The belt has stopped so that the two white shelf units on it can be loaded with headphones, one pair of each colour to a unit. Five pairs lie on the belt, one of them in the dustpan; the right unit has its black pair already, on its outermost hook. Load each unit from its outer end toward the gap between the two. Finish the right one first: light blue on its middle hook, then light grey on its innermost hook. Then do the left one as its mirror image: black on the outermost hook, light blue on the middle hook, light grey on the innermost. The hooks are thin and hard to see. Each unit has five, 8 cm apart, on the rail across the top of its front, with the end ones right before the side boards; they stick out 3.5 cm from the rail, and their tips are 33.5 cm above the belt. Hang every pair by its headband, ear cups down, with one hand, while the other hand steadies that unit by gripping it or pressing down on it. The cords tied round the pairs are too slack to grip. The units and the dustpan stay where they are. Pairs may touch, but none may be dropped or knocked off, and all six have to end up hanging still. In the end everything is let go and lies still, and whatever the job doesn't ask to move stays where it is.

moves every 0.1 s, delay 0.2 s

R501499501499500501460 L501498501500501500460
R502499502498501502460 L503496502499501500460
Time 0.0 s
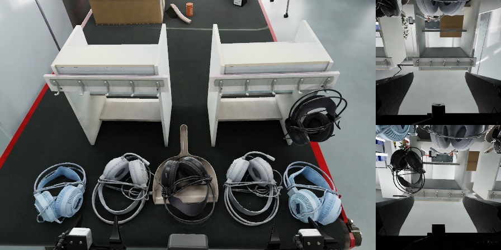C549 R564665311500506600400503500085 L437663314506501600400499506085

R504501505494503504460 L508496505497503500460
R506500507492504507474 L511494508497505500460
R511502512488507511487 L515493514495506501467
R514505516485509514500 L519491518495508501484
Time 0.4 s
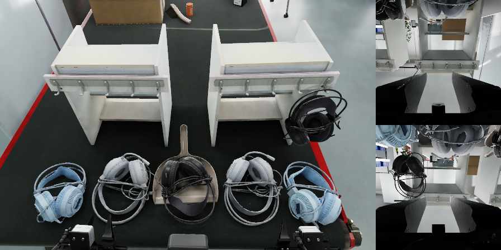C549 R564667312501511599400502501041 L439664315508504600400499508039

R516506520484511515500 L522489523495509501500
R517507523484513515500 L524488525496509501500
R518508526485514515500 L528487529497510501500
R519509527485515516500 L529487532498509501500
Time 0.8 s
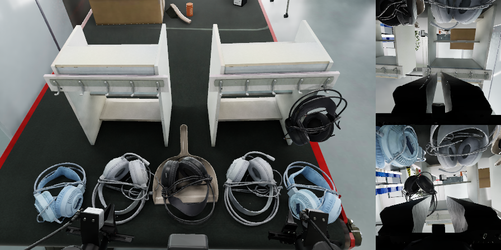C549 R570672318509535593402486515028 L446663323518516597402500518004

R519510528485516516500 L531487536500509501500
R519511529486517515500 L532487539501509500500
R520513531486518514500 L534486542503509500500
R520514532486519514500 L535485543504508499500
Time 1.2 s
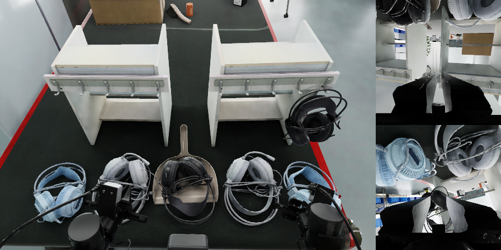C549 R576676328516556581411473536028 L457660335529521593404501529004

R521514532487520514500 L536484544506508499500
R521514532488520513500 L536484545507508499500
R521516531489520512500 L532486541507507499500
R521518532489520511500 L529488536507505498500
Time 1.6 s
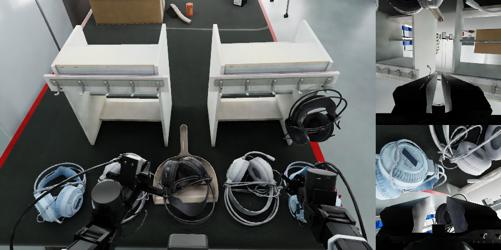C549 R583681340522572566427467560028 L469656352538518591408501539004

R522522531490521510500 L521490525506504499500
R522525531491521509500 L516493517505503499500
R520530526492518507500 L509496509503502500500
R518532522494515506500 L505498504
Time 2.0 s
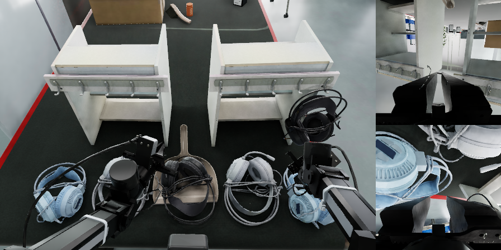C549 R589686352524582552446467577028 L478654364543512589410500543004

R513528514496509503500 L503499502
R510522509497505501500 L502500501
R506511506 L502500501
R504505504 L502500501
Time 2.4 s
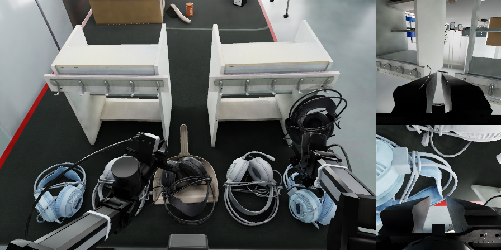C549 R595697360526587541464469588028 L480652366544510589410499544004

R503503502 L502501501
R503504501
R502504501
R502503500
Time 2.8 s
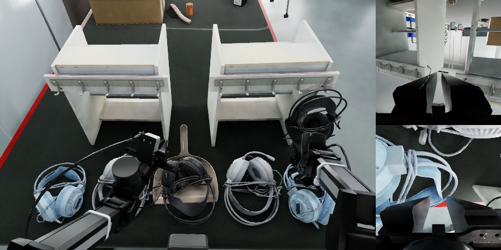C549 R596698362526588541464469588028 L480652366544510589411499545004

R501502500
hold
hold
hold
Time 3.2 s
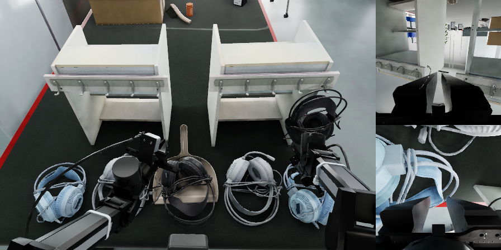C549 R596699362527588540465470589028 L480652366545510589411499545004

hold
R500503500
R501506502
R501506503
R501505504
R502504504
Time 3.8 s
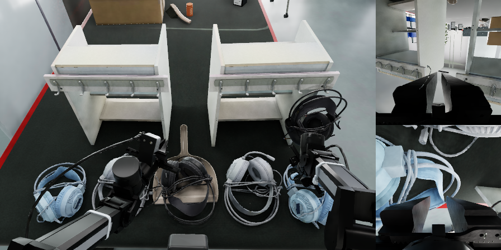C549 R596701362527588539465471589028 L480652366545510589411499545004

R502504504
R502505504
R502506504
R502505504
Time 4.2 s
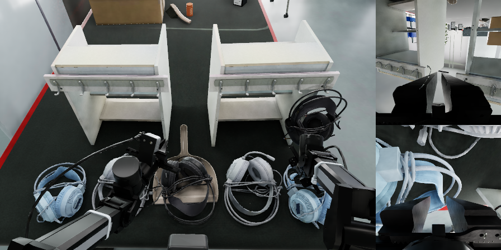C549 R597703363527588539465471589028 L480653366545510589411499545004

R503505504
R503505504
R503504503
R503504504
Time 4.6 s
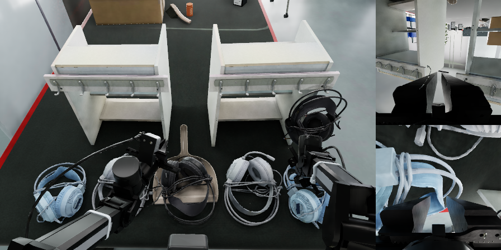C549 R597705364527588539465471589028 L480653366545510589411499545004

R503505505
R502505504
R502505503
R502505504
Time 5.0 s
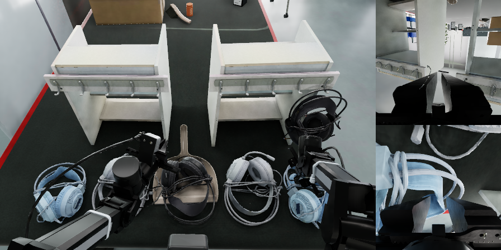C549 R598707365527588539466471589028 L480653366545510589411499545004

R502505504
R502506504
R503506504
R503505504
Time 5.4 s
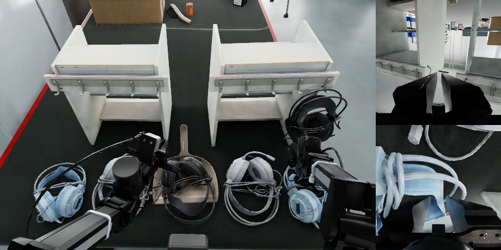C549 R598709366527588539466471589028 L480653366545510589411499545004

R502505504
R502505505
R501505504
R501503502
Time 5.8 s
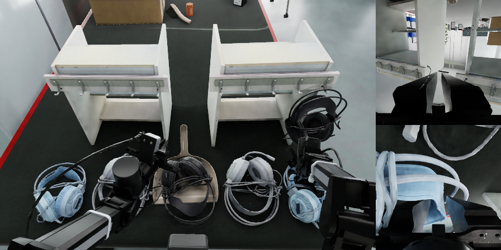C549 R599712367527588539466471589028 L480653366545510589411499545004

hold
hold
hold
hold
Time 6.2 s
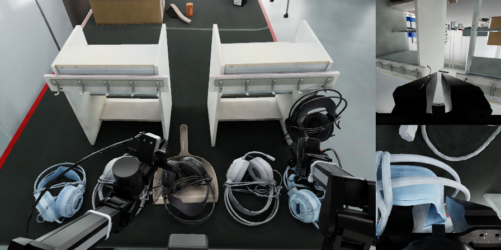C549 R600712367527588539466471589028 L480653366545510589411499545004

R499500502501499501472
R499500502501499500472
R499500502500500500486
R499499502500500500488
R499499502500500500488
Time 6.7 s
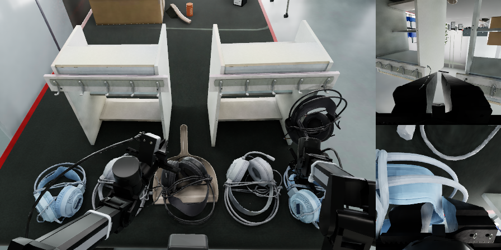C549 R600712368527588540466470589013 L480652366545510589411499545004

R499500502501500500488
R499500502
R499500502
R499500502
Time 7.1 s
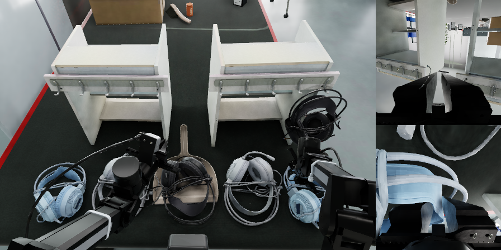C549 R600712368527588540466470589013 L480652366545510589411499545004

R499500502
R499499502
R499499502
R499499502
R500499502
R498493498 L504495504
R496487494 L507490508
R492474488501500499490 L515482516498500501500
R489465484502500498490 L520477523496500501500
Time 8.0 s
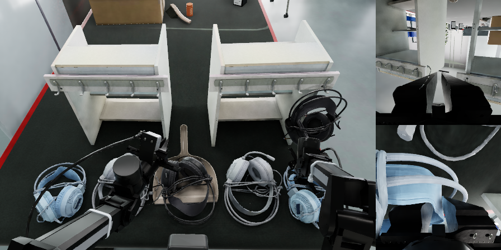C549 R599711367527587541465469589013 L481651367545509589411498546004

R485458486508501493490 L524473528495500502500
R486453489513502487490 L525473530494499502500
R487448495519504484490 L526473530495499502500
R488446499522505484490 L525474529495498502500
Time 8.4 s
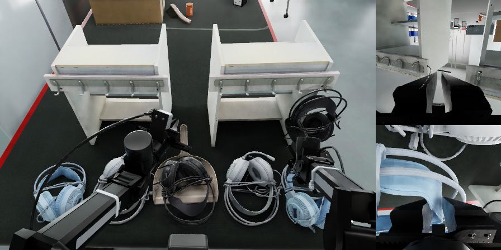C549 R593699364530582549463462585011 L490639377547511588412498547004

R485445503525505485490 L524476528495498502500
R483444506526504486490 L523477526496498502500
R481442509528502488490 L522480525497498502500
R480441510529502489490 L521482524497498501500
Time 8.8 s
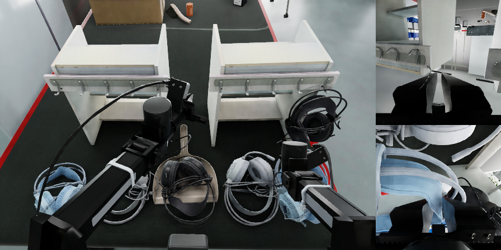C549 R585681365542558569457446572011 L501625388546513588412498547004

R478441511529501490490 L521488523498499501500
R477441510529500491490 L521493523
R477442510529500493490 L520502520498500500500
R476444509529501495490 L518508517498501499500
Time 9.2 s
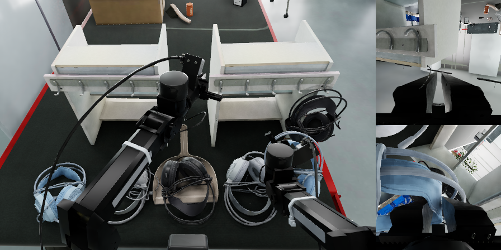C549 R574663371545524586449428547011 L510615398546513588411498546004

R475450509529500498490 L513513512
R475450510530499500490 L508516508
R481458513526499501490 L504516504
R485467515521499502490 L502516502
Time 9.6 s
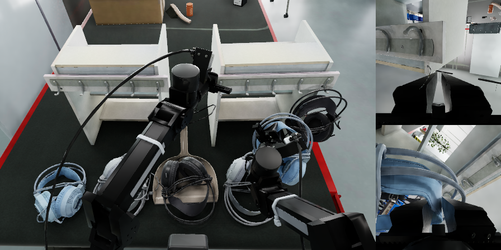C549 R564646376544490589446418518011 L516617404547513587412499547004

R493480514512500501490 L500516501
R497488513506500499490 L500518501
R500492508 L501522502
R500494504 L500526502496500501500
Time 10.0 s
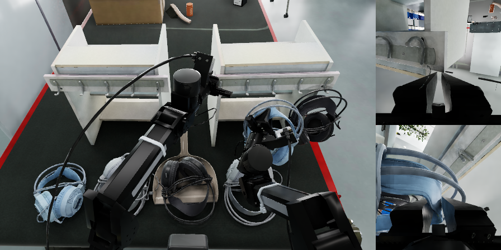C549 R559637381544471585449414497011 L517619404547510588412499547004

R500494502 L500525502495500502500
R500495502 L500524502494500503500
R499495502 L500525502494499503500
R499495502 L500525502494499503500
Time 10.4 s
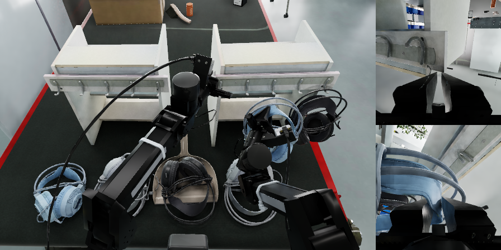C549 R559636383544469584448414496011 L517619404547506588412499547004

R499496502 L500525502493500503500
R499498501 L501525502493500503500
R500498500 L501524502493500503500
R500498500 L500523502494500503500
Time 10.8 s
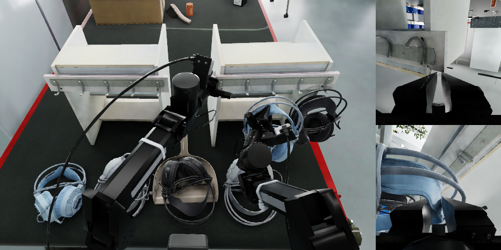C549 R559636383544469585447415496011 L517619404547506588412499547004

L500522502494500503500
L500522502494499503500
L500523502494499503500
R500501502 L500523502494500503500
R500502505500500501490 L501522502494500503500
R500504506 L501523502494500503500
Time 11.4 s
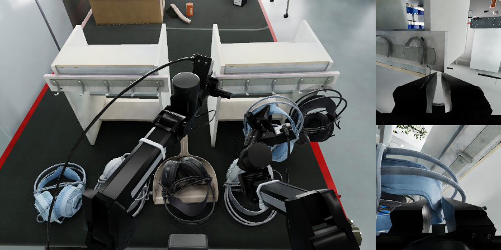C549 R559635383543469585447415496011 L517619404547506588412499547004

R500507507499500502490 L500522502494500503500
R500508508 L500522502494500503500
R500507507 L500523502494499503500
R501507507500501502490 L500523502494499503500
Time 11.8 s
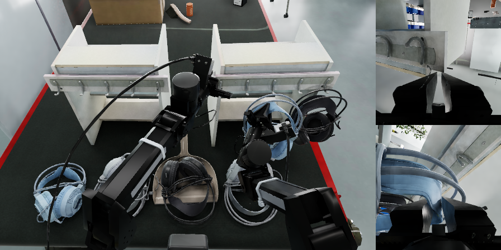C549 R559635385543469585448415496011 L517619404547506588412499547004

R501506508 L500522502494500503500
R501506506 L501522502494500503500
R502506506 L501522502494500503500
R502505507 L500522502494500503500
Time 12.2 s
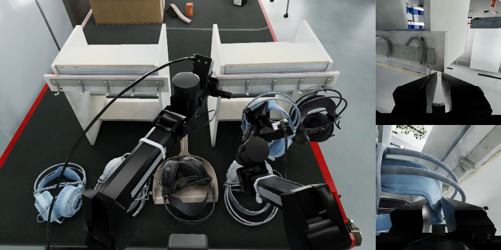C549 R558636388544469584448415495011 L517619404547506588412499547004

R502504507 L500522502494500503500
R501505508 L500522502494499503500
R500505508 L500522502494499503500
R500505507 L501523502494500503500
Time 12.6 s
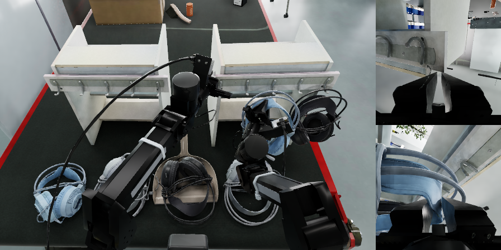C549 R559636390544469584449414496011 L517619404547507588412499547004

R501505507 L501522502494500503500
R501504508 L501522502494500503500
R501505508 L500522502495500502500
R500506508 L500522502495500502500
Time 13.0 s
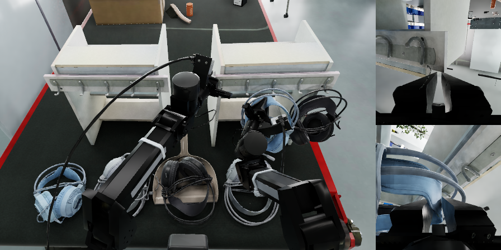C549 R559636392545469584449414496011 L517619404547507588412499547004

R499507508 L500522503494499503500
R499508506 L500522503494499503500
R500509504 L500522502494500503500
R500509504 L501522502495500502500
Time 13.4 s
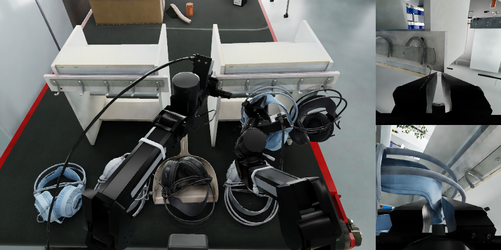C549 R559637395545469584449414496011 L517619404547507588412499547004

R500509504 L501522502495500502500
R500508503 L500522502494500503500
R500508502 L500522502494500503500
R500507501 L500523503494499503500
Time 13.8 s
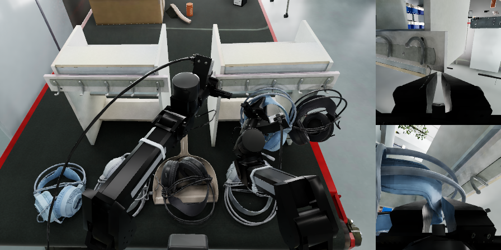C549 R559640396545470584448414497011 L517619404547506588412499547004

R500507501 L500522503494499503500
R500509501 L500522502494500503500
R500510501 L501522502494500503500
R500512501 L501522502494500503500
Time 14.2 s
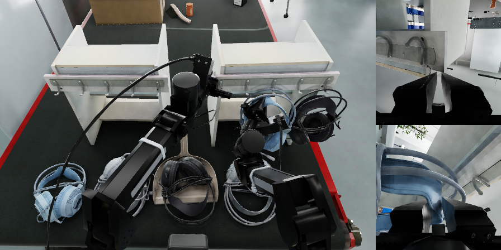C549 R559641397545469584449414496011 L517619404547507588412499547004

R500512502 L500522502495500503500
R500511502 L500522502495500502500
R500511502 L500522503494499503500
R500511502 L500522503494499503500
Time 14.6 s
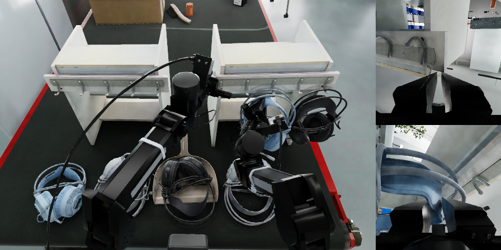C549 R559641396545468584449414494011 L517619404547506588412499547004

R500511502 L500522502494500503500
R500511502497500501490 L501522502495500502500
R500511502497500501490 L501522502495500502500
R500511502497501500490 L500522503494499503500
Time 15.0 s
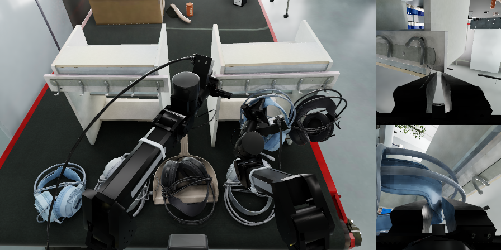C549 R559641396545468583449414494011 L517619404547507588412499547004

R500509501497501500490 L500522503494500503500
R501509501496501500490 L501522502494500503500
R500500500500500500490 L501522502495500502500
L500522502495499502500
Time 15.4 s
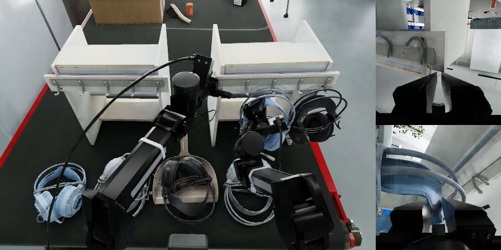C549 R559641396545467583450414493011 L517619404547507588412499547004

L500522502494500503500
L501522502494500503500
L501522502494500503500
L500522503494499503500
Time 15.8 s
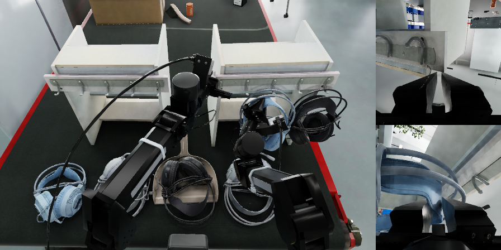C549 R559641396545467583450414493011 L517619404547506588412499547004

L500522502494500503500
L501522502495500502500
L501522502495500502500
L500522503494499503500
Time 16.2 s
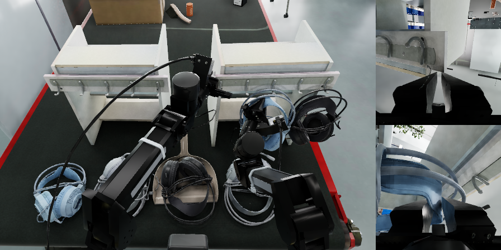C549 R559641396545467583450414493011 L517619404547507588412499547004

L500522503494499503500
L501522502494500503500
L501522502495500502500
L501522502495500502500
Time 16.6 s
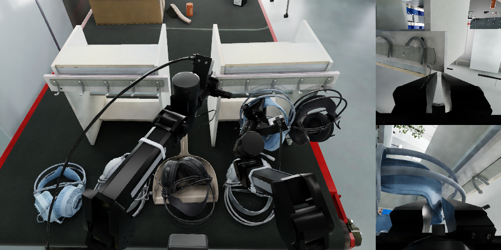C549 R559641396545467583450414493011 L517619404547507588412499547004

L500522503494500503500
L500522503494500503500
L500522502494499503500
L500522503495499502500
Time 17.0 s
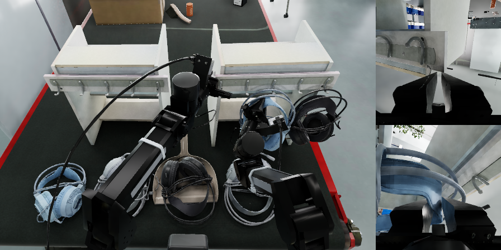C549 R559641396545467583450414493011 L517619404547507588412499547004

L500522503495500502500
L501522502494500503500
L501522502494500503500
L500522503494499503500
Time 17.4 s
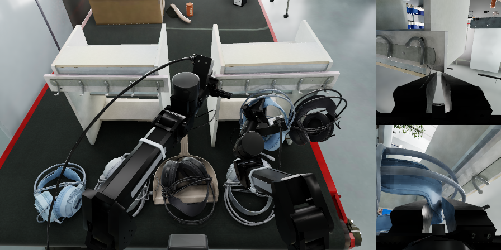C549 R559641396545467583450414493011 L517619404547507588412499547004

L500522502495500502500
L501522502495500502500
L501522502494500503500
L500522503494499503500
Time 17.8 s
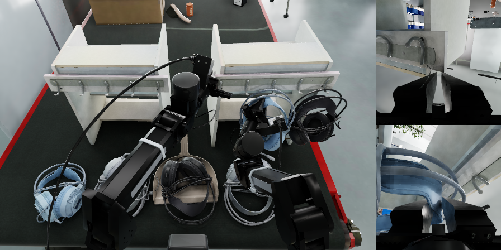C549 R559641396545467583450414493011 L517619404547506588412499547004

L500522502494500503500
L501522502494500503500
L501522502494500503500
R500501500500500500514 L500523503495499503500
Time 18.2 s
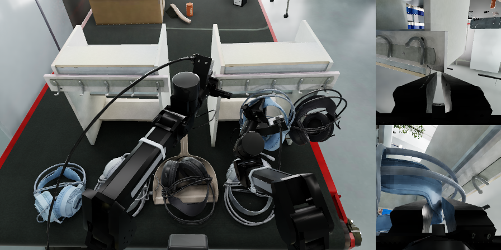C549 R559641396545467583450414493011 L517619404547507588412499547004

R501501500500500500513 L500522502495500502500
R501501500500500500510 L501522502495500502500
R503496499 L501522502494500503500
R503494498503501501500 L500522503494499503500
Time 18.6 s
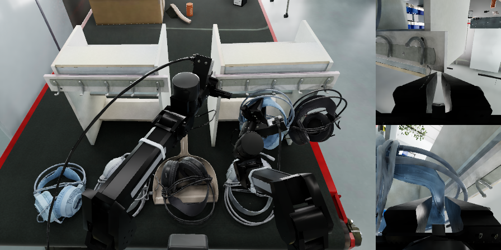C549 R558643397544469584449414495022 L517619404547506588412499547004

R502493498503501501500 L500522503494500503500
R502492497503501501500 L501522502494500503500
R502492497503501501500 L501522502494500503500
R502492497503501501500 L500522503495499503500
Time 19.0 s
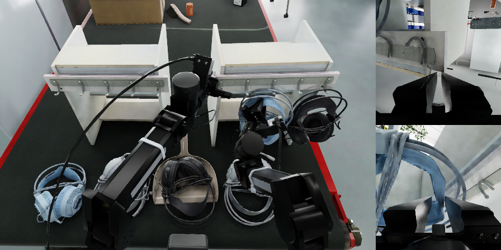C549 R559644397544469585449414495023 L517619404547507588412499547004

R502493497503501501500 L500522503495500502500
R501494498 L501522502495500502500
R501495499 L501522502494500503500
R500496499 L500522503494499503500
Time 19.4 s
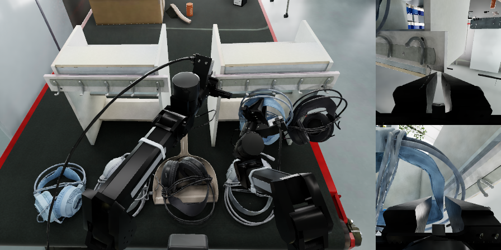C549 R559643397544468584450414494023 L517619404547507588412499547004

R500498499 L500522503494499503500
R500498500 L501522502495500502500
L501522502495500502500
L501522502494500503500
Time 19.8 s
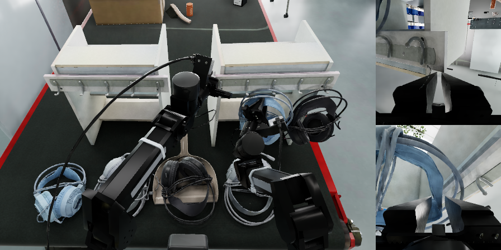C549 R559642397545468583450414494023 L517619404547507588412499547004

L500522502494500503500
L500522503494500503500
L500522503494499503500
R498502496 L500511501497499501523
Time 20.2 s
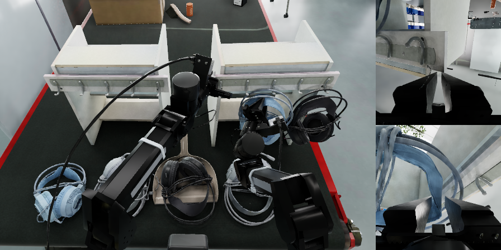C549 R559642397545468583450414493023 L517619404547507588412499547004

R495504492 L500500500500500499523
R490507481 L497501502500499500513
R486510474 L494502504
R485509470 L491499500
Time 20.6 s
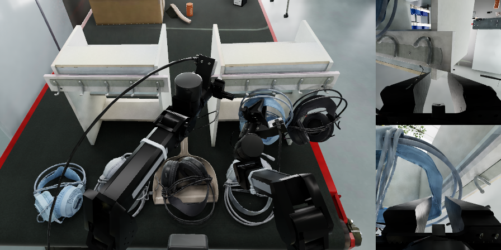C549 R559642396545468583450414494023 L519619402549507587413499549025

R485508470499500499500 L488494495
R490497478495500494500 L483489488499497500500
R493487486491500489500 L481483481499497499500
R497476494485500483500 L474490477494496497500
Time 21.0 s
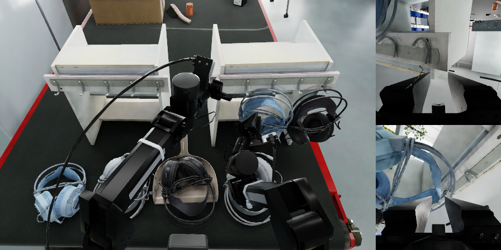C549 R552646384544469584449414495023 L517620401548510587413499549026

R497472500481499479500 L466498476490494495500
R498472506479498477500 L458513476485491495500
R500474510479497476500 L455524475482490495500
R501477514479495476500 L455527474481488494500
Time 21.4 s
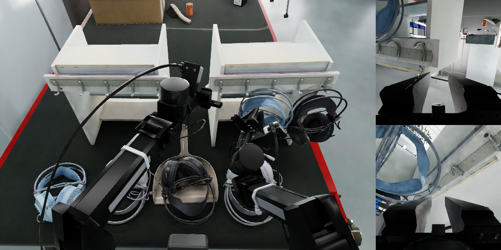C549 R551634381538475589433426508023 L507623392544523587410506544026

R501478515479493477500 L454527474482487494500
R501481516480492479500 L455527473484486494500
R501483516480491480500 L454528474485485494500
R501484515482490481500 L455528474486484495500
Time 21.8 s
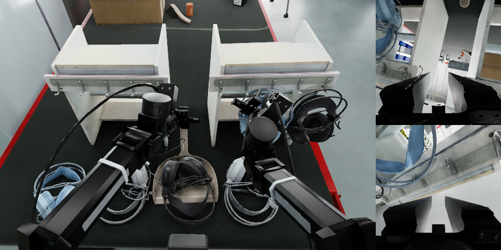C549 R553623386527488595415451518023 L490639380533547582406520527026

R502484513483489482500 L455528475486484495500
R501484512485488484500 L455528475486483496500
R501487512485488485500 L455529474487482496500
R501489510487488486500 L455529473488481497500
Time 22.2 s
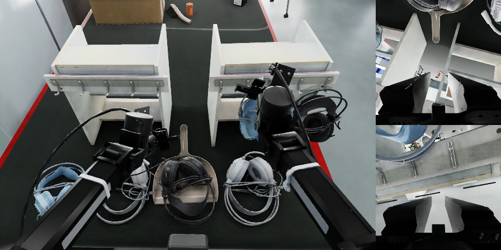C549 R554613391514503599404476515023 L472654367520566573404527502026

R501489509488488487500 L455528474488481497500
R501490507491489490500 L455528475489480498500
R500494505493491492500 L456529474489480498500
R500498504496494495500 L456530474490480499500
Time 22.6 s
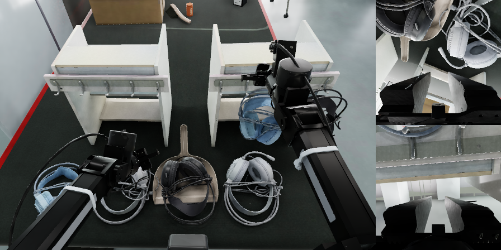C549 R555606395501516599400493503023 L456670354506581559407526473026

R500499503498496497500 L456531475490480499500
R500500502 L457532476490479500500
L458533477491479501500
L465531484494483502500
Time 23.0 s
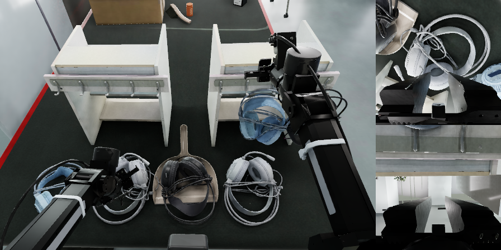C549 R555604396496522598400499496023 L442683343496590543416521450026

L471528492497487502500
L482519504501492502500
L489511510504496502500
L494501512506498502500
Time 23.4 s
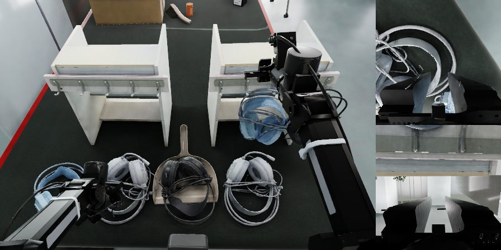C549 R555604396495522597400500495023 L429699332488596525430509429026

L495496510505499502500
L496493510505499502500
L496493509505499502500
L496493509505499502500
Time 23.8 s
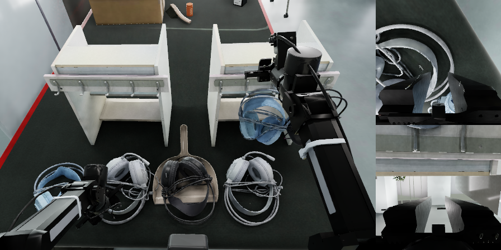C549 R555604397495521598400500495023 L428702332487596524431509428026

L496493509505499502500
L497494507504499501500
L498496505
L499498503
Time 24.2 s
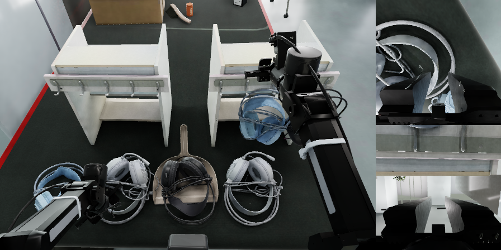C549 R555604397495521598400500495023 L427702333486596526431510428026

L499499502
hold
hold
hold
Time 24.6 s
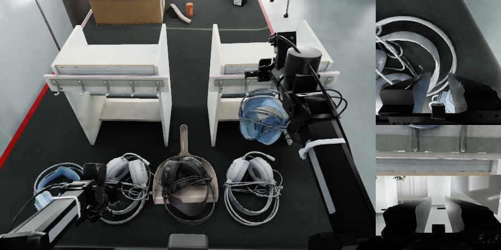C549 R555604397495521598400500495023 L427701334486595528432511428026

hold
L500502501
L499505502
L499507503500501500500
L499508502
L500508502
L500508501
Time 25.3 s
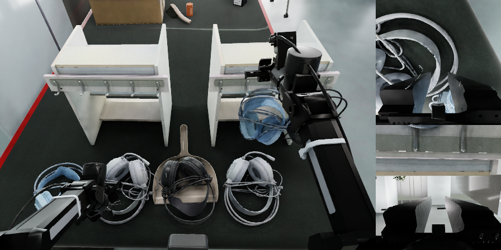C549 R555604397495521598400500495023 L426702336486595529432512428026

L499508501
L499509501
L500509500
L501509500
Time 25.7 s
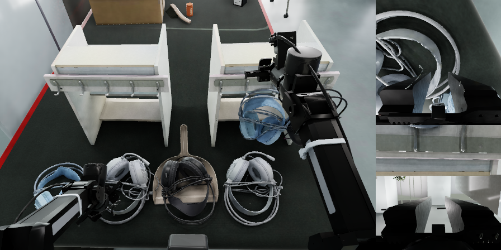C549 R555604397495521598400500495023 L425704337485595529432512428026

L500509500
L500509500
L500509500
L501509501
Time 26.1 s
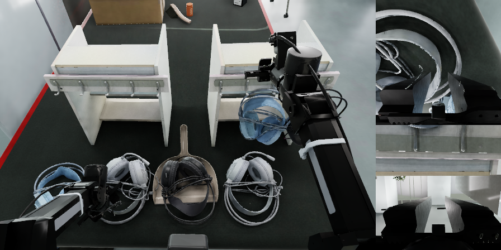C549 R555604397495521598400500495023 L425707337485595529432511428026

L501508501
L500508500
L500509500
L500509500
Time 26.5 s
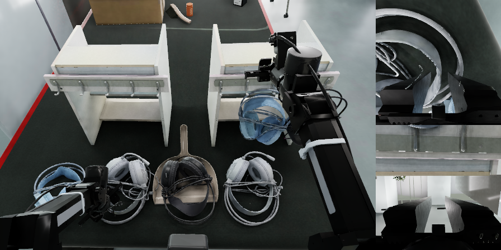C549 R555604397495521598400500495023 L425709338485595529432511428026

L501509500
L501509501
L501509500
L501506499
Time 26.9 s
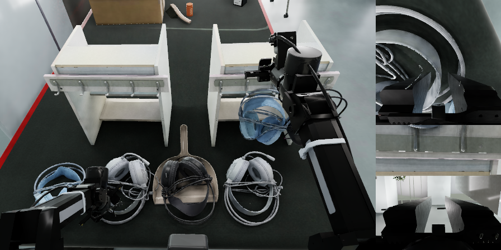C549 R555604397495521598400500495023 L424712339485595529432511428026

L502503499
L502503498
L502503498
L502503498
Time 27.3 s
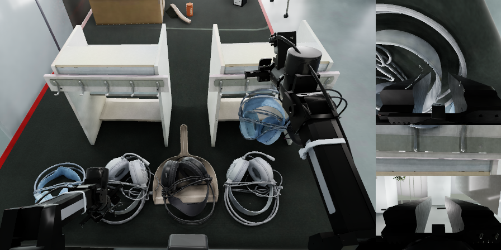C549 R555604397495521598400500495023 L424713340485595529432511428026

L502503498
L502502498
L501501499
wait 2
L500500499500501500473
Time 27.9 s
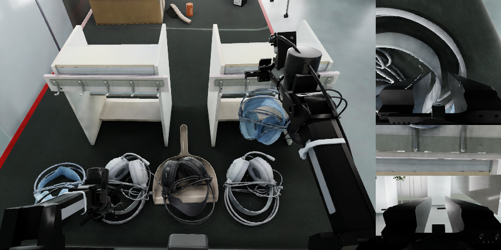C549 R555604397495521598400500495023 L424714339486595529431511428026

L499500498500501500473
L498500498500500500487
L498500498500500500491
L498500498500500500491
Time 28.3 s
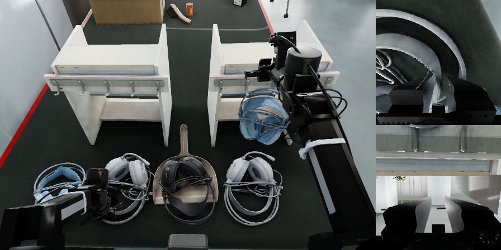C549 R555604397495521598400500495023 L424714339486595529431511429010

L499500499500500500491
hold
hold
R500500500500500500489 L499492499
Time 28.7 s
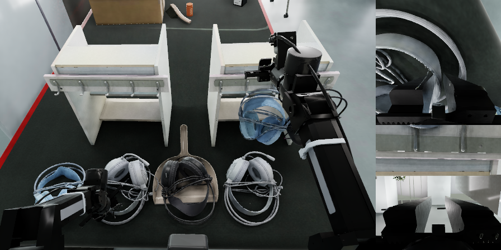C549 R555604397495521598400500495023 L424714339487595529430512429010

R500500500500500500489 L499483499
R500500500500500500494 L502467505504499500491
L506453515511499499491
L516445526519504500491
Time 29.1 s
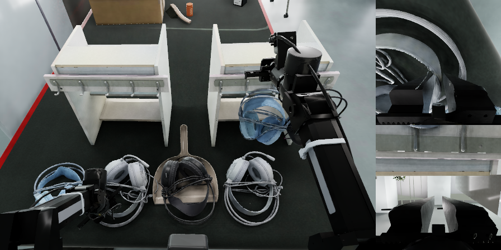C549 R555604397495521598400500495013 L424711336486596526430509429010

L524445530523508501491
L531451531521517506491
L532455530519523511491
L533460528516527516491
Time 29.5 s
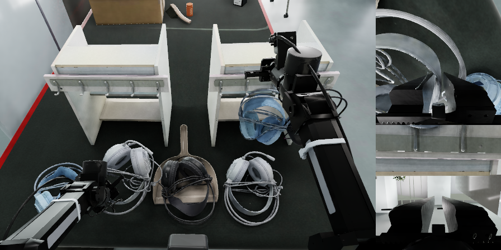C549 R555604397495521598400500495013 L430695342487589544425520437010

L534460528515529518491
L535460529515529520491
L537460528515528521491
R499500505 L538460528516527522491
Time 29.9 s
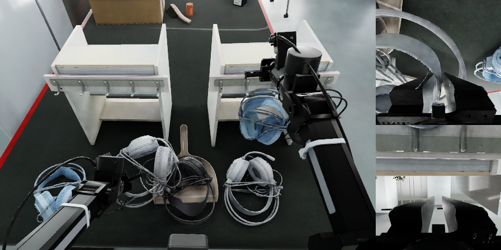C549 R555604397495521598400500495013 L441684349489580559405509470010

R499501510 L540459528516527522491
R499504517 L542459527516526523491
R499505521498500500500 L543458526516525523491
R499506521 L545458525517524523491
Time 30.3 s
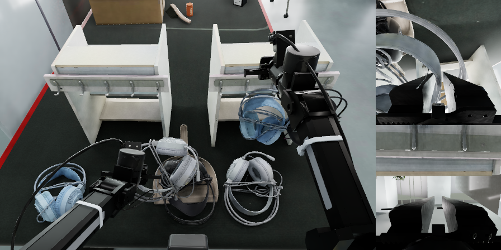C549 R555604400495521598400500495013 L454674357490569572402480506010

R499508518499500500500 L546458524517523523491
R500511511 L548458522517523523491
R500511505 L549458520517523523491
R500509502 L550458518517522523491
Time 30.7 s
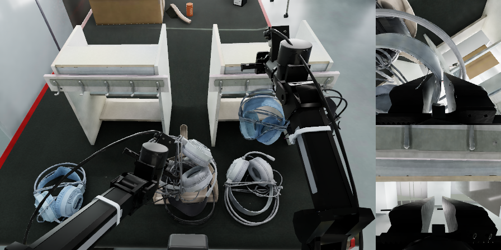C549 R555606407495521598400500495013 L468665363495557582418451529010

R500506499 L551458517517522523491
R500505499 L552458515518521523491
R500507499 L552458514519521522491
R500511499 L552460512519520523491
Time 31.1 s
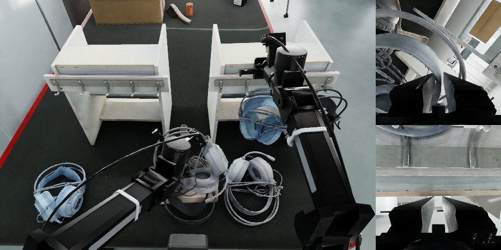C549 R555611409495523597400500495013 L485655369504545589451423541010

R500515499 L552461512519520523491
R500518500497500500500 L551465510519519524491
R500521500496500500500 L549469508518519526491
R500521500494500500500 L546475508517517527491
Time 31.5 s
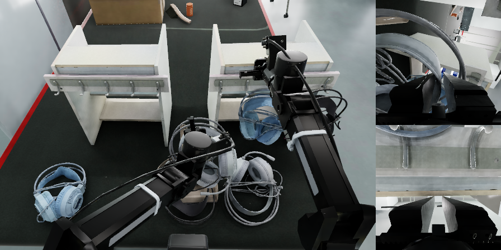C549 R555611408495517598400500495013 L506645374517531594496405532010

R500520500494500500500 L544479509517516528491
R500520500493500500500 L536483512516513525491
R500520500493500500500 L530486514514511522491
R500521500493500500500 L519486514510507513491
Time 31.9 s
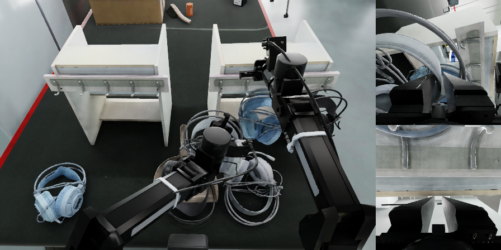C549 R555611408495515599400500495013 L521642376527525593533407515010

R500520500493500500500 L512486513507504505491
R500519500493500500500 L506486508505502500491
R500519500493500500500 L503487504504501498491
R500519500494500500500 L503487501503501497491
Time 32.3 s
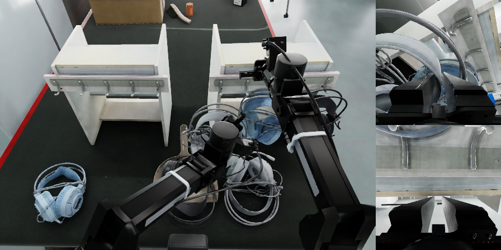C549 R555611408495515599400500495013 L529642381532523592554416502010

R500518500494500500500 L503486501503501497491
R500518500494500500500 L503486501503501497491
R500519500494500500500 L503486501503501497491
R500519500494500500500 L502489501503501497491
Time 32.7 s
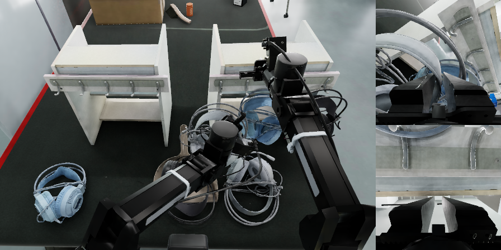C549 R555611408495515599400500495013 L529642382532523592555416502010

R500519501493500500500 L501493501502500498491
R500519501493500500500 L500495500
R501518500494500500500 L500497500
R500518500494500500500
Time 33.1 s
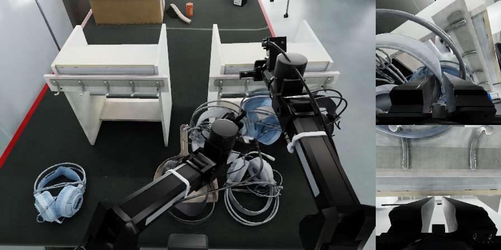C549 R555611408495515599400500495013 L530640382533520592553415500010

R500518501494500500500
R500519501494500500500
R500519500494500500500
R500518500494500500500 L499500503501498500491
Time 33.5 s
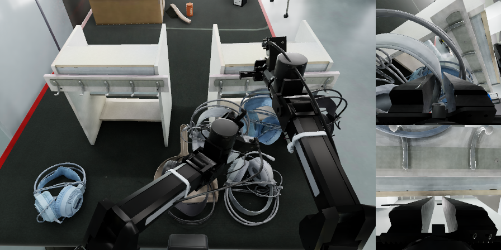C549 R555611408495515599400500495013 L530639382533520592553415499010

R500519501494500500500 L499499506503497501491
R500519501493500500500 L499500507503497502491
R500518501494500500500 L499502507503497502491
R500518500494500500500 L498501508503496502491
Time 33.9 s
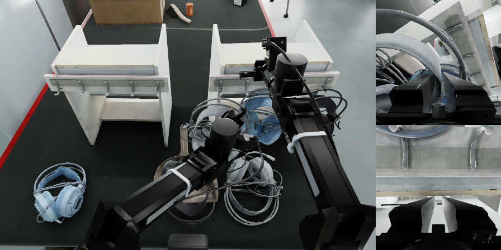C549 R555611408495515599400500495013 L530638383531518593552415499010

R500518500494500500500 L498500508504496502491
R500519501494500500500 L499500508503497502491
R500518501494500500500 L499500508502497502491
R500518501494500500500 L499501507502498501491
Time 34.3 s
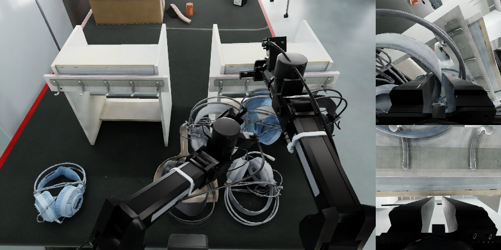C549 R555611408495515599400500495013 L529638386526515595555416498010

R500519500494500500500 L498502508
R501519500494500500500 L499503509
R500518501494500500500 L499502508
R500518501494500500500 L500503508
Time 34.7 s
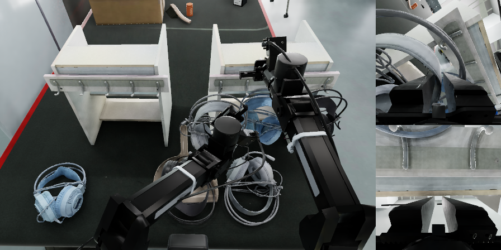C549 R555611408495515599400500495013 L529638389524513596555417497010

R500519501494500500500 L500504508
R500518501494500500500 L500505508
R500518501494500500500 L501505508
R500518501494500500500 L501505508
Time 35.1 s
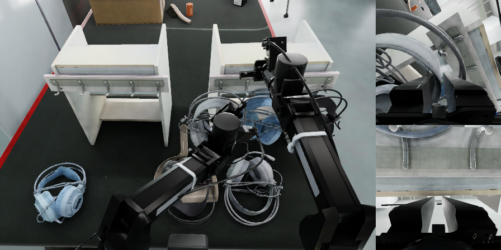C549 R555611408495515599400500494013 L529637391523512597555416497010

R500519501494500500500 L501505507
R501519501494500500500 L501506507
R500518501494500500500 L501507507
R500518500494500500500 L501508506
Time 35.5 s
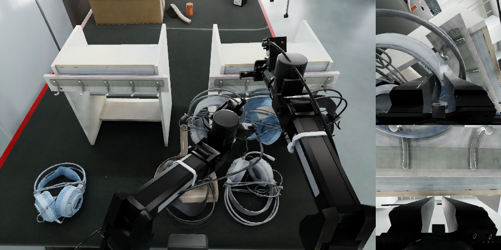C549 R555611408495515599400500494013 L529637394523512597555416497010

R500518500494500500500 L500509505
R500518501494500500500 L501510505
R500519501494500500500 L501508504
R500518501494500500500 L501507503
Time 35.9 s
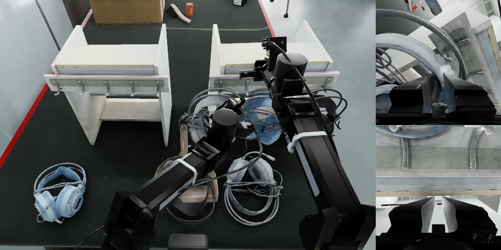C549 R555611408495515599400500494013 L529639396523512597555417498010

R500518501494500500500 L501506502
R500518501494500500500 L501507502
R500519501494500500500 L501509502
R500518501494500500500 L500511502
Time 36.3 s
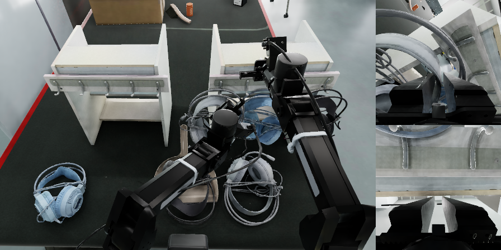C549 R555611408495515599400500494013 L529640397523512597555417498010

R500518500494500500500 L500512502
R500518501494500500500 L500511501
R500518501494500500500 L500513501
R500518501494500500500 L500512501
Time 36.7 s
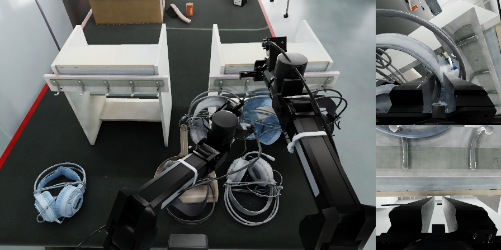C549 R555611408495515599400500494013 L529641397523511597555416497010

R500518501494500500500 L500512501498500502491
R500518500494500500500 L501512501498500502491
R500518501494500500500 L501512501498501502491
R500518501494500500500 L501512501497501502491
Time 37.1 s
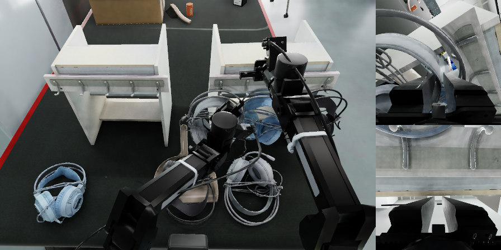C549 R555611408495515599400500494013 L529641397523510597554416496010

R500519501494500500500 L501512501497501503491
R500518501494500500500 L500512501498500502491
R500518501494500500500 L500511501498501502491
R500519501494500500500 L500500500500500500491
R501518501494500500500
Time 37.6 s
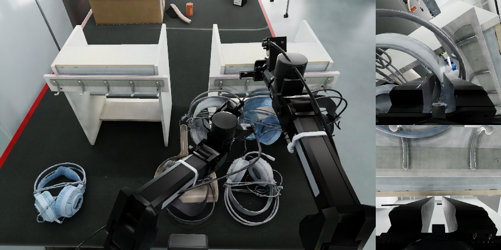C549 R555611408495515599400500494013 L529641397523510597554416496010

R500518501494500500500
R500518501494500500500
R500518501494500500500 L499501500500500500514
R500518501494500500500 L499502500500500500514
R500518501494500500500 L499502500500500500511
R500518501494500500500 L499500500
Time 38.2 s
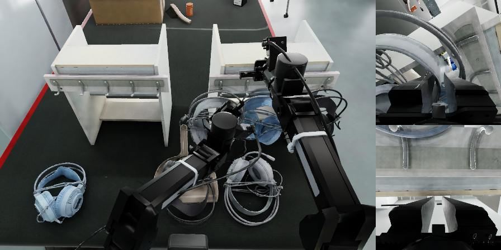C549 R555611408494515599400500494013 L529642397523510597554416496016

R500518501494500500500
R501519501494500500500
R501518501494500500500 L500498499
R500518501494500500500 L500498499
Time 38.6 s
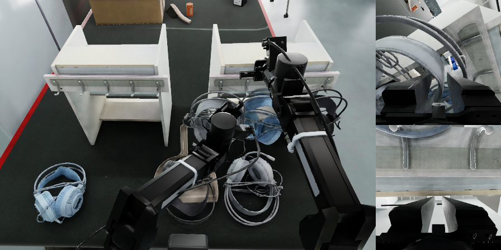C549 R555611408494515599400500494013 L528643397523511597555416496022

R500519501494500500500 L500498499
R500518501494500500500
R500518501494500500500
R500519501494500500500
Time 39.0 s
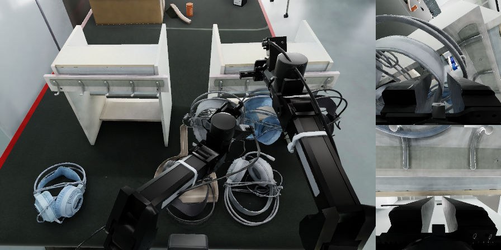C549 R555611408494515599400500494013 L528643397523510597555416496022

R500509501497500500494 L500498496
R500499500500500500494 L499498494
L497497485
R496501501 L495496477
R496502500 L493495470
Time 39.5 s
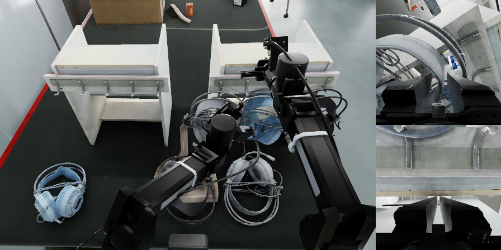C549 R556611408495515599400500495004 L528643396524511597555416496022

R496502500 L492494467
R496502500 L491504475496501496500
R496502501 L491516485490502493500
R496497495 L489533492481501487500
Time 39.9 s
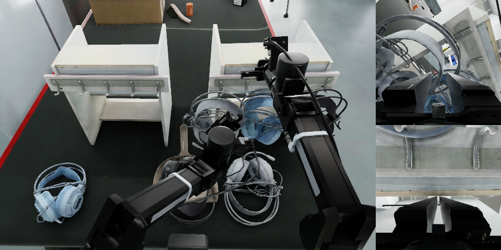C549 R556611408496516599400500495004 L526642385524511596556417496023

R497492489 L489544493474501483500
R495485480 L488541485472496478500
R496478475501499501500 L487534477471492476500
R485475479503497503500 L489528472471488476500
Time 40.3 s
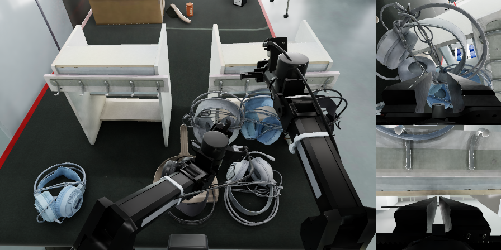C549 R555612406494518598400500494004 L521654380527530591542411517023

R474476485505496506500 L489528471471487476500
R456483490506493509500 L488530471470485478500
R446487492506492511500 L488530471470484479500
R441486494507491512500 L487528472470482480500
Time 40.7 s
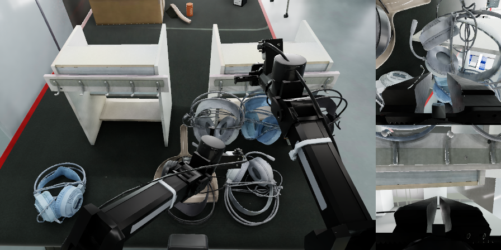C549 R546610399488521597401496489003 L516665370527553581511415552023

R441484495508492513500 L487525471470481481500
R441487497508492513500 L488524470470479482500
R441491498507492513500 L489522470471478483500
R443490498507492514500 L490522470472476484500
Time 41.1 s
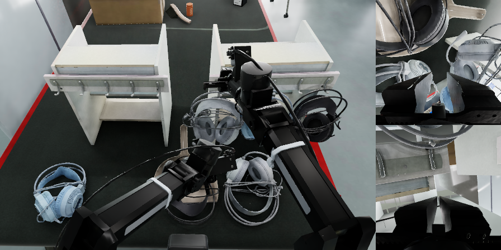C549 R521612397472517595405483475003 L510676360525574563479441578023

R444488498507492515500 L490522471472475485500
R451485497508494514500 L490522471472474487500
R458483497508495513500 L490524471471473489500
R473480498508497511500 L494527475475476491500
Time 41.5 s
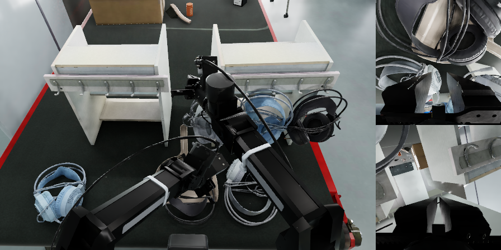C549 R497617396458511590412470463003 L506684349524588542447476581023

R484479499507499508500 L497528480479479493500
R496478500506500506500 L500525489487487496500
R502478500506501504500 L502521496492493498500
R505480501506502504500 L502511500497497499500
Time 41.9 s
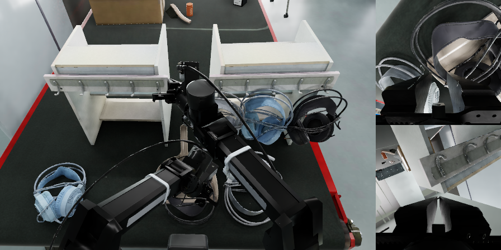C549 R484618395452506588417463457003 L504694341525594522425504566023

R506480501506502503500 L501503501
R506481501506502503500
R505482501505502503500
R505485501504502502500
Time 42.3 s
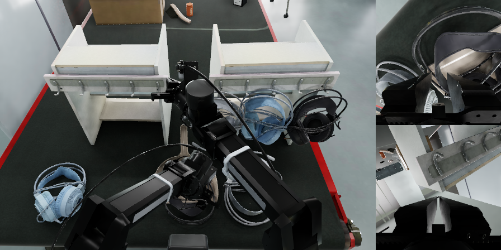C549 R484617395452504588418462457003 L504699340524595519422507563023

R503490500503501501500
R502494500
R501496499
R501498499
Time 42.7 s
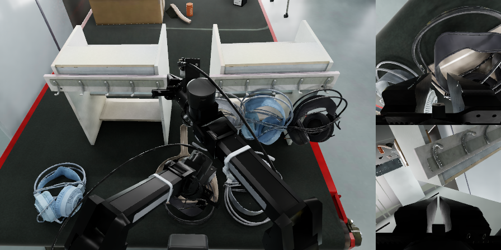C549 R485614396453500588418462457003 L504699340524595519422508562023

hold
hold
hold
hold
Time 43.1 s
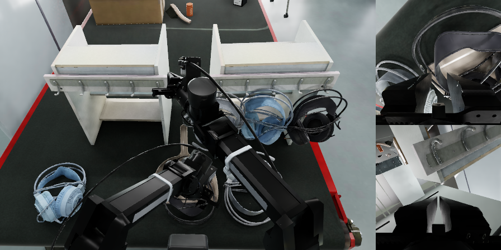C549 R485612396453499588418462456003 L504698340525595519422508562023

hold
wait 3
L501503500500500500506
L501506501500500500506
L502507501
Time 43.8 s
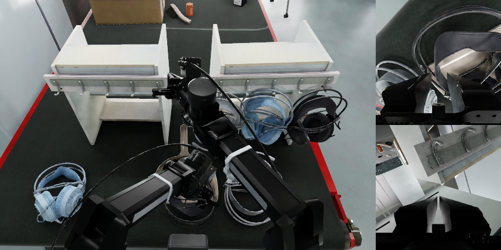C549 R485613396453500588418462456003 L504698340525595519422508562024

L502509501
L502509501
L502509501500501500500
L502509500
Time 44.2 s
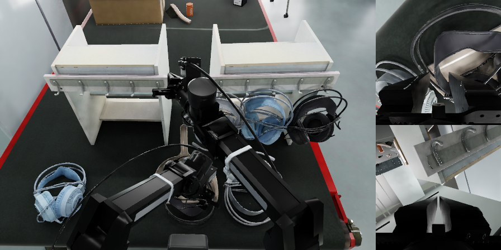C549 R485613396453500588418462456003 L505700341525595519422508562028

L502510500
L502510500
L503509501
L503509501
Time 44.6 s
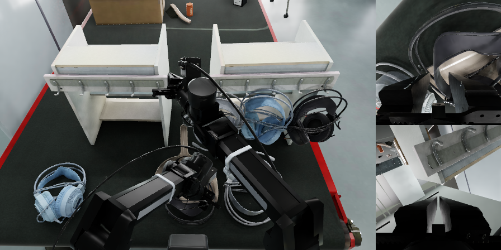C549 R485613396453500588418462456003 L505703341525595519422508562028

L503509500
L503508501
L503509501
L503509500
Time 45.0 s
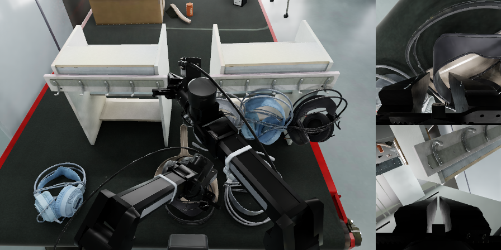C549 R485613396453500588418462456003 L506705342525595519422508562028

L503509500
L503509500
L503509500
L503509500
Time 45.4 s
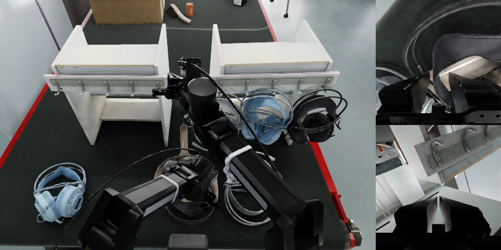C549 R485613396453500588418462456003 L507708342525595519422508563028

L503510500
L503509501
L502506500
L501503500
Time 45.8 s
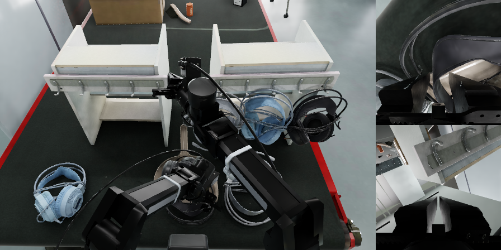C549 R485613396453500588418462456003 L507710342525595519423508563028

hold
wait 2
L501502499
L501502499
hold
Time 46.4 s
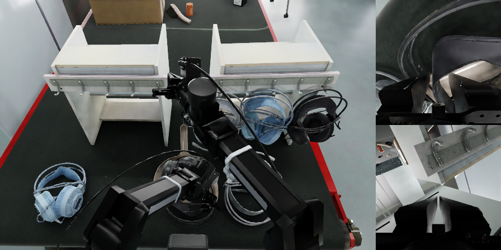C549 R485613396453500588418462456003 L508711343525595519423508563028

hold
hold
hold
L500500499500500500471
L501500499500500500471
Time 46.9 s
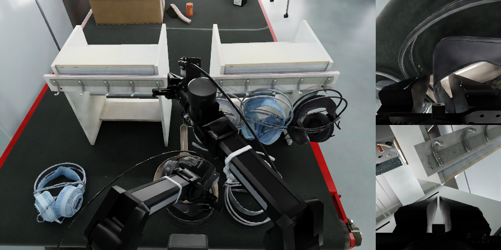C549 R485613396453500588418462456003 L508712343525595519423508563028

L501499499500500500486
L502498500501500500488
L502498500501500500488
L502498500501500500488
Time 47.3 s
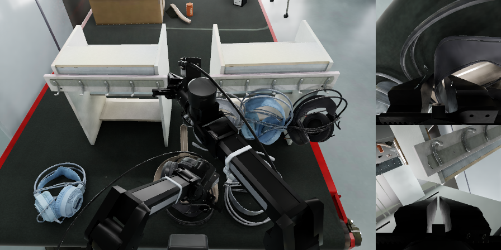C549 R485613396453500588418462456003 L508712342525595518423509563012

L502497501
L502497501
L501498501
L501498501
L501498501
L501498501
L501498501
L500498502
L500498502
L500499502
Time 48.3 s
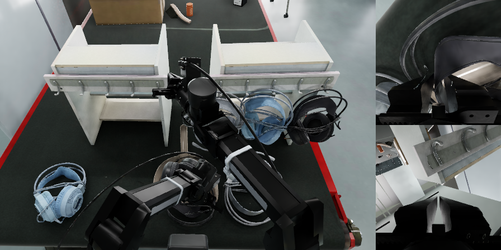C549 R485613396453500588418462456003 L509712341525595518423509563012

L499499501
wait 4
L499493501
L499485501
L497470499502497499490
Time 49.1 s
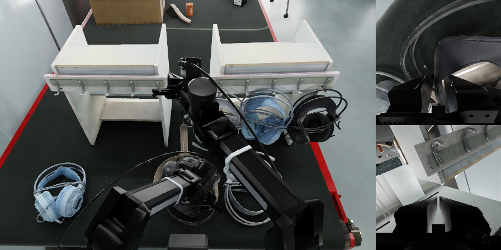C549 R485613396453500588418462456003 L509712341525595518423509563012

L494459498504493499490
L485457500507484496490
L478460500508478493490
L470468508507473488490
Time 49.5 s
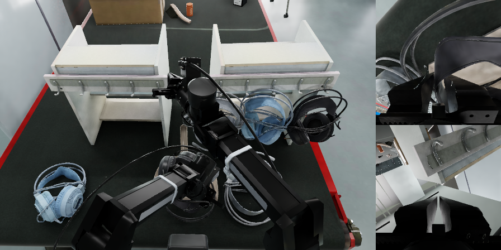C549 R485613396453500588418462456003 L508702342527594522421508561012

L467470517507471484490
L464475524505471482490
L464477526504472480490
L463478527504473478490
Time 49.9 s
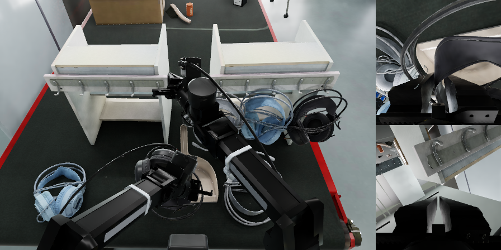C549 R485613396453500588418462456003 L496687344530586541407518531012

L463477527505474477490
L462476527506475478490
L460476527506475478490
R498500505 L458476525507475478490
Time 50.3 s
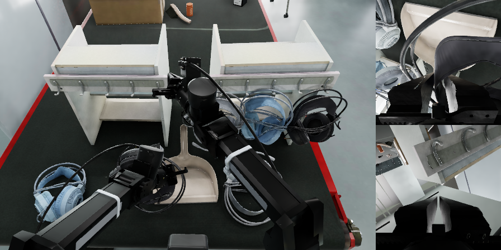C549 R485613396453500588418462456003 L480680353533576557409541499012

R496501509499501500500 L457475525508475477490
R492505517 L456474524509476477490
R490510522 L455474524510477477490
R489512520 L454474523510478477490
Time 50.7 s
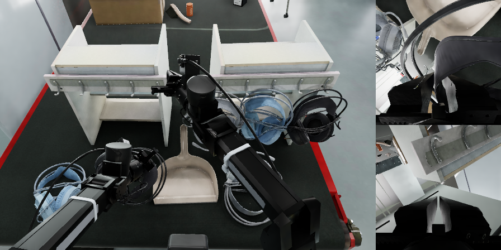C549 R484611398453499588418462456003 L463672362529562573428564474012

R490512517 L453474522510479477490
R493512511 L451474521511480477490
R496516506500500500500 L450475520512480477490
R497516502 L449476518513481477490
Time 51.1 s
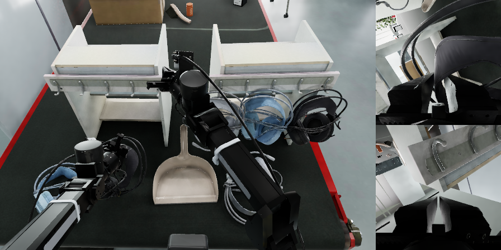C549 R481614405454500589418462457003 L444664370518546587458583465012

R498514501 L449475517514481478490
R499512500 L448475516515482478490
R499516501 L447475515515482477490
R498520501 L445473515516483477490
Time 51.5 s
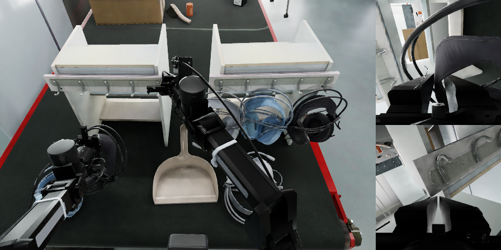C549 R480618406454498589418462457003 L426658376505532595488594469012

R498523502497500499500 L445474514517483478490
R498522502496500498500 L445476513518484478490
R498521503495500497500 L446477513519486477490
R498521503494500497500 L455479515517489480490
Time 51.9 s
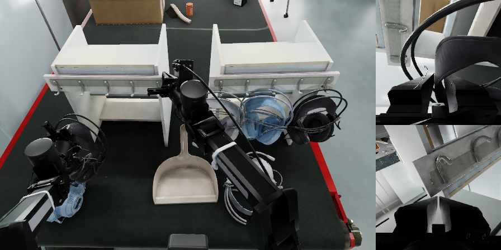C549 R480619405454493588419463455003 L402650382485515598524597489012

R498521503494500497500 L464482516515491483490
R498521503494500497500 L481488516511496490490
R498521503495500497500 L491492514507499494490
R498520503495500497500 L499495509504501498490
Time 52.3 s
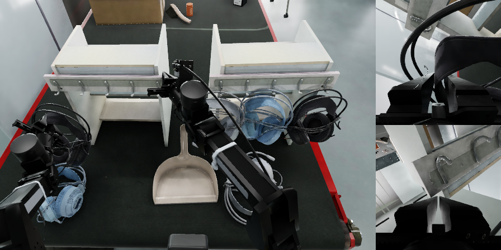C549 R480619405454493588419463455003 L386645387471503596543590510012

R499519503495500498500 L502495504503501499490
R499518502495500498500 L503496502
R499518502495500498500 L503496502
R499518503495500498500 L503496502
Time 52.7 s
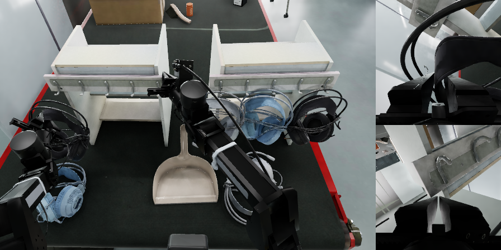C549 R480619405454494588419463455003 L383644390468501595547587515012

R499518503496500498500 L503496502
R499518503496500497500 L503497502
R499518503496500497500 L503498502
R499518503495500498500 L502499501
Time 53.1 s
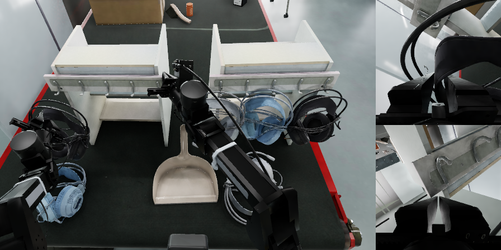C549 R480619405454494588419462455003 L383644391468500595547587516012

R499518503495500498500
R499518503495500498500
R498518502496500497500
R499518502496500497500
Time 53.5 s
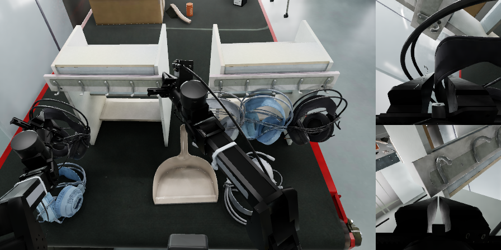C549 R480619405454494588419462455003 L383644391469499595547586516012

R499518503495500498500 L501499503501501500490
R499518503495500498500 L503498505502501501490
R499518503495500498500 L504498506
R499518503496500497500 L504498506502501501490
R499518503496500497500 L503498506
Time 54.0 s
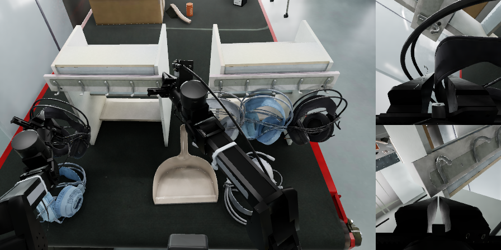C549 R480619405454494588419462455003 L384643392470497595547586517012

R499518503495500498500 L501499506502500501490
R499518503495500498500 L501500507
R499518503495500498500 L501500507
R499518503496500498500 L501500506
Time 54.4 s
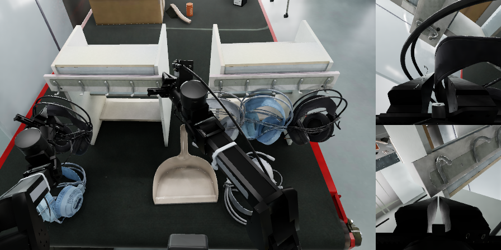C549 R480619405454494588419462455003 L385643395472495596547586518012

R499518503496500497500 L500500506
R499518503496500497500 L499501507
R499518503495500498500 L499503507
R499518503495500498500 L499503507
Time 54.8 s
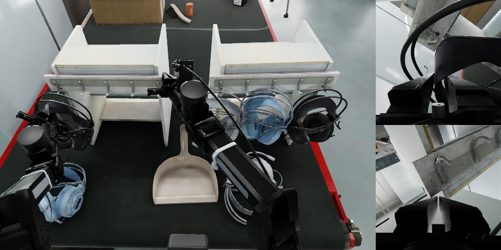C549 R480619405454494588419462455003 L386642397472494596546586519012

R499518503495500498500 L499503507
R499518503496500498500 L499503506
R499518503496500497500 L499503506
R499518503496500498500 L500504507
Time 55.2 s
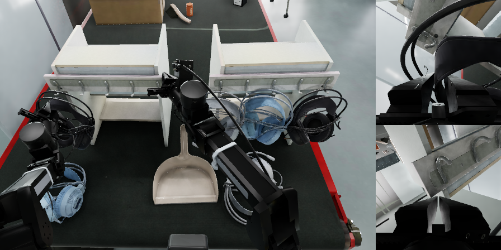C549 R480619405454494588419462455003 L386642400472494596547586519012

R499518503495500498500 L499505506
R499518503495500498500 L499506504
R499518503495500497500 L499508504
R499518503496500497500 L499508503
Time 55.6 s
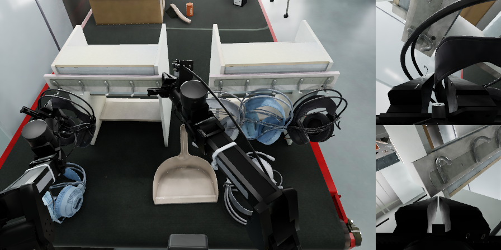C549 R480619405454494588419462455003 L386643402472494596547586519012

R499518503496500498500 L499507503
R499518503496500498500 L499505501
R499518503496500498500 L499505501
R499518503495500498500 L499505500
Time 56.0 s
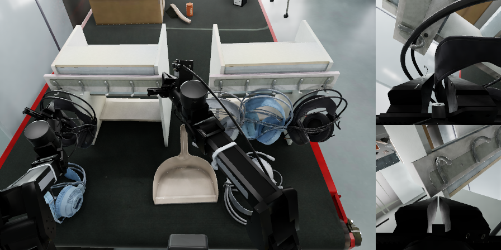C549 R480619405453494588419462455003 L386645404472495596547586518012

R499518503495500498500 L499507500
R499518503495500497500 L499509500
R499518503496500497500 L499511500
R499518503496500498500 L499511500
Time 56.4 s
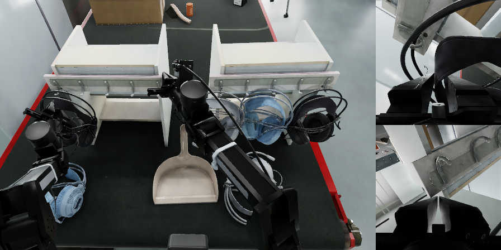C549 R480619405453494588419462455003 L386646404472493596546586520012

R499518503496500498500 L499510499
R499518503496501498500 L499511499
R499518503495500498500 L500511499
R499518503495500498500 L499510500497500499490
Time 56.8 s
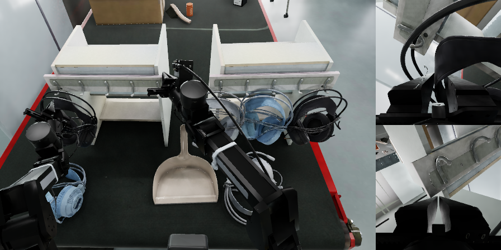C549 R480619405453494588419462455003 L386646404472492596546586521012

R499518503495500497500 L499510500497500499490
R499518503496500497500 L499510500497500499490
R499518503496500498500 L500500500500500500490
R499518503496500498500
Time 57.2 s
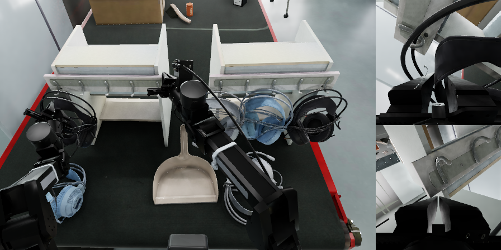C549 R480619405453494588419462455003 L386646404471491595546586522012

R499518503496500498500
R499518503496500497500
R499518503495500498500 L500502500500500500514
R500518503495501498500 L501502500500500500511
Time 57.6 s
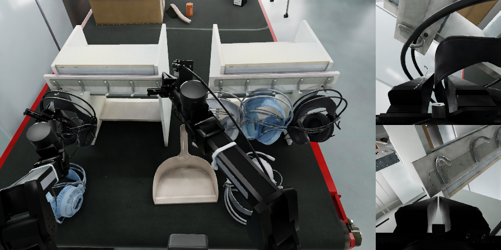C549 R480619405453494588419462455003 L386646404471491595546586522012

R499518503495501498500 L501502501500500500508
R500518503496501497500 L501498501
R500518503496500497500 L501497501
R500518503495500497500 L501495501
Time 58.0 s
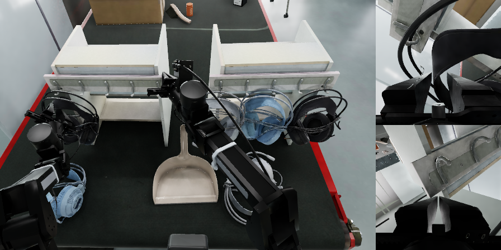C549 R480619405454494588419462455003 L386648404471493596546586520023

R500518503495500498500 L501495501
R500518503495500498500 L501495501
R499518503495500498500 L501495501
R500518503496500497500 L502495501
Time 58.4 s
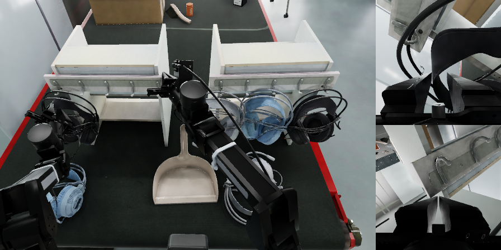C549 R480619405454494588419462455003 L386648404471493596546586520023

R500518503496500497500 L502495501
R500518503496500498500 L501497500
R499518503495500498500
R500518503495500498500
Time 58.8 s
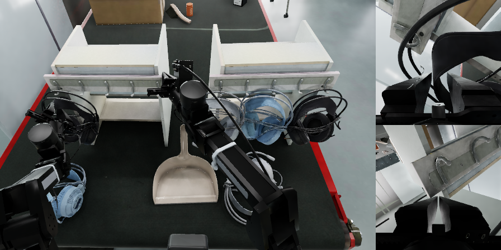C549 R480619405453494588419462455003 L387647404472492596546586521023

R499518503495500497500
R500518503495500497500
R500518503495500497500
R500518503496501498500
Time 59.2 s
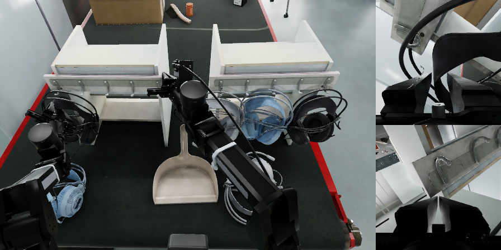C549 R480619405453494588419462455003 L387647404472491596546586521023

R499518503496501498500
R499518503496500498500
R500518503495500497500
R500518503495500497500
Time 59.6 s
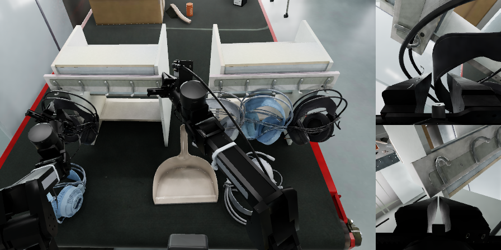C549 R480619405453494588419462455003 L387647404472491596546586521023

R500518503495500497500 L501500496
R500518503495500498500 L502501492
R500518503496500498500 L505501483
R500518503496501498500 L507501475
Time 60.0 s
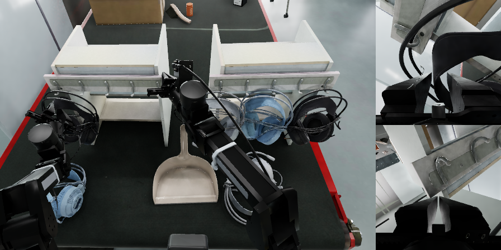C549 R480619405453494588419462455003 L387647403472492596546586521023

R500517503496501497500 L508501468
R500518503495501497500 L508501466500500500500
R500518503495501497500 L503508470492498500500
R500518503495501498500 L498515475486497499500
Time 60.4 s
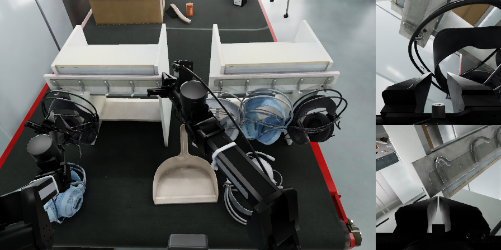C549 R480619405453493588419462455003 L389648393471492595546586521023

R500518503495501498500 L491527479477496498500
R500518503495500498500 L486536480470494497500
R500518503495501497500 L484540481467494497500
R500518503495500497500 L484540481467494496500
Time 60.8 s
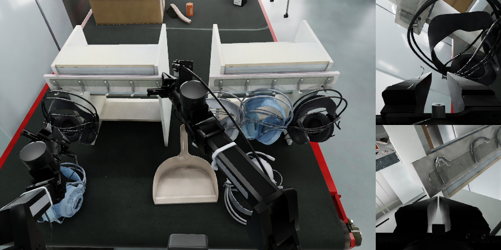C549 R480619405453494588419462455003 L389652384469506595547588510023

R500518503495500497500 L485541482467495495500
R500518503496500498500 L486541482467496495500
R500518503496501498500 L488541481468497494500
R500517503496501498500 L489542480468497494500
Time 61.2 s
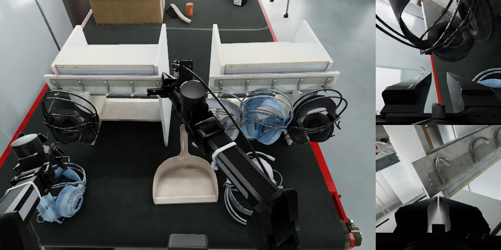C549 R480619405453494588419462455003 L382666377464548580552582475023

R500518503495501497500 L489540479469497494500
R500518503495501497500 L489540479470497493500
R500518504495501497500 L489540478471497493500
R500518503495501498500 L490540477472497493500
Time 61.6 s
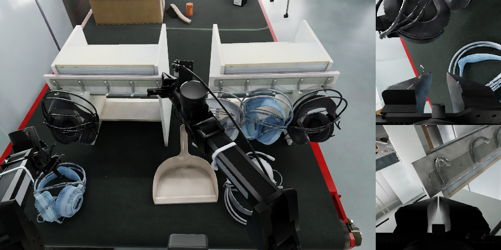C549 R480619405453494588419462455003 L378679372467576556559563450023

R500517503496501498500 L491539481476498495500
R500517503496501498500 L491538484481498496500
R500517503496501498500 L492530490488499498500
R500517503496501498500 L493522495493499500500
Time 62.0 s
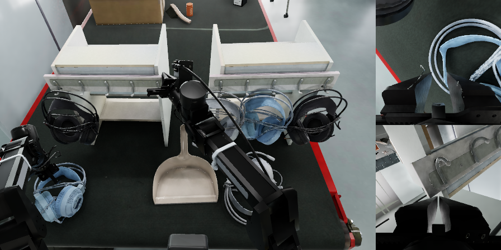C549 R480619405453494588419462455003 L374692367473591531565541436023

R500517504496501497500 L496510497496499501500
R500517504495500497500 L498504497
R500517503495500498500 L499501497
R500518503496500498500 L499502497
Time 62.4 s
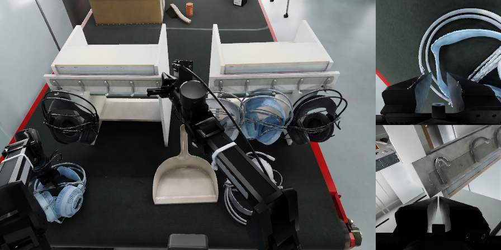C549 R480619405453494588419462455003 L372699366475594524566535434023

R500517503496501498500 L499502497
R500517503496501498500 L500502497
R500517503496501498500 L501502498
R500517504496501498500
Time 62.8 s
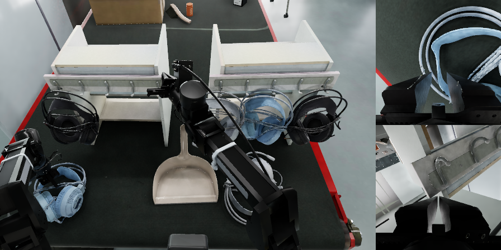C549 R480619405453494588419462455003 L372699366474594523566535434023

R500518503496501498500
R500517503496501497500
R500517504496501497500
R500518503495501498500
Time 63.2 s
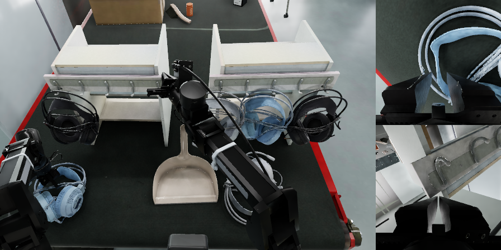C549 R480619405453494588419462455003 L372699365474594522566534433023

R500517503495501498500
R500517504496501498500
R500517503496501497500 L499503501500500500508
R500517503496501498500 L499506501501500500508
R500518503496500498500 L498506502501500500505
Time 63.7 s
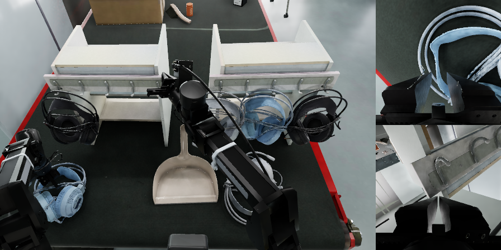C549 R480619405453494588419462455003 L372699365474594522566534433024

R500517503496500498500 L497505503
R500517503495501497500 L497505504
R500517503495501497500 L497504504
R500518504495501498500 L497504504
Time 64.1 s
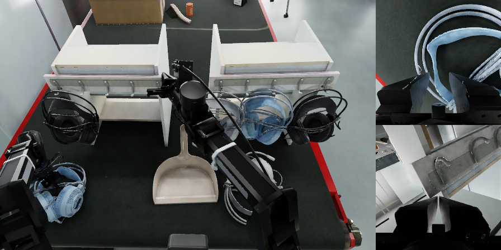C549 R480619405453494588419462455003 L372702365474594522566534433030

R500517504496501498500 L496504504
R500517504496501498500 L496504504
R501517504496501498500 L496505503
R500517503496501498500 L496505504
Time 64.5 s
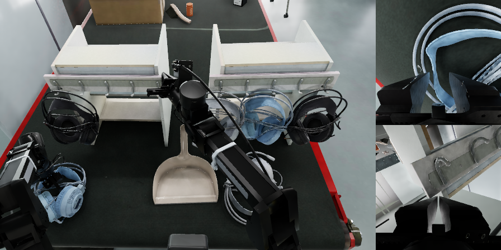C549 R480619405453494588419462455003 L372705366474594522566534433030

R501517504496501498500 L496505504
R501517504496501498500 L497505503
R501517504496501498500 L497506503
R500517504496501498500 L497505504
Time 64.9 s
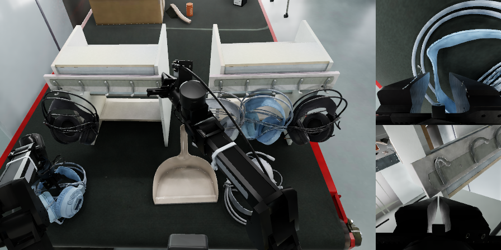C549 R480619405453494588419462455003 L371707367474594522567534434030

R500517504496501498500 L496505504
R501517504496501498500 L496504504
R500517503496501497500 L496504504
R500517503496501497500 L497504504
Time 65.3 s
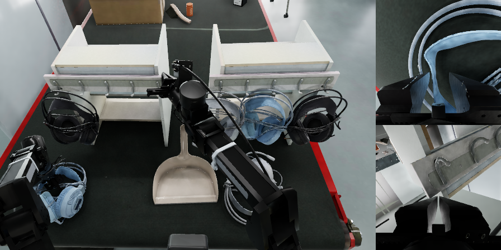C549 R480619405453494588419462455002 L370710367474594521567534434030

R501517504496501498500 L496505504
R501517504496501498500 L496504504
R500517503496501498500 L497502503
R501517504496501498500 L498499503
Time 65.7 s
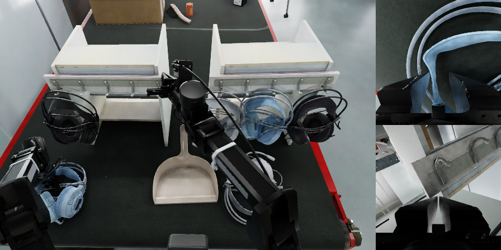C549 R480619405453494588419462455002 L369713368474594521567534434030

R501517504496501498500 L499498503
R500517504496501498500 L499498503
R501517504496501498500 L499498503
R501517504496501498500 L499498502
R500517503496501498500
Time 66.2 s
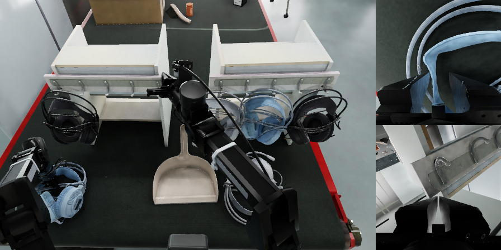C549 R480619405453494588419462455002 L369713368473594522567534434030

R501517504496501498500
R500517504496501497500
R501517504496501497500 L499500501500500500469
R501517504496501498500 L499499501500500500469
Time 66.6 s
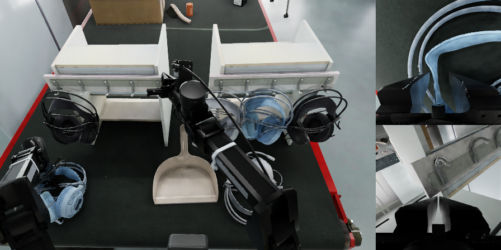C549 R480619405453494588419462455002 L369713368474594522566535434030

R501517504496501498500 L498499501500500500483
R500517503496501498500 L498499501500500500493
R501517504496501498500 L499499501500500500493
R501517504496501498500 L498499501500500500493
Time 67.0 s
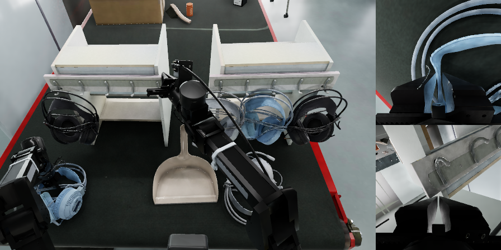C549 R480619405453494588419462455002 L369713369474594523566535434007

R501517503496501498500 L498499501
R501517504496501498500 L499498501
R500517504496501498500 L499498501
R501517504495501497500
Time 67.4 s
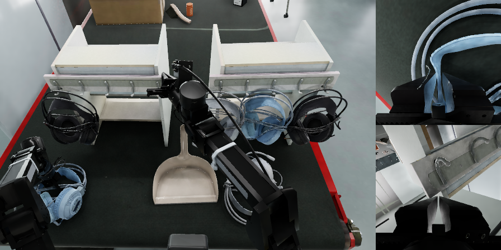C549 R480619405453494588419462455002 L368713369474594523566534434007

R501517504495501497500
R501517503496501498500
R501517503496501498500
R501517504496501498500
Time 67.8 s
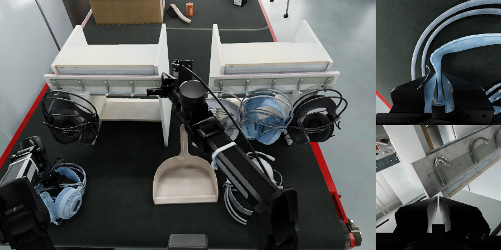C549 R480619405453495588419462455002 L368713369474594523566534434007

R501517504496501498500
R501517504496501498500
R501517504496501498500 L501492497
R501517504496501498500 L502485494
R501517504496501498500 L507470493502501501493
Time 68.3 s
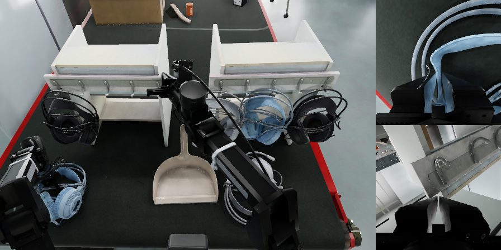C549 R480619405453494588419462455002 L368713369474594523566534434007

R501517504496501497500 L511461492505501501493
R501517504496501497500 L518459495511502502493
R501517504496501498500 L524462500515503503493
R501517504496501498500 L527463504519504504493
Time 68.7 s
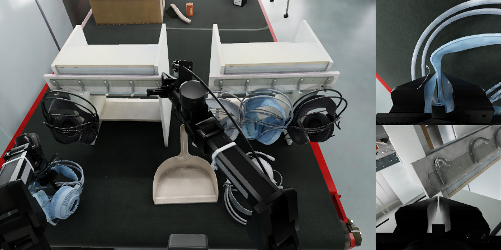C549 R480619405453494588419462455002 L370704366473593525566536434007

R501517504496501498500 L527462506522504505493
R501517504496501498500 L526460508524504505493
R501517504496501498500 L526458511526504506493
R501517504496501498500 L529456513528504506493
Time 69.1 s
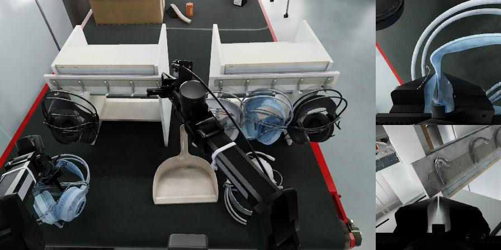C549 R480619405453494588419462455002 L380691364471585543560551439007

R501517503496501498500 L530454515530504506493
R501517504496501498500 L531452517531504505493
R501517504495501498500 L532450518533504505493
R501517504495501497500 L534448519534504505493
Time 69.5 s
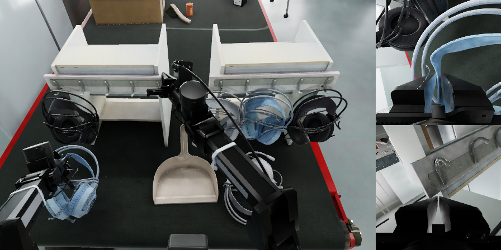C549 R480619405453494588419462455002 L392676367468563570552574457007

R501517504496501497500 L534447519535503505493
R501517504496501498500 L535445517536503503493
R501517504496501498500 L536443515536504502493
R501517504496501498500 L536443513536504501493
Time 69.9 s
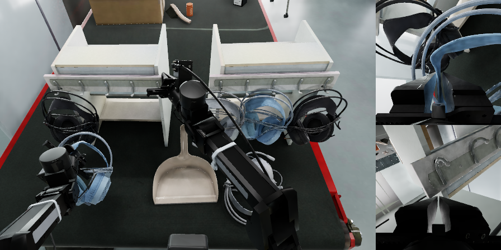C549 R480619405453494588419462455002 L405663373470532590545588484007

R501517504496501498500 L536445512536505501493
R501517504496501498500 L531452512531504500493
R501517504496501498500 L526457512527504500493
R501517504496501498500 L516467511519502499493
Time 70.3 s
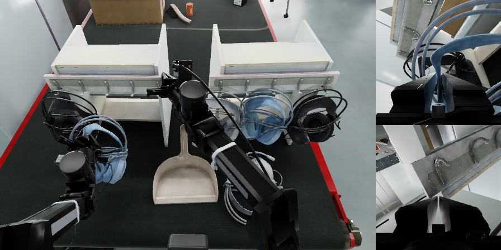C549 R480619405453494588419462455002 L419649379474497597543589514007

R501517504496501498500 L509475510514501499493
R501517504496501498500 L504482505509501499493
R501517504496501498500 L502485500507501499493
R501517504496501498500 L502485497506502499493
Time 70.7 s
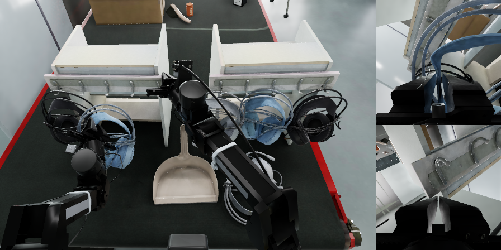C549 R480619405453494588419462455002 L424643384476482595543586527007

R501517504496501498500 L503485497506502499493
R501517504496501498500 L503485497506502499493
R501517504496501498500 L502485497506501499493
R501517504496501498500 L502487498505501500493
R501517504496501498500 L502492499503501500493
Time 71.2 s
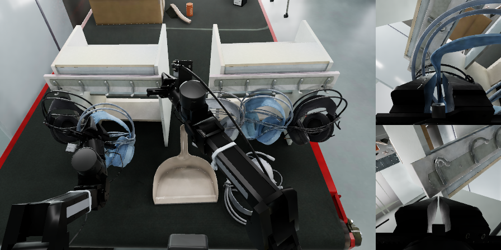C549 R480619405453494588419462455002 L423642384475481595544585529007

R501517504496501498500 L502496499
R501517504496501498500 L502498500
R501517504496501498500
R501517504496501498500
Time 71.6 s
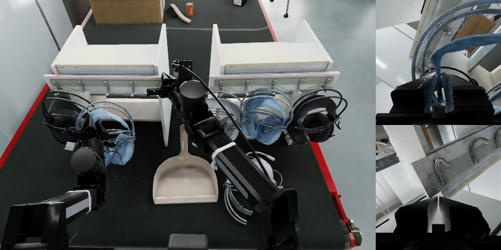C549 R480619405453494588419462455002 L424640384476478594544584531007

R501517504496501498500
R501517504496501498500
R501517504496501498500 L500500503500501500493
R501517504496501498500 L499499506500502500493
R501517504496501498500 L498500507
R501517504496501498500 L497503507498501499493
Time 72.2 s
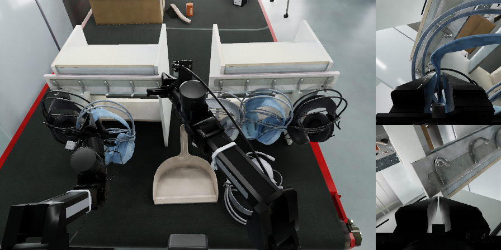C549 R480619405453494588419462455002 L424639385477477594544584532007

R501517504496501498500 L497504508497502499493
R501517504496501498500 L497504507498502499493
R501517504496501498500 L497504508
R501517504496501498500 L498504508498501499493
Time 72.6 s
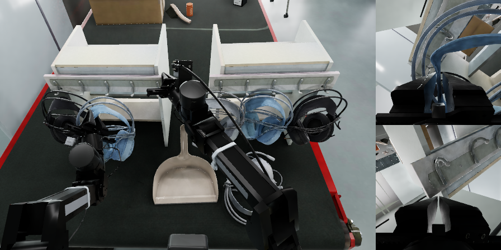C549 R480619405453494588419462455002 L424638387479477595545584530007

R501517504496501498500 L499503508
R501517503496501498500 L498503508
R501517504496501498500 L499505508
R501517504496501498500 L499505507
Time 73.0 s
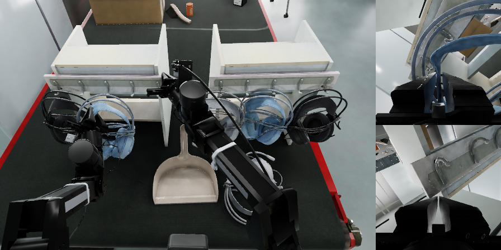C549 R480619405453494588419462455002 L424638390480477595547583529007

R501517504496501497500 L499505507
R501517504496501497500 L499504508
R501517504496501498500 L499504508
R501517504496501498500 L500504508
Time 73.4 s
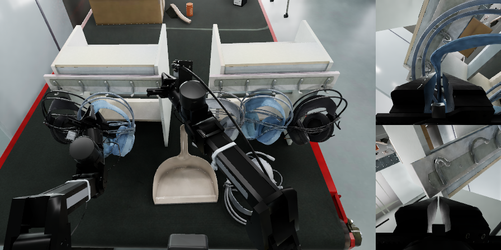C549 R480619405453494588419462455002 L424638392481478596547583529007

R501517504496501498500 L500504508
R501517504496501498500 L500504507
R501517504496501498500 L499506507
R501517504496501498500 L499508507
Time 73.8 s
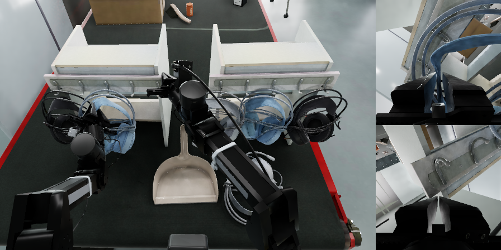C549 R480619405453494588419462455002 L424638395481478596547583529007

R501517504496501498500 L499508506
R501517504496501498500 L499508504
R501517504496501498500 L499508504
R501517504496501498500 L498507503
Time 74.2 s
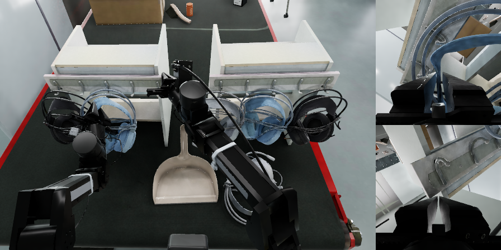C549 R480619405453494588419462455002 L424639397481478596547584528007

R501517504496501498500 L498506502
R501517504496501498500 L498506501
R501517504496501498500 L498507501
R501517504496501497500 L498508502
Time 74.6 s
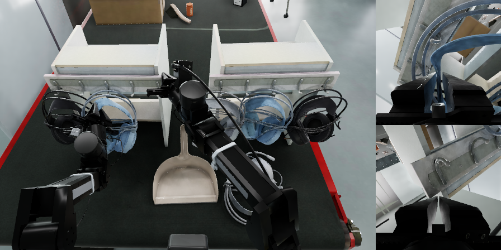C549 R480619405453494588419462455002 L424641398481479596547584528007

R501517504496501497500 L498508501
R501517504496501498500 L498508501
R501517504496501498500 L498508501
R501517504496501498500 L498510500
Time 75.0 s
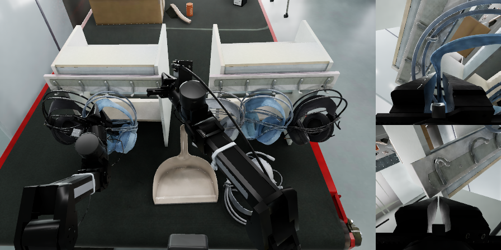C549 R480619405453494588419462455002 L424642398481478596547584529007

R501517504496501498500 L498510500
R501517504496501498500 L498509500
R501517504496501498500 L498509501
R501517504496501498500 L498509501
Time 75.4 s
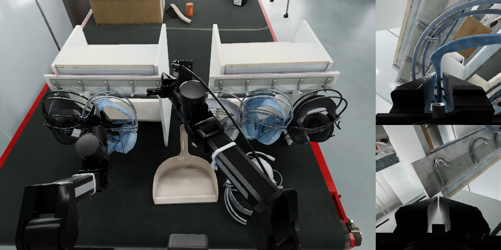C549 R480619405453494588419462455002 L424643398481477595547583530007

R501517504496501498500 L498509501
R501517504496501498500 L498509501
R501517504496501498500 L498509501
R501517504496501498500 L499509501
R501517504496501498500 L499509501497499500516
R501517504496501498500 L499509501497499500516
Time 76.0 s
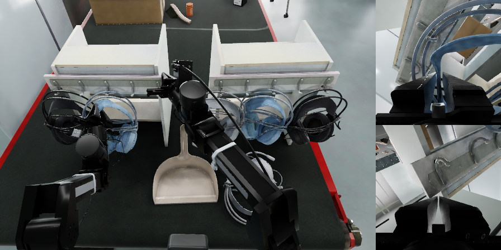C549 R480619405453494588419462455002 L424643398481476595547583530007

R501517504496501497500 L500509501498499500512
R501517504496501498500 L502503501
R501517504496501498500 L499498500
R501517504496501498500 L498496499
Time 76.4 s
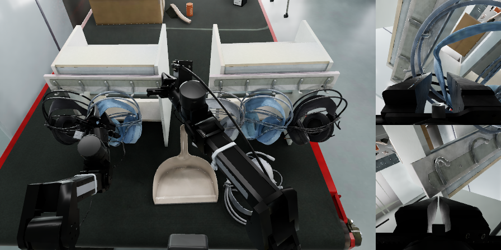C549 R480619405453494588419462455002 L425646399481480596547584527022

R501517504496501498500 L498496499
R501517504496501498500 L498496499
R501517504496501498500 L499497500
R501517504496501498500 L499497500
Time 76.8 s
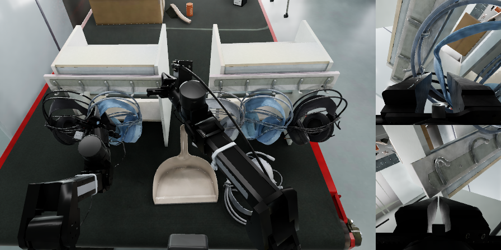C549 R480619405453494588419462455002 L424646399480479596547584528022

R501517504496501498500 L499497500
R501517504496501497500 L499498500
R501517504496501498500 L500498500
R501517504496501498500 L500498500
R501517504496501498500
R501517504496501498500
R501517504496501498500
R501517504496501498500
R500508502498500499525 L501500495
R499500500500500500525 L502501490
R501503502499501500514 L504505478
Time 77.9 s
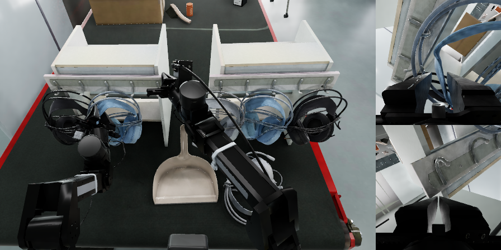C549 R480619405453494588419462455002 L424646399480479596547584528022

R505506504 L507509469
R508502500498503500500 L509509466498501502500
R511498496498503500500 L510506467498501503500
R516492488498503498500 L512496477495500512500
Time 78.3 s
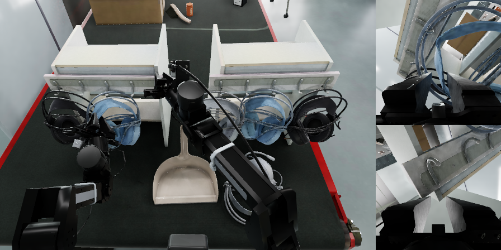C549 R477618403451493587421462452026 L425647390480478596546584529022

R519485481499503498500 L513488488491500520500
R524493477497503491500 L514483496488500528500
R527495474497502486500 L516484501485500533500
R529509470494500479500 L518483505484500536500
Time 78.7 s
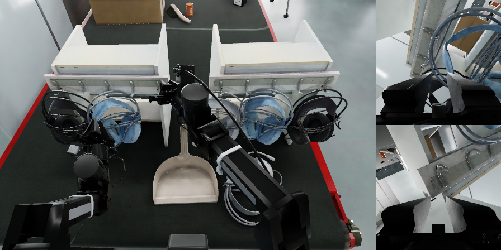C549 R482622399453503588418462457026 L428644382481478596535590527022

R532522470492500475500 L517482506485501536500
R533529470491498473500 L515484507485502536500
R533529469492496473500 L515485508484502537500
R533528469492495474500 L515486510485503537500
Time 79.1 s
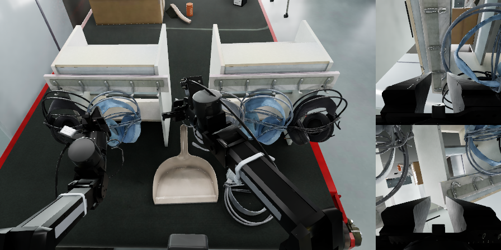C549 R493631388457528586410479462026 L432633383487486598495599514022

R533528470492494475500 L514487512485504536500
R532528469492492476500 L513489513485505535500
R533529469491491476500 L513490513485505535500
R533528469490489477500 L513492513486506535500
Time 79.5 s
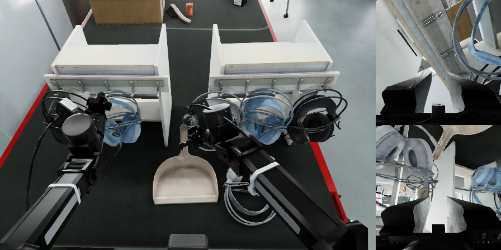C549 R506648375467557575409504458026 L435623387493496600452588500022

R533529470490489478500 L512492513487507534500
R532529469489488480500 L512491513488507534500
R531529470488487481500 L512491512489508533500
R532529470487486483500 L512492511490509532500
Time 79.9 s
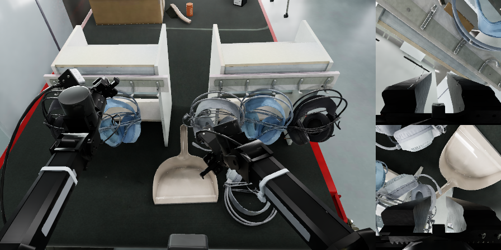C549 R521667358483582554422522441026 L438613393498508600417555494022

R532531470486486484500 L511492510491509532500
R531532470485486485500 L511494508492508527500
R529533471484486487500 L510497506494507522500
R524533478487488490500 L508502504495506515500
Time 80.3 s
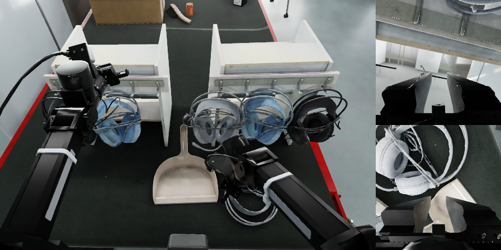C549 R534683343497596529439521424026 L440605398502516599402518499022

R519531486491491493500 L506504502496504510500
R509522499498494497500 L505506501497503504500
R503514507502497500500 L504506500497502501500
R497503512505498502500 L504506500
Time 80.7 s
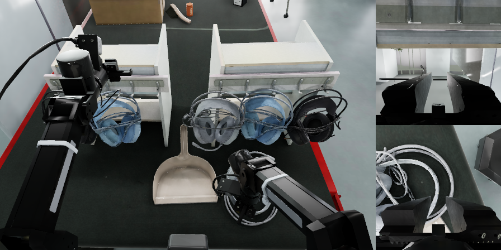C549 R544698332509599506452510413026 L442603399503519598400499504022

R496497512506499503500 L504506500
R496494512506500503500 L504505500
R496494511506500503500 L504506500
R495494511506500503500 L503504500
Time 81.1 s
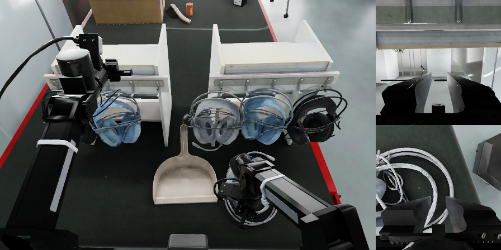C549 R545702331510599505453509412026 L442603399504520598400498504022

R495493511506500503500 L502502500
R496494509504500502500 L501502500
R498497505
R498498503
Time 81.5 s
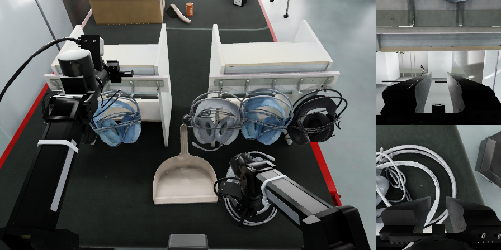C549 R545701333508599508453511412026 L442604399505522597400498505022

R499499502
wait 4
R500503500
R500506501
R500507500
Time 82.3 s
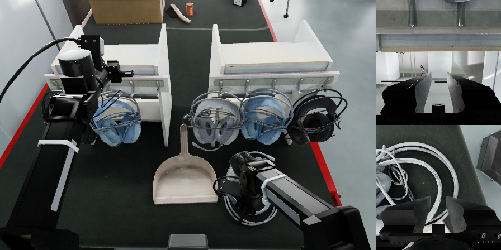C549 R544700334508599510453512413026 L443604399505522597400499505022

R501510498
R501510498
R501510499499499500500
R501510499
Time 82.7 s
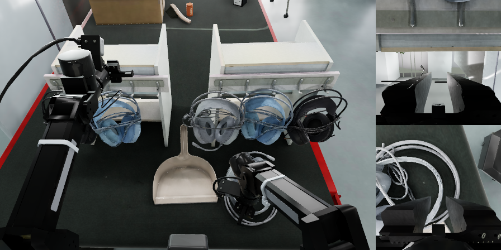C549 R544702335507599511453513413026 L443604399505522597400499505022

R502510499
R502510498
R502510499
R502510499
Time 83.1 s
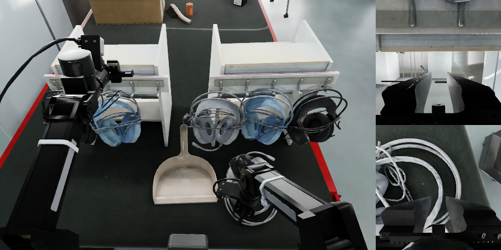C549 R544705335507599511454513412026 L443604399505522597400499505022

R502509498
R501510498
R501510499
R502510499
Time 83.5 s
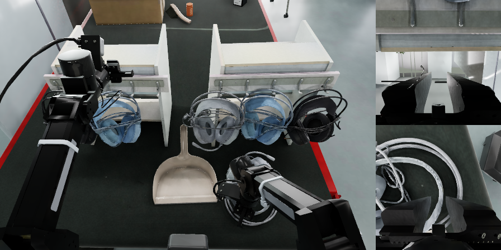C549 R544707335507599511454513412026 L443604399505522597400499505022

R502510498
R502511498
R502510498
R502510498
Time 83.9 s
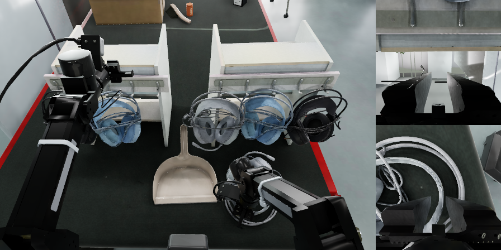C549 R545710336507599511454513412026 L443604399505522597400499505022

R502510498
R501510498
R501506498
R501504498
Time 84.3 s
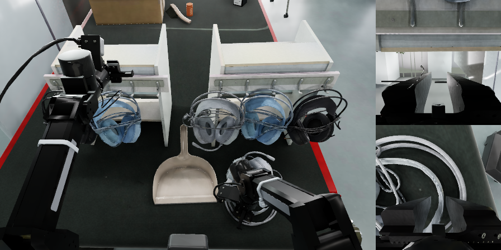C549 R545712336507599511454513412026 L443604399505522597400499505022

R501503497
R501503497
R501503497
R501503497
R501503498
R501502499
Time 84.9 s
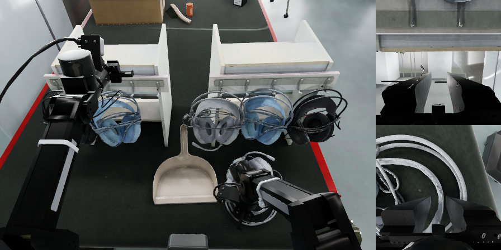C549 R545713336507599511454513412026 L443604399505522597400499505022

hold
hold
hold
R500500499500500500474
R499500498500500500474
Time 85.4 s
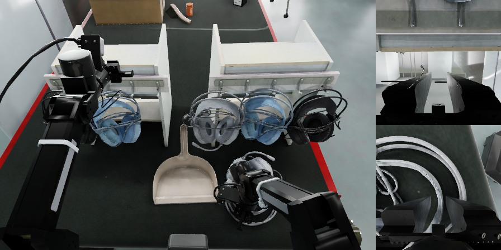C549 R545714335507599510454512412026 L443604399505522597400499505022

R499500498500500500487
R499500498501500500491
R499500498501500500491
R499500498500501500491
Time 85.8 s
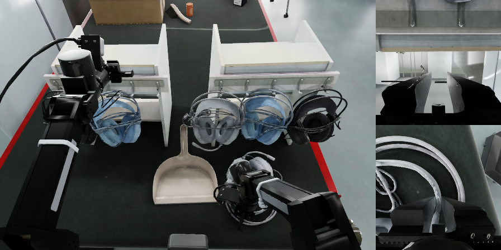C549 R545714335507599510454512412010 L443604399505522597400499505022

R499499498
R499499498
R499500498
hold
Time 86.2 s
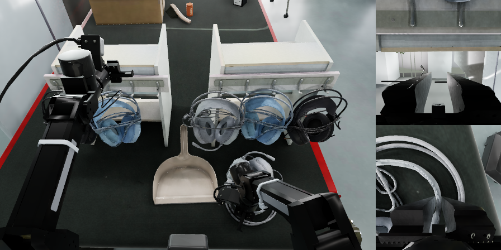C549 R545714335507599511454513412010 L443604399505522597400499505022

hold
hold
R500491499 L500500500500500500489
R500483499 L500500500500500500489
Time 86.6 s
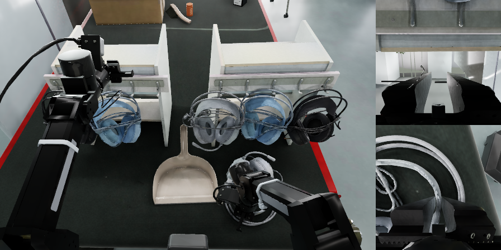C549 R545714335507599511454513412010 L443604399505522597400499505022

R495473502502504502491 L500500500500500500494
R491467508505509504491
R480465516510518509491
R472467520513526513491
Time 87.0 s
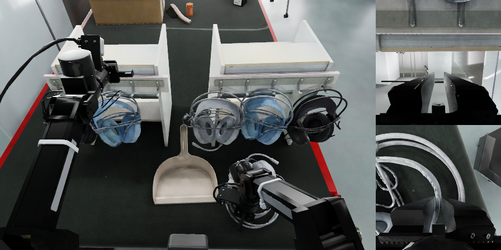C549 R543709332505600507451508413010 L443604399505522597400499505012

R467471521513531517491
R466471524514532519491
R466468529514532519491
R465465531514532520491
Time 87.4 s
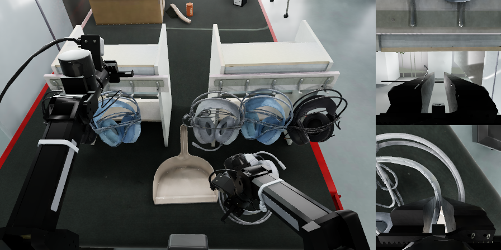C549 R533700334492598516426504433010 L443604399505522597400499505012

R466464533514532521491
R466462535514531522491
R466459537515530523491 L500501506
R466457537515529525491 L501502513
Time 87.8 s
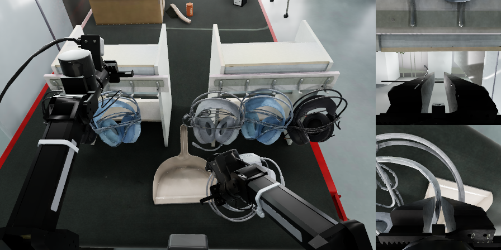C549 R520691340478592531406488467010 L443604399505522597400499505012

R467454537515528526491 L501506521
R469453538514527527491 L502509526
R471451538514527527491 L501512522
R473450538514527528491 L501514516499500500500
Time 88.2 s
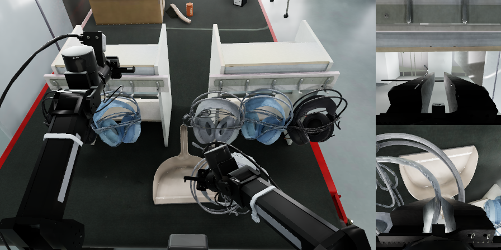C549 R506681348465580549408461498010 L443604405505521598400499505012

R475451536514526529491 L500513508
R476452535513525530491 L500511503
R479451534512525531491 L499511500
R480450533512524532491 L499509500
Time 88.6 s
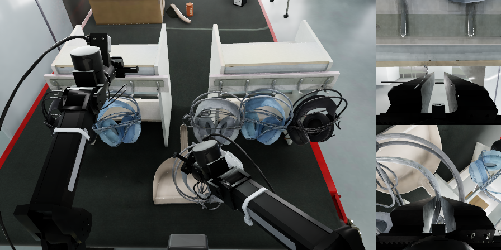C549 R495669357459562567429432519010 L443610411505522597400499505012

R483452531512523533491 L499512500
R484453530512521534491 L499516501
R487454529511520535491 L499520501
R488453527511520536491 L499523501496500501500
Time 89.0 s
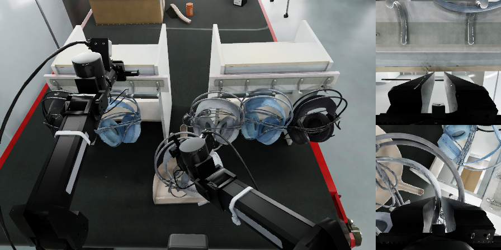C549 R486659366461542582465411529010 L444612410505518598400499505012

R490454525511519537491 L499523501495500501500
R491456523511518538491 L499522501494500501500
R495461524510515534491 L499522501493500501500
R497465524510512530491 L499522501493500501500
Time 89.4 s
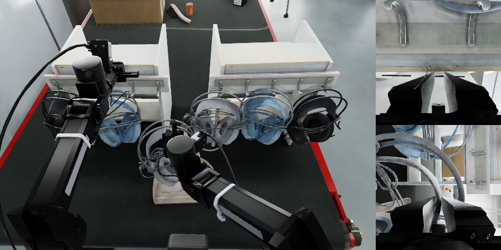C549 R479649375469521592510404525010 L444611410505514599400499505012

R502471522508508520491 L499523501493500501500
R504475519507506513491 L499521501493500501500
R505478512506504507491 L499520501493500501500
R505482506505503505491 L499521501493500501500
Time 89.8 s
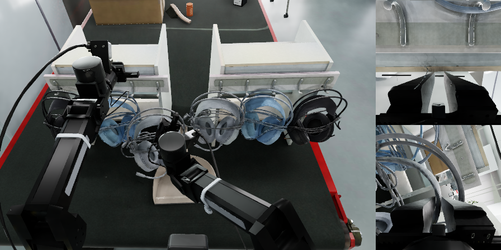C549 R476644382476509597538409518010 L444611410505514599400499505012

R503483503505502504491 L499521501493500501500
R503482503505502504491 L499520501493500501500
R503482503505502504491 L499521501493500501500
R503482503506502504491 L499521501493500501500
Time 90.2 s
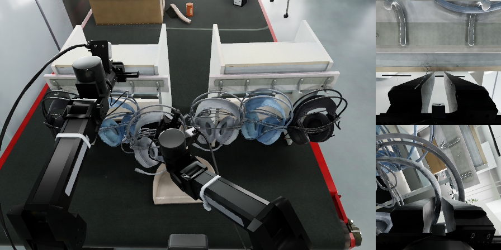C549 R477644384477509597540410517010 L444611410505514599400499505012

R503485502505501503491 L499521501494500501500
R502491501503501502491 L499521501494500501500
R501496501 L499520501493500501500
R500497500 L499520501493500501500
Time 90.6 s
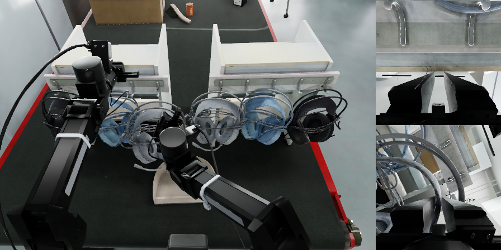C549 R477640385478504597543411513010 L444611410505514599400499505012

R499498500 L499521501493500501500
L499520501493500501500
L499520501493500501500
L499521501494500501500
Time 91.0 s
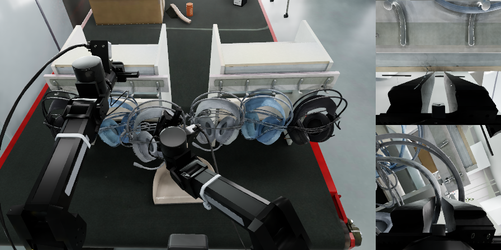C549 R477639385478503598544411512010 L444611410505514599400499506012

L499521501494500501500
L499520501493500501500
L499520501493500501500
L499521501493500501500
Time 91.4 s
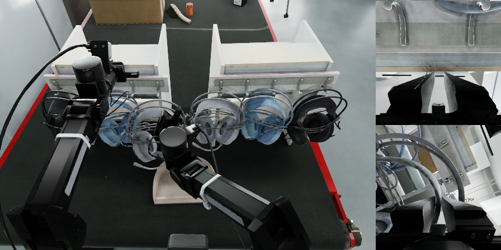C549 R477639385478503598544411512010 L444611410505514599400499506012

L499520501494500501500
L499520501494500501500
R500500503499500498491 L499520501493500501500
R500500506498501496491 L499521501493500501500
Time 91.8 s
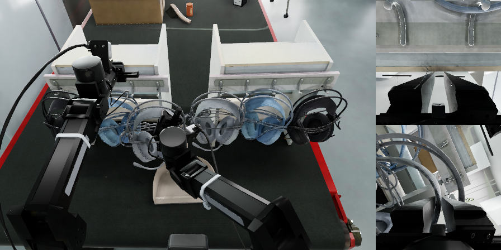C549 R477639385478503598544411513010 L444611410505514599400499506012

R500502506497501496491 L499521501493500501500
R502505507497501495491 L499520501494500501500
R502505508497502495491 L499520501494500501500
R502504508497502495491 L499520501493500501500
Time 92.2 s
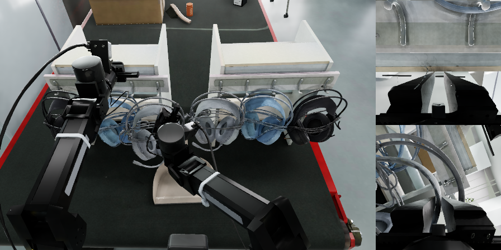C549 R477638386479504598542410513010 L444611410506514599400499506012

R502503507497501496491 L499520501493500501500
R503504508498501497491 L499521501493499501500
R503504508498500497491 L499521501494499501500
R502504507 L499521501494500501500
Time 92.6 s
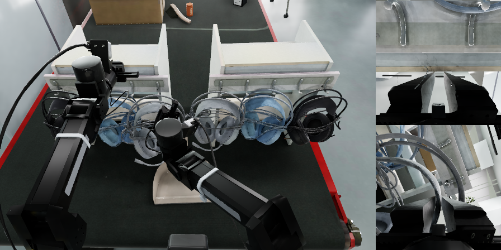C549 R477638389480508598539409515010 L444611410506515599400499506012

R501503507 L500520501493500501500
R500503507 L500520501493500501500
R500504507 L499521501493499501500
R501504508 L499520501494499501500
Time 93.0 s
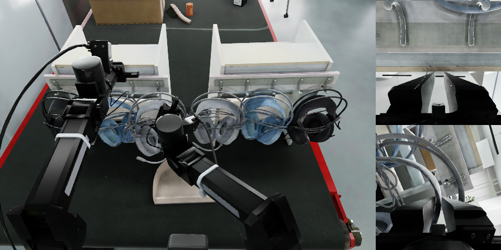C549 R477639392481509598538409515010 L444611410506514599400499506012

R502503507 L499520501494500501500
R502503507 L500520501493500501500
R501503507 L499521501493500501500
R501504506 L499521501493499501500
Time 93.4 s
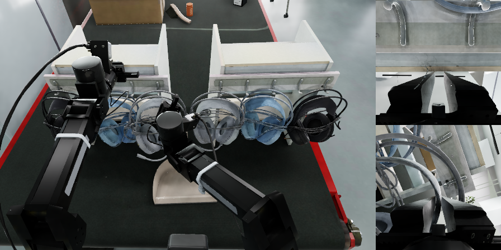C549 R477639395481509598538409516010 L444611410506514599400499506012

R501506506 L499520501494499501500
R501507507 L499520501494500501500
R501506505 L500520501493500501500
R501507503 L500520501493500501500
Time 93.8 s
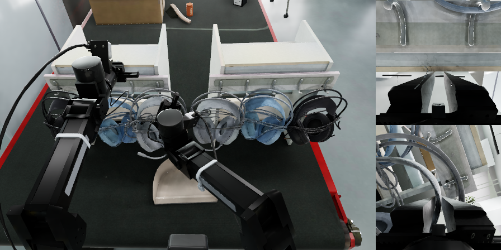C549 R477639397481509598538409516010 L444611410506514599400499506012

R501508503 L499521501493499501500
R500508503 L499520501494499501500
R501508503 L499520501494500501500
R501507502 L500520501493500501500
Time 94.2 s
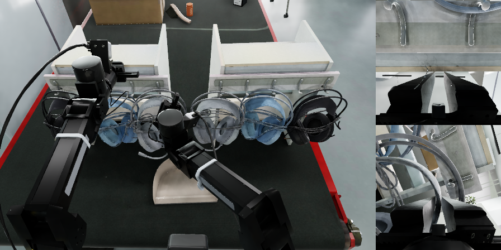C549 R478641398481510598537409516010 L444611410506514599400499506012

R501506502 L500520501493500501500
R501508501 L499521501493499501500
R501510501 L499520501494499501500
R501511501 L499520501494500501500
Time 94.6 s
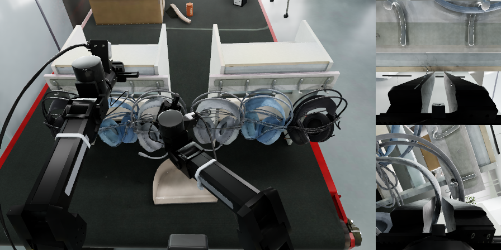C549 R477642399481509598538409515010 L444611410506515599400499506012

R501512501 L500520501494500501500
R501512501 L500520501493500501500
R501512501 L499521501493499501500
R501512501 L499520501493499501500
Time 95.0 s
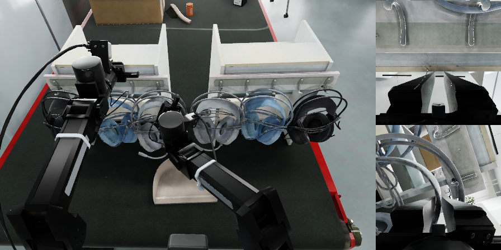C549 R477642399481507598538409514010 L444611410506514599400499506012

R501512501498500498491 L499520501494500501500
R501512501498500498491 L500520501494500501500
R501512501498500498491 L499520501494500501500
R501511500497500498491 L499520501493499501500
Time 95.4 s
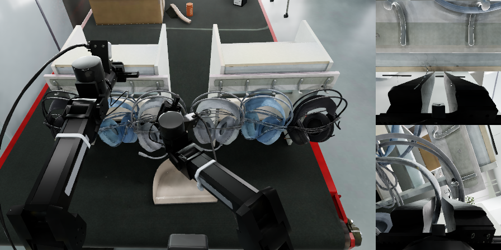C549 R477642399481507598539409514010 L444611410506514599400499506012

R501511500497500498491 L499521501493499501500
R501511500497500498491 L499521501493500501500
R500500500500500500491 L500520501494500501500
R500500500 L500521501493500501500
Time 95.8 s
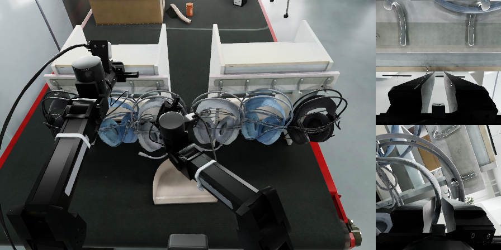C549 R477642399481506598539409513010 L444611410506514599400499506012

L499520501493499501500
L499520501493499501500
L499521501494500501500
L500520501494500501500
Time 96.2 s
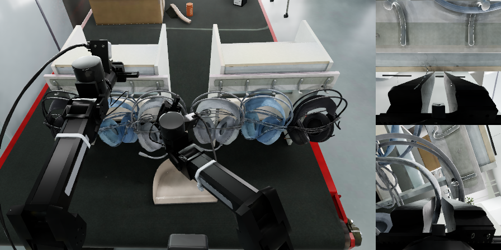C549 R477642399481506598539409513010 L444611410506515599400499506012

L499520501493500501500
L499521501493499501500
L499520501493499501500
L499520501494500501500
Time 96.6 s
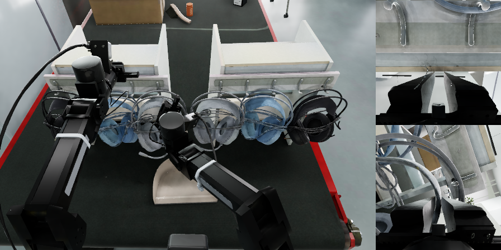C549 R477642399481506598539409513010 L444611410506514599400499506012

R500501500500500500514 L500520501494500501500
R499502500500500500514 L499520501494500501500
R499502500500500500511 L499520501493499501500
R498497499 L499520501493499501500
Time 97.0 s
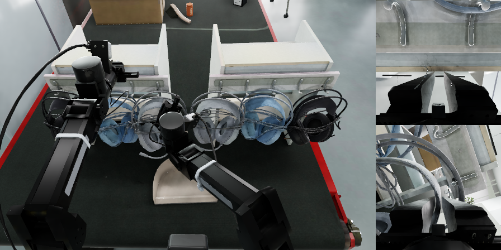C549 R478643399481506598539409514012 L444611410506514599400499506012

R498495499 L499521501493500501500
R498496499 L500520501494500501500
R498495499 L500520501494500501500
R498495499 L499520501493499501500
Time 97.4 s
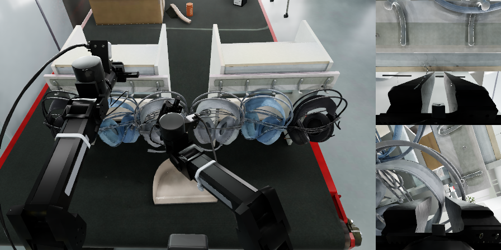C549 R478645399481508598538409515023 L444611410506514599400499506012

R498495499 L499520501493499501500
R498496499 L499520501493500501500
R499496499 L500520501494500501500
R500497500 L500520501494500501500
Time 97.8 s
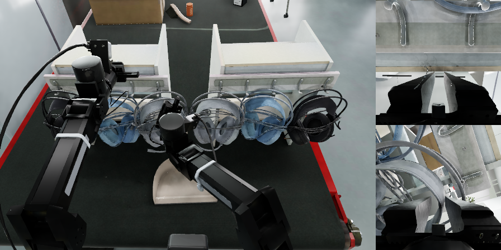C549 R478645399481508598538409515023 L444611410506515599400499506012

R501498500 L499520501494499501500
L499520501493499501500
L499521501493500501500
L500521501493500501500
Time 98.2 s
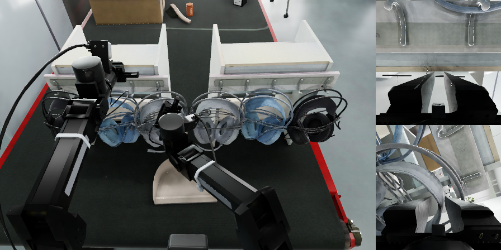C549 R477644399480507598539409514023 L444611410506514599400499506012

L499520501494500501500
R501499497 L499510501497499501500
R501499495 L499499500500500500500
R503498487
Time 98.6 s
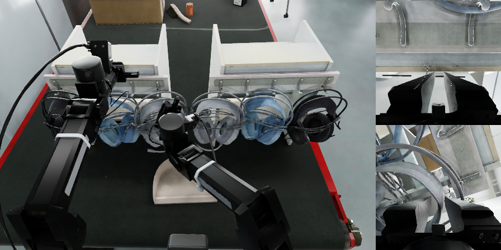C549 R477644399480507598539409514023 L444611410506514599400499506012

R504497479
R505495471 L499497494
R506494466 L499492487
R509493465 L498483477
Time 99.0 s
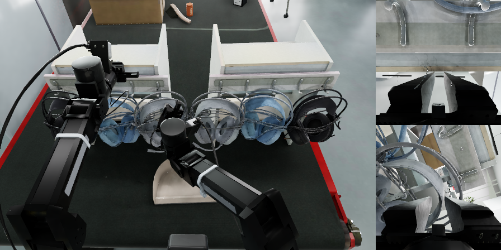C549 R478644394481507598538409515023 L444611410506514599400499506012

R511492465 L498475471
R509493477 L498473478504499500500
R514490482 L498477475506499500500
R520490483 L498487473504499500500
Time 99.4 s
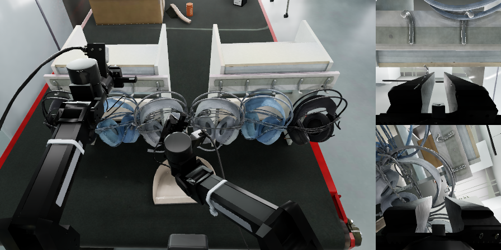C549 R482641380480507598538409514023 L443610402506520598400499506012

R519488486 L499485476505500500500
R513492491 L499481479507500500500
R508498493 L499485481507500500500
R507499495 L498487483506499500500
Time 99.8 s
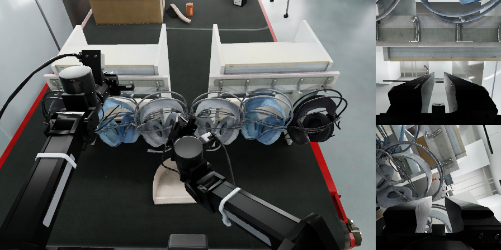C549 R488637374482505598539409512023 L443610393506521598400499506012

R506498496 L498485486507499500500
R505499496 L499483489507499500500
R502501497 L499482493507500500500
L499483494506500500500
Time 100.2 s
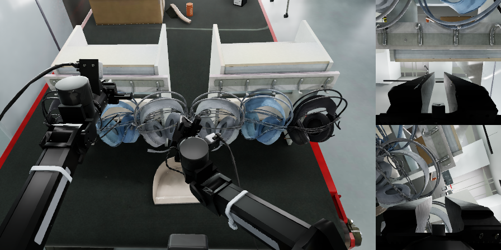C549 R491636372481505598539409512023 L442612387506521598400499506012

L499484493506499500500
L498484491506499500500
L499483491507499500500
L499482493507500500500
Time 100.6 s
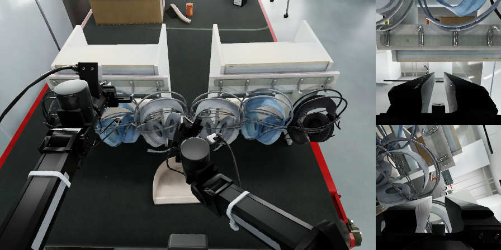C549 R491636372481506598539409513023 L442613385506521598400499506012

L499482496507499500500
L499482498506499500500
L499482498506499500500
L499482498506499500500
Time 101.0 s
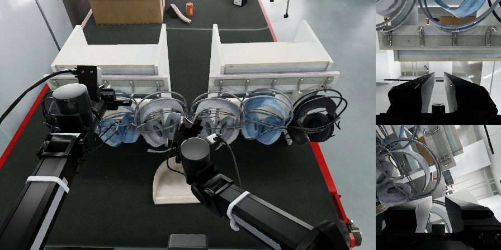C549 R491636372481506598539409513023 L442613383506521598400499506012

L499482498506499500500
L499485499505500500500
L499491500503500500500
L500495500
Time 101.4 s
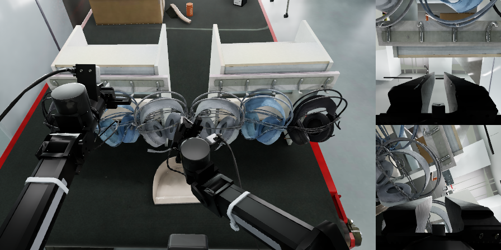C549 R491636372481506598539409513023 L442610383506517598400499506012

L500498500
hold
hold
hold
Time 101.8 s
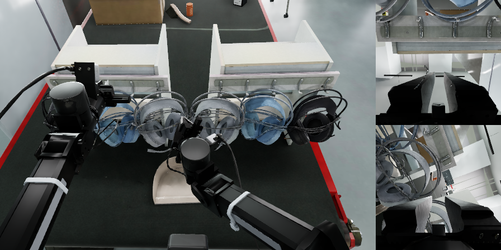C549 R491636372481506598539409513023 L442609383506516599400499506012

hold
hold
hold
hold
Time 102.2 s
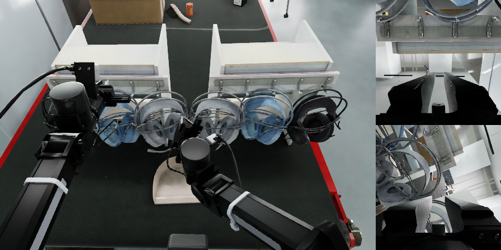C549 R491636372481506598539409513023 L442609383506515599400499506012

hold
hold
hold
hold
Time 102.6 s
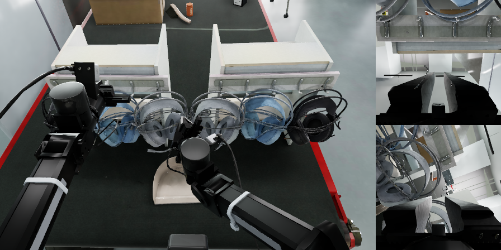C549 R491636372481506598539409513023 L442609383506515599400499506012

hold
hold
hold
hold
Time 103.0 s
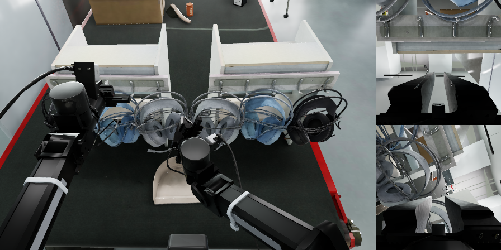C549 R491636372481506598539409513023 L442609383506515599400499506012

done
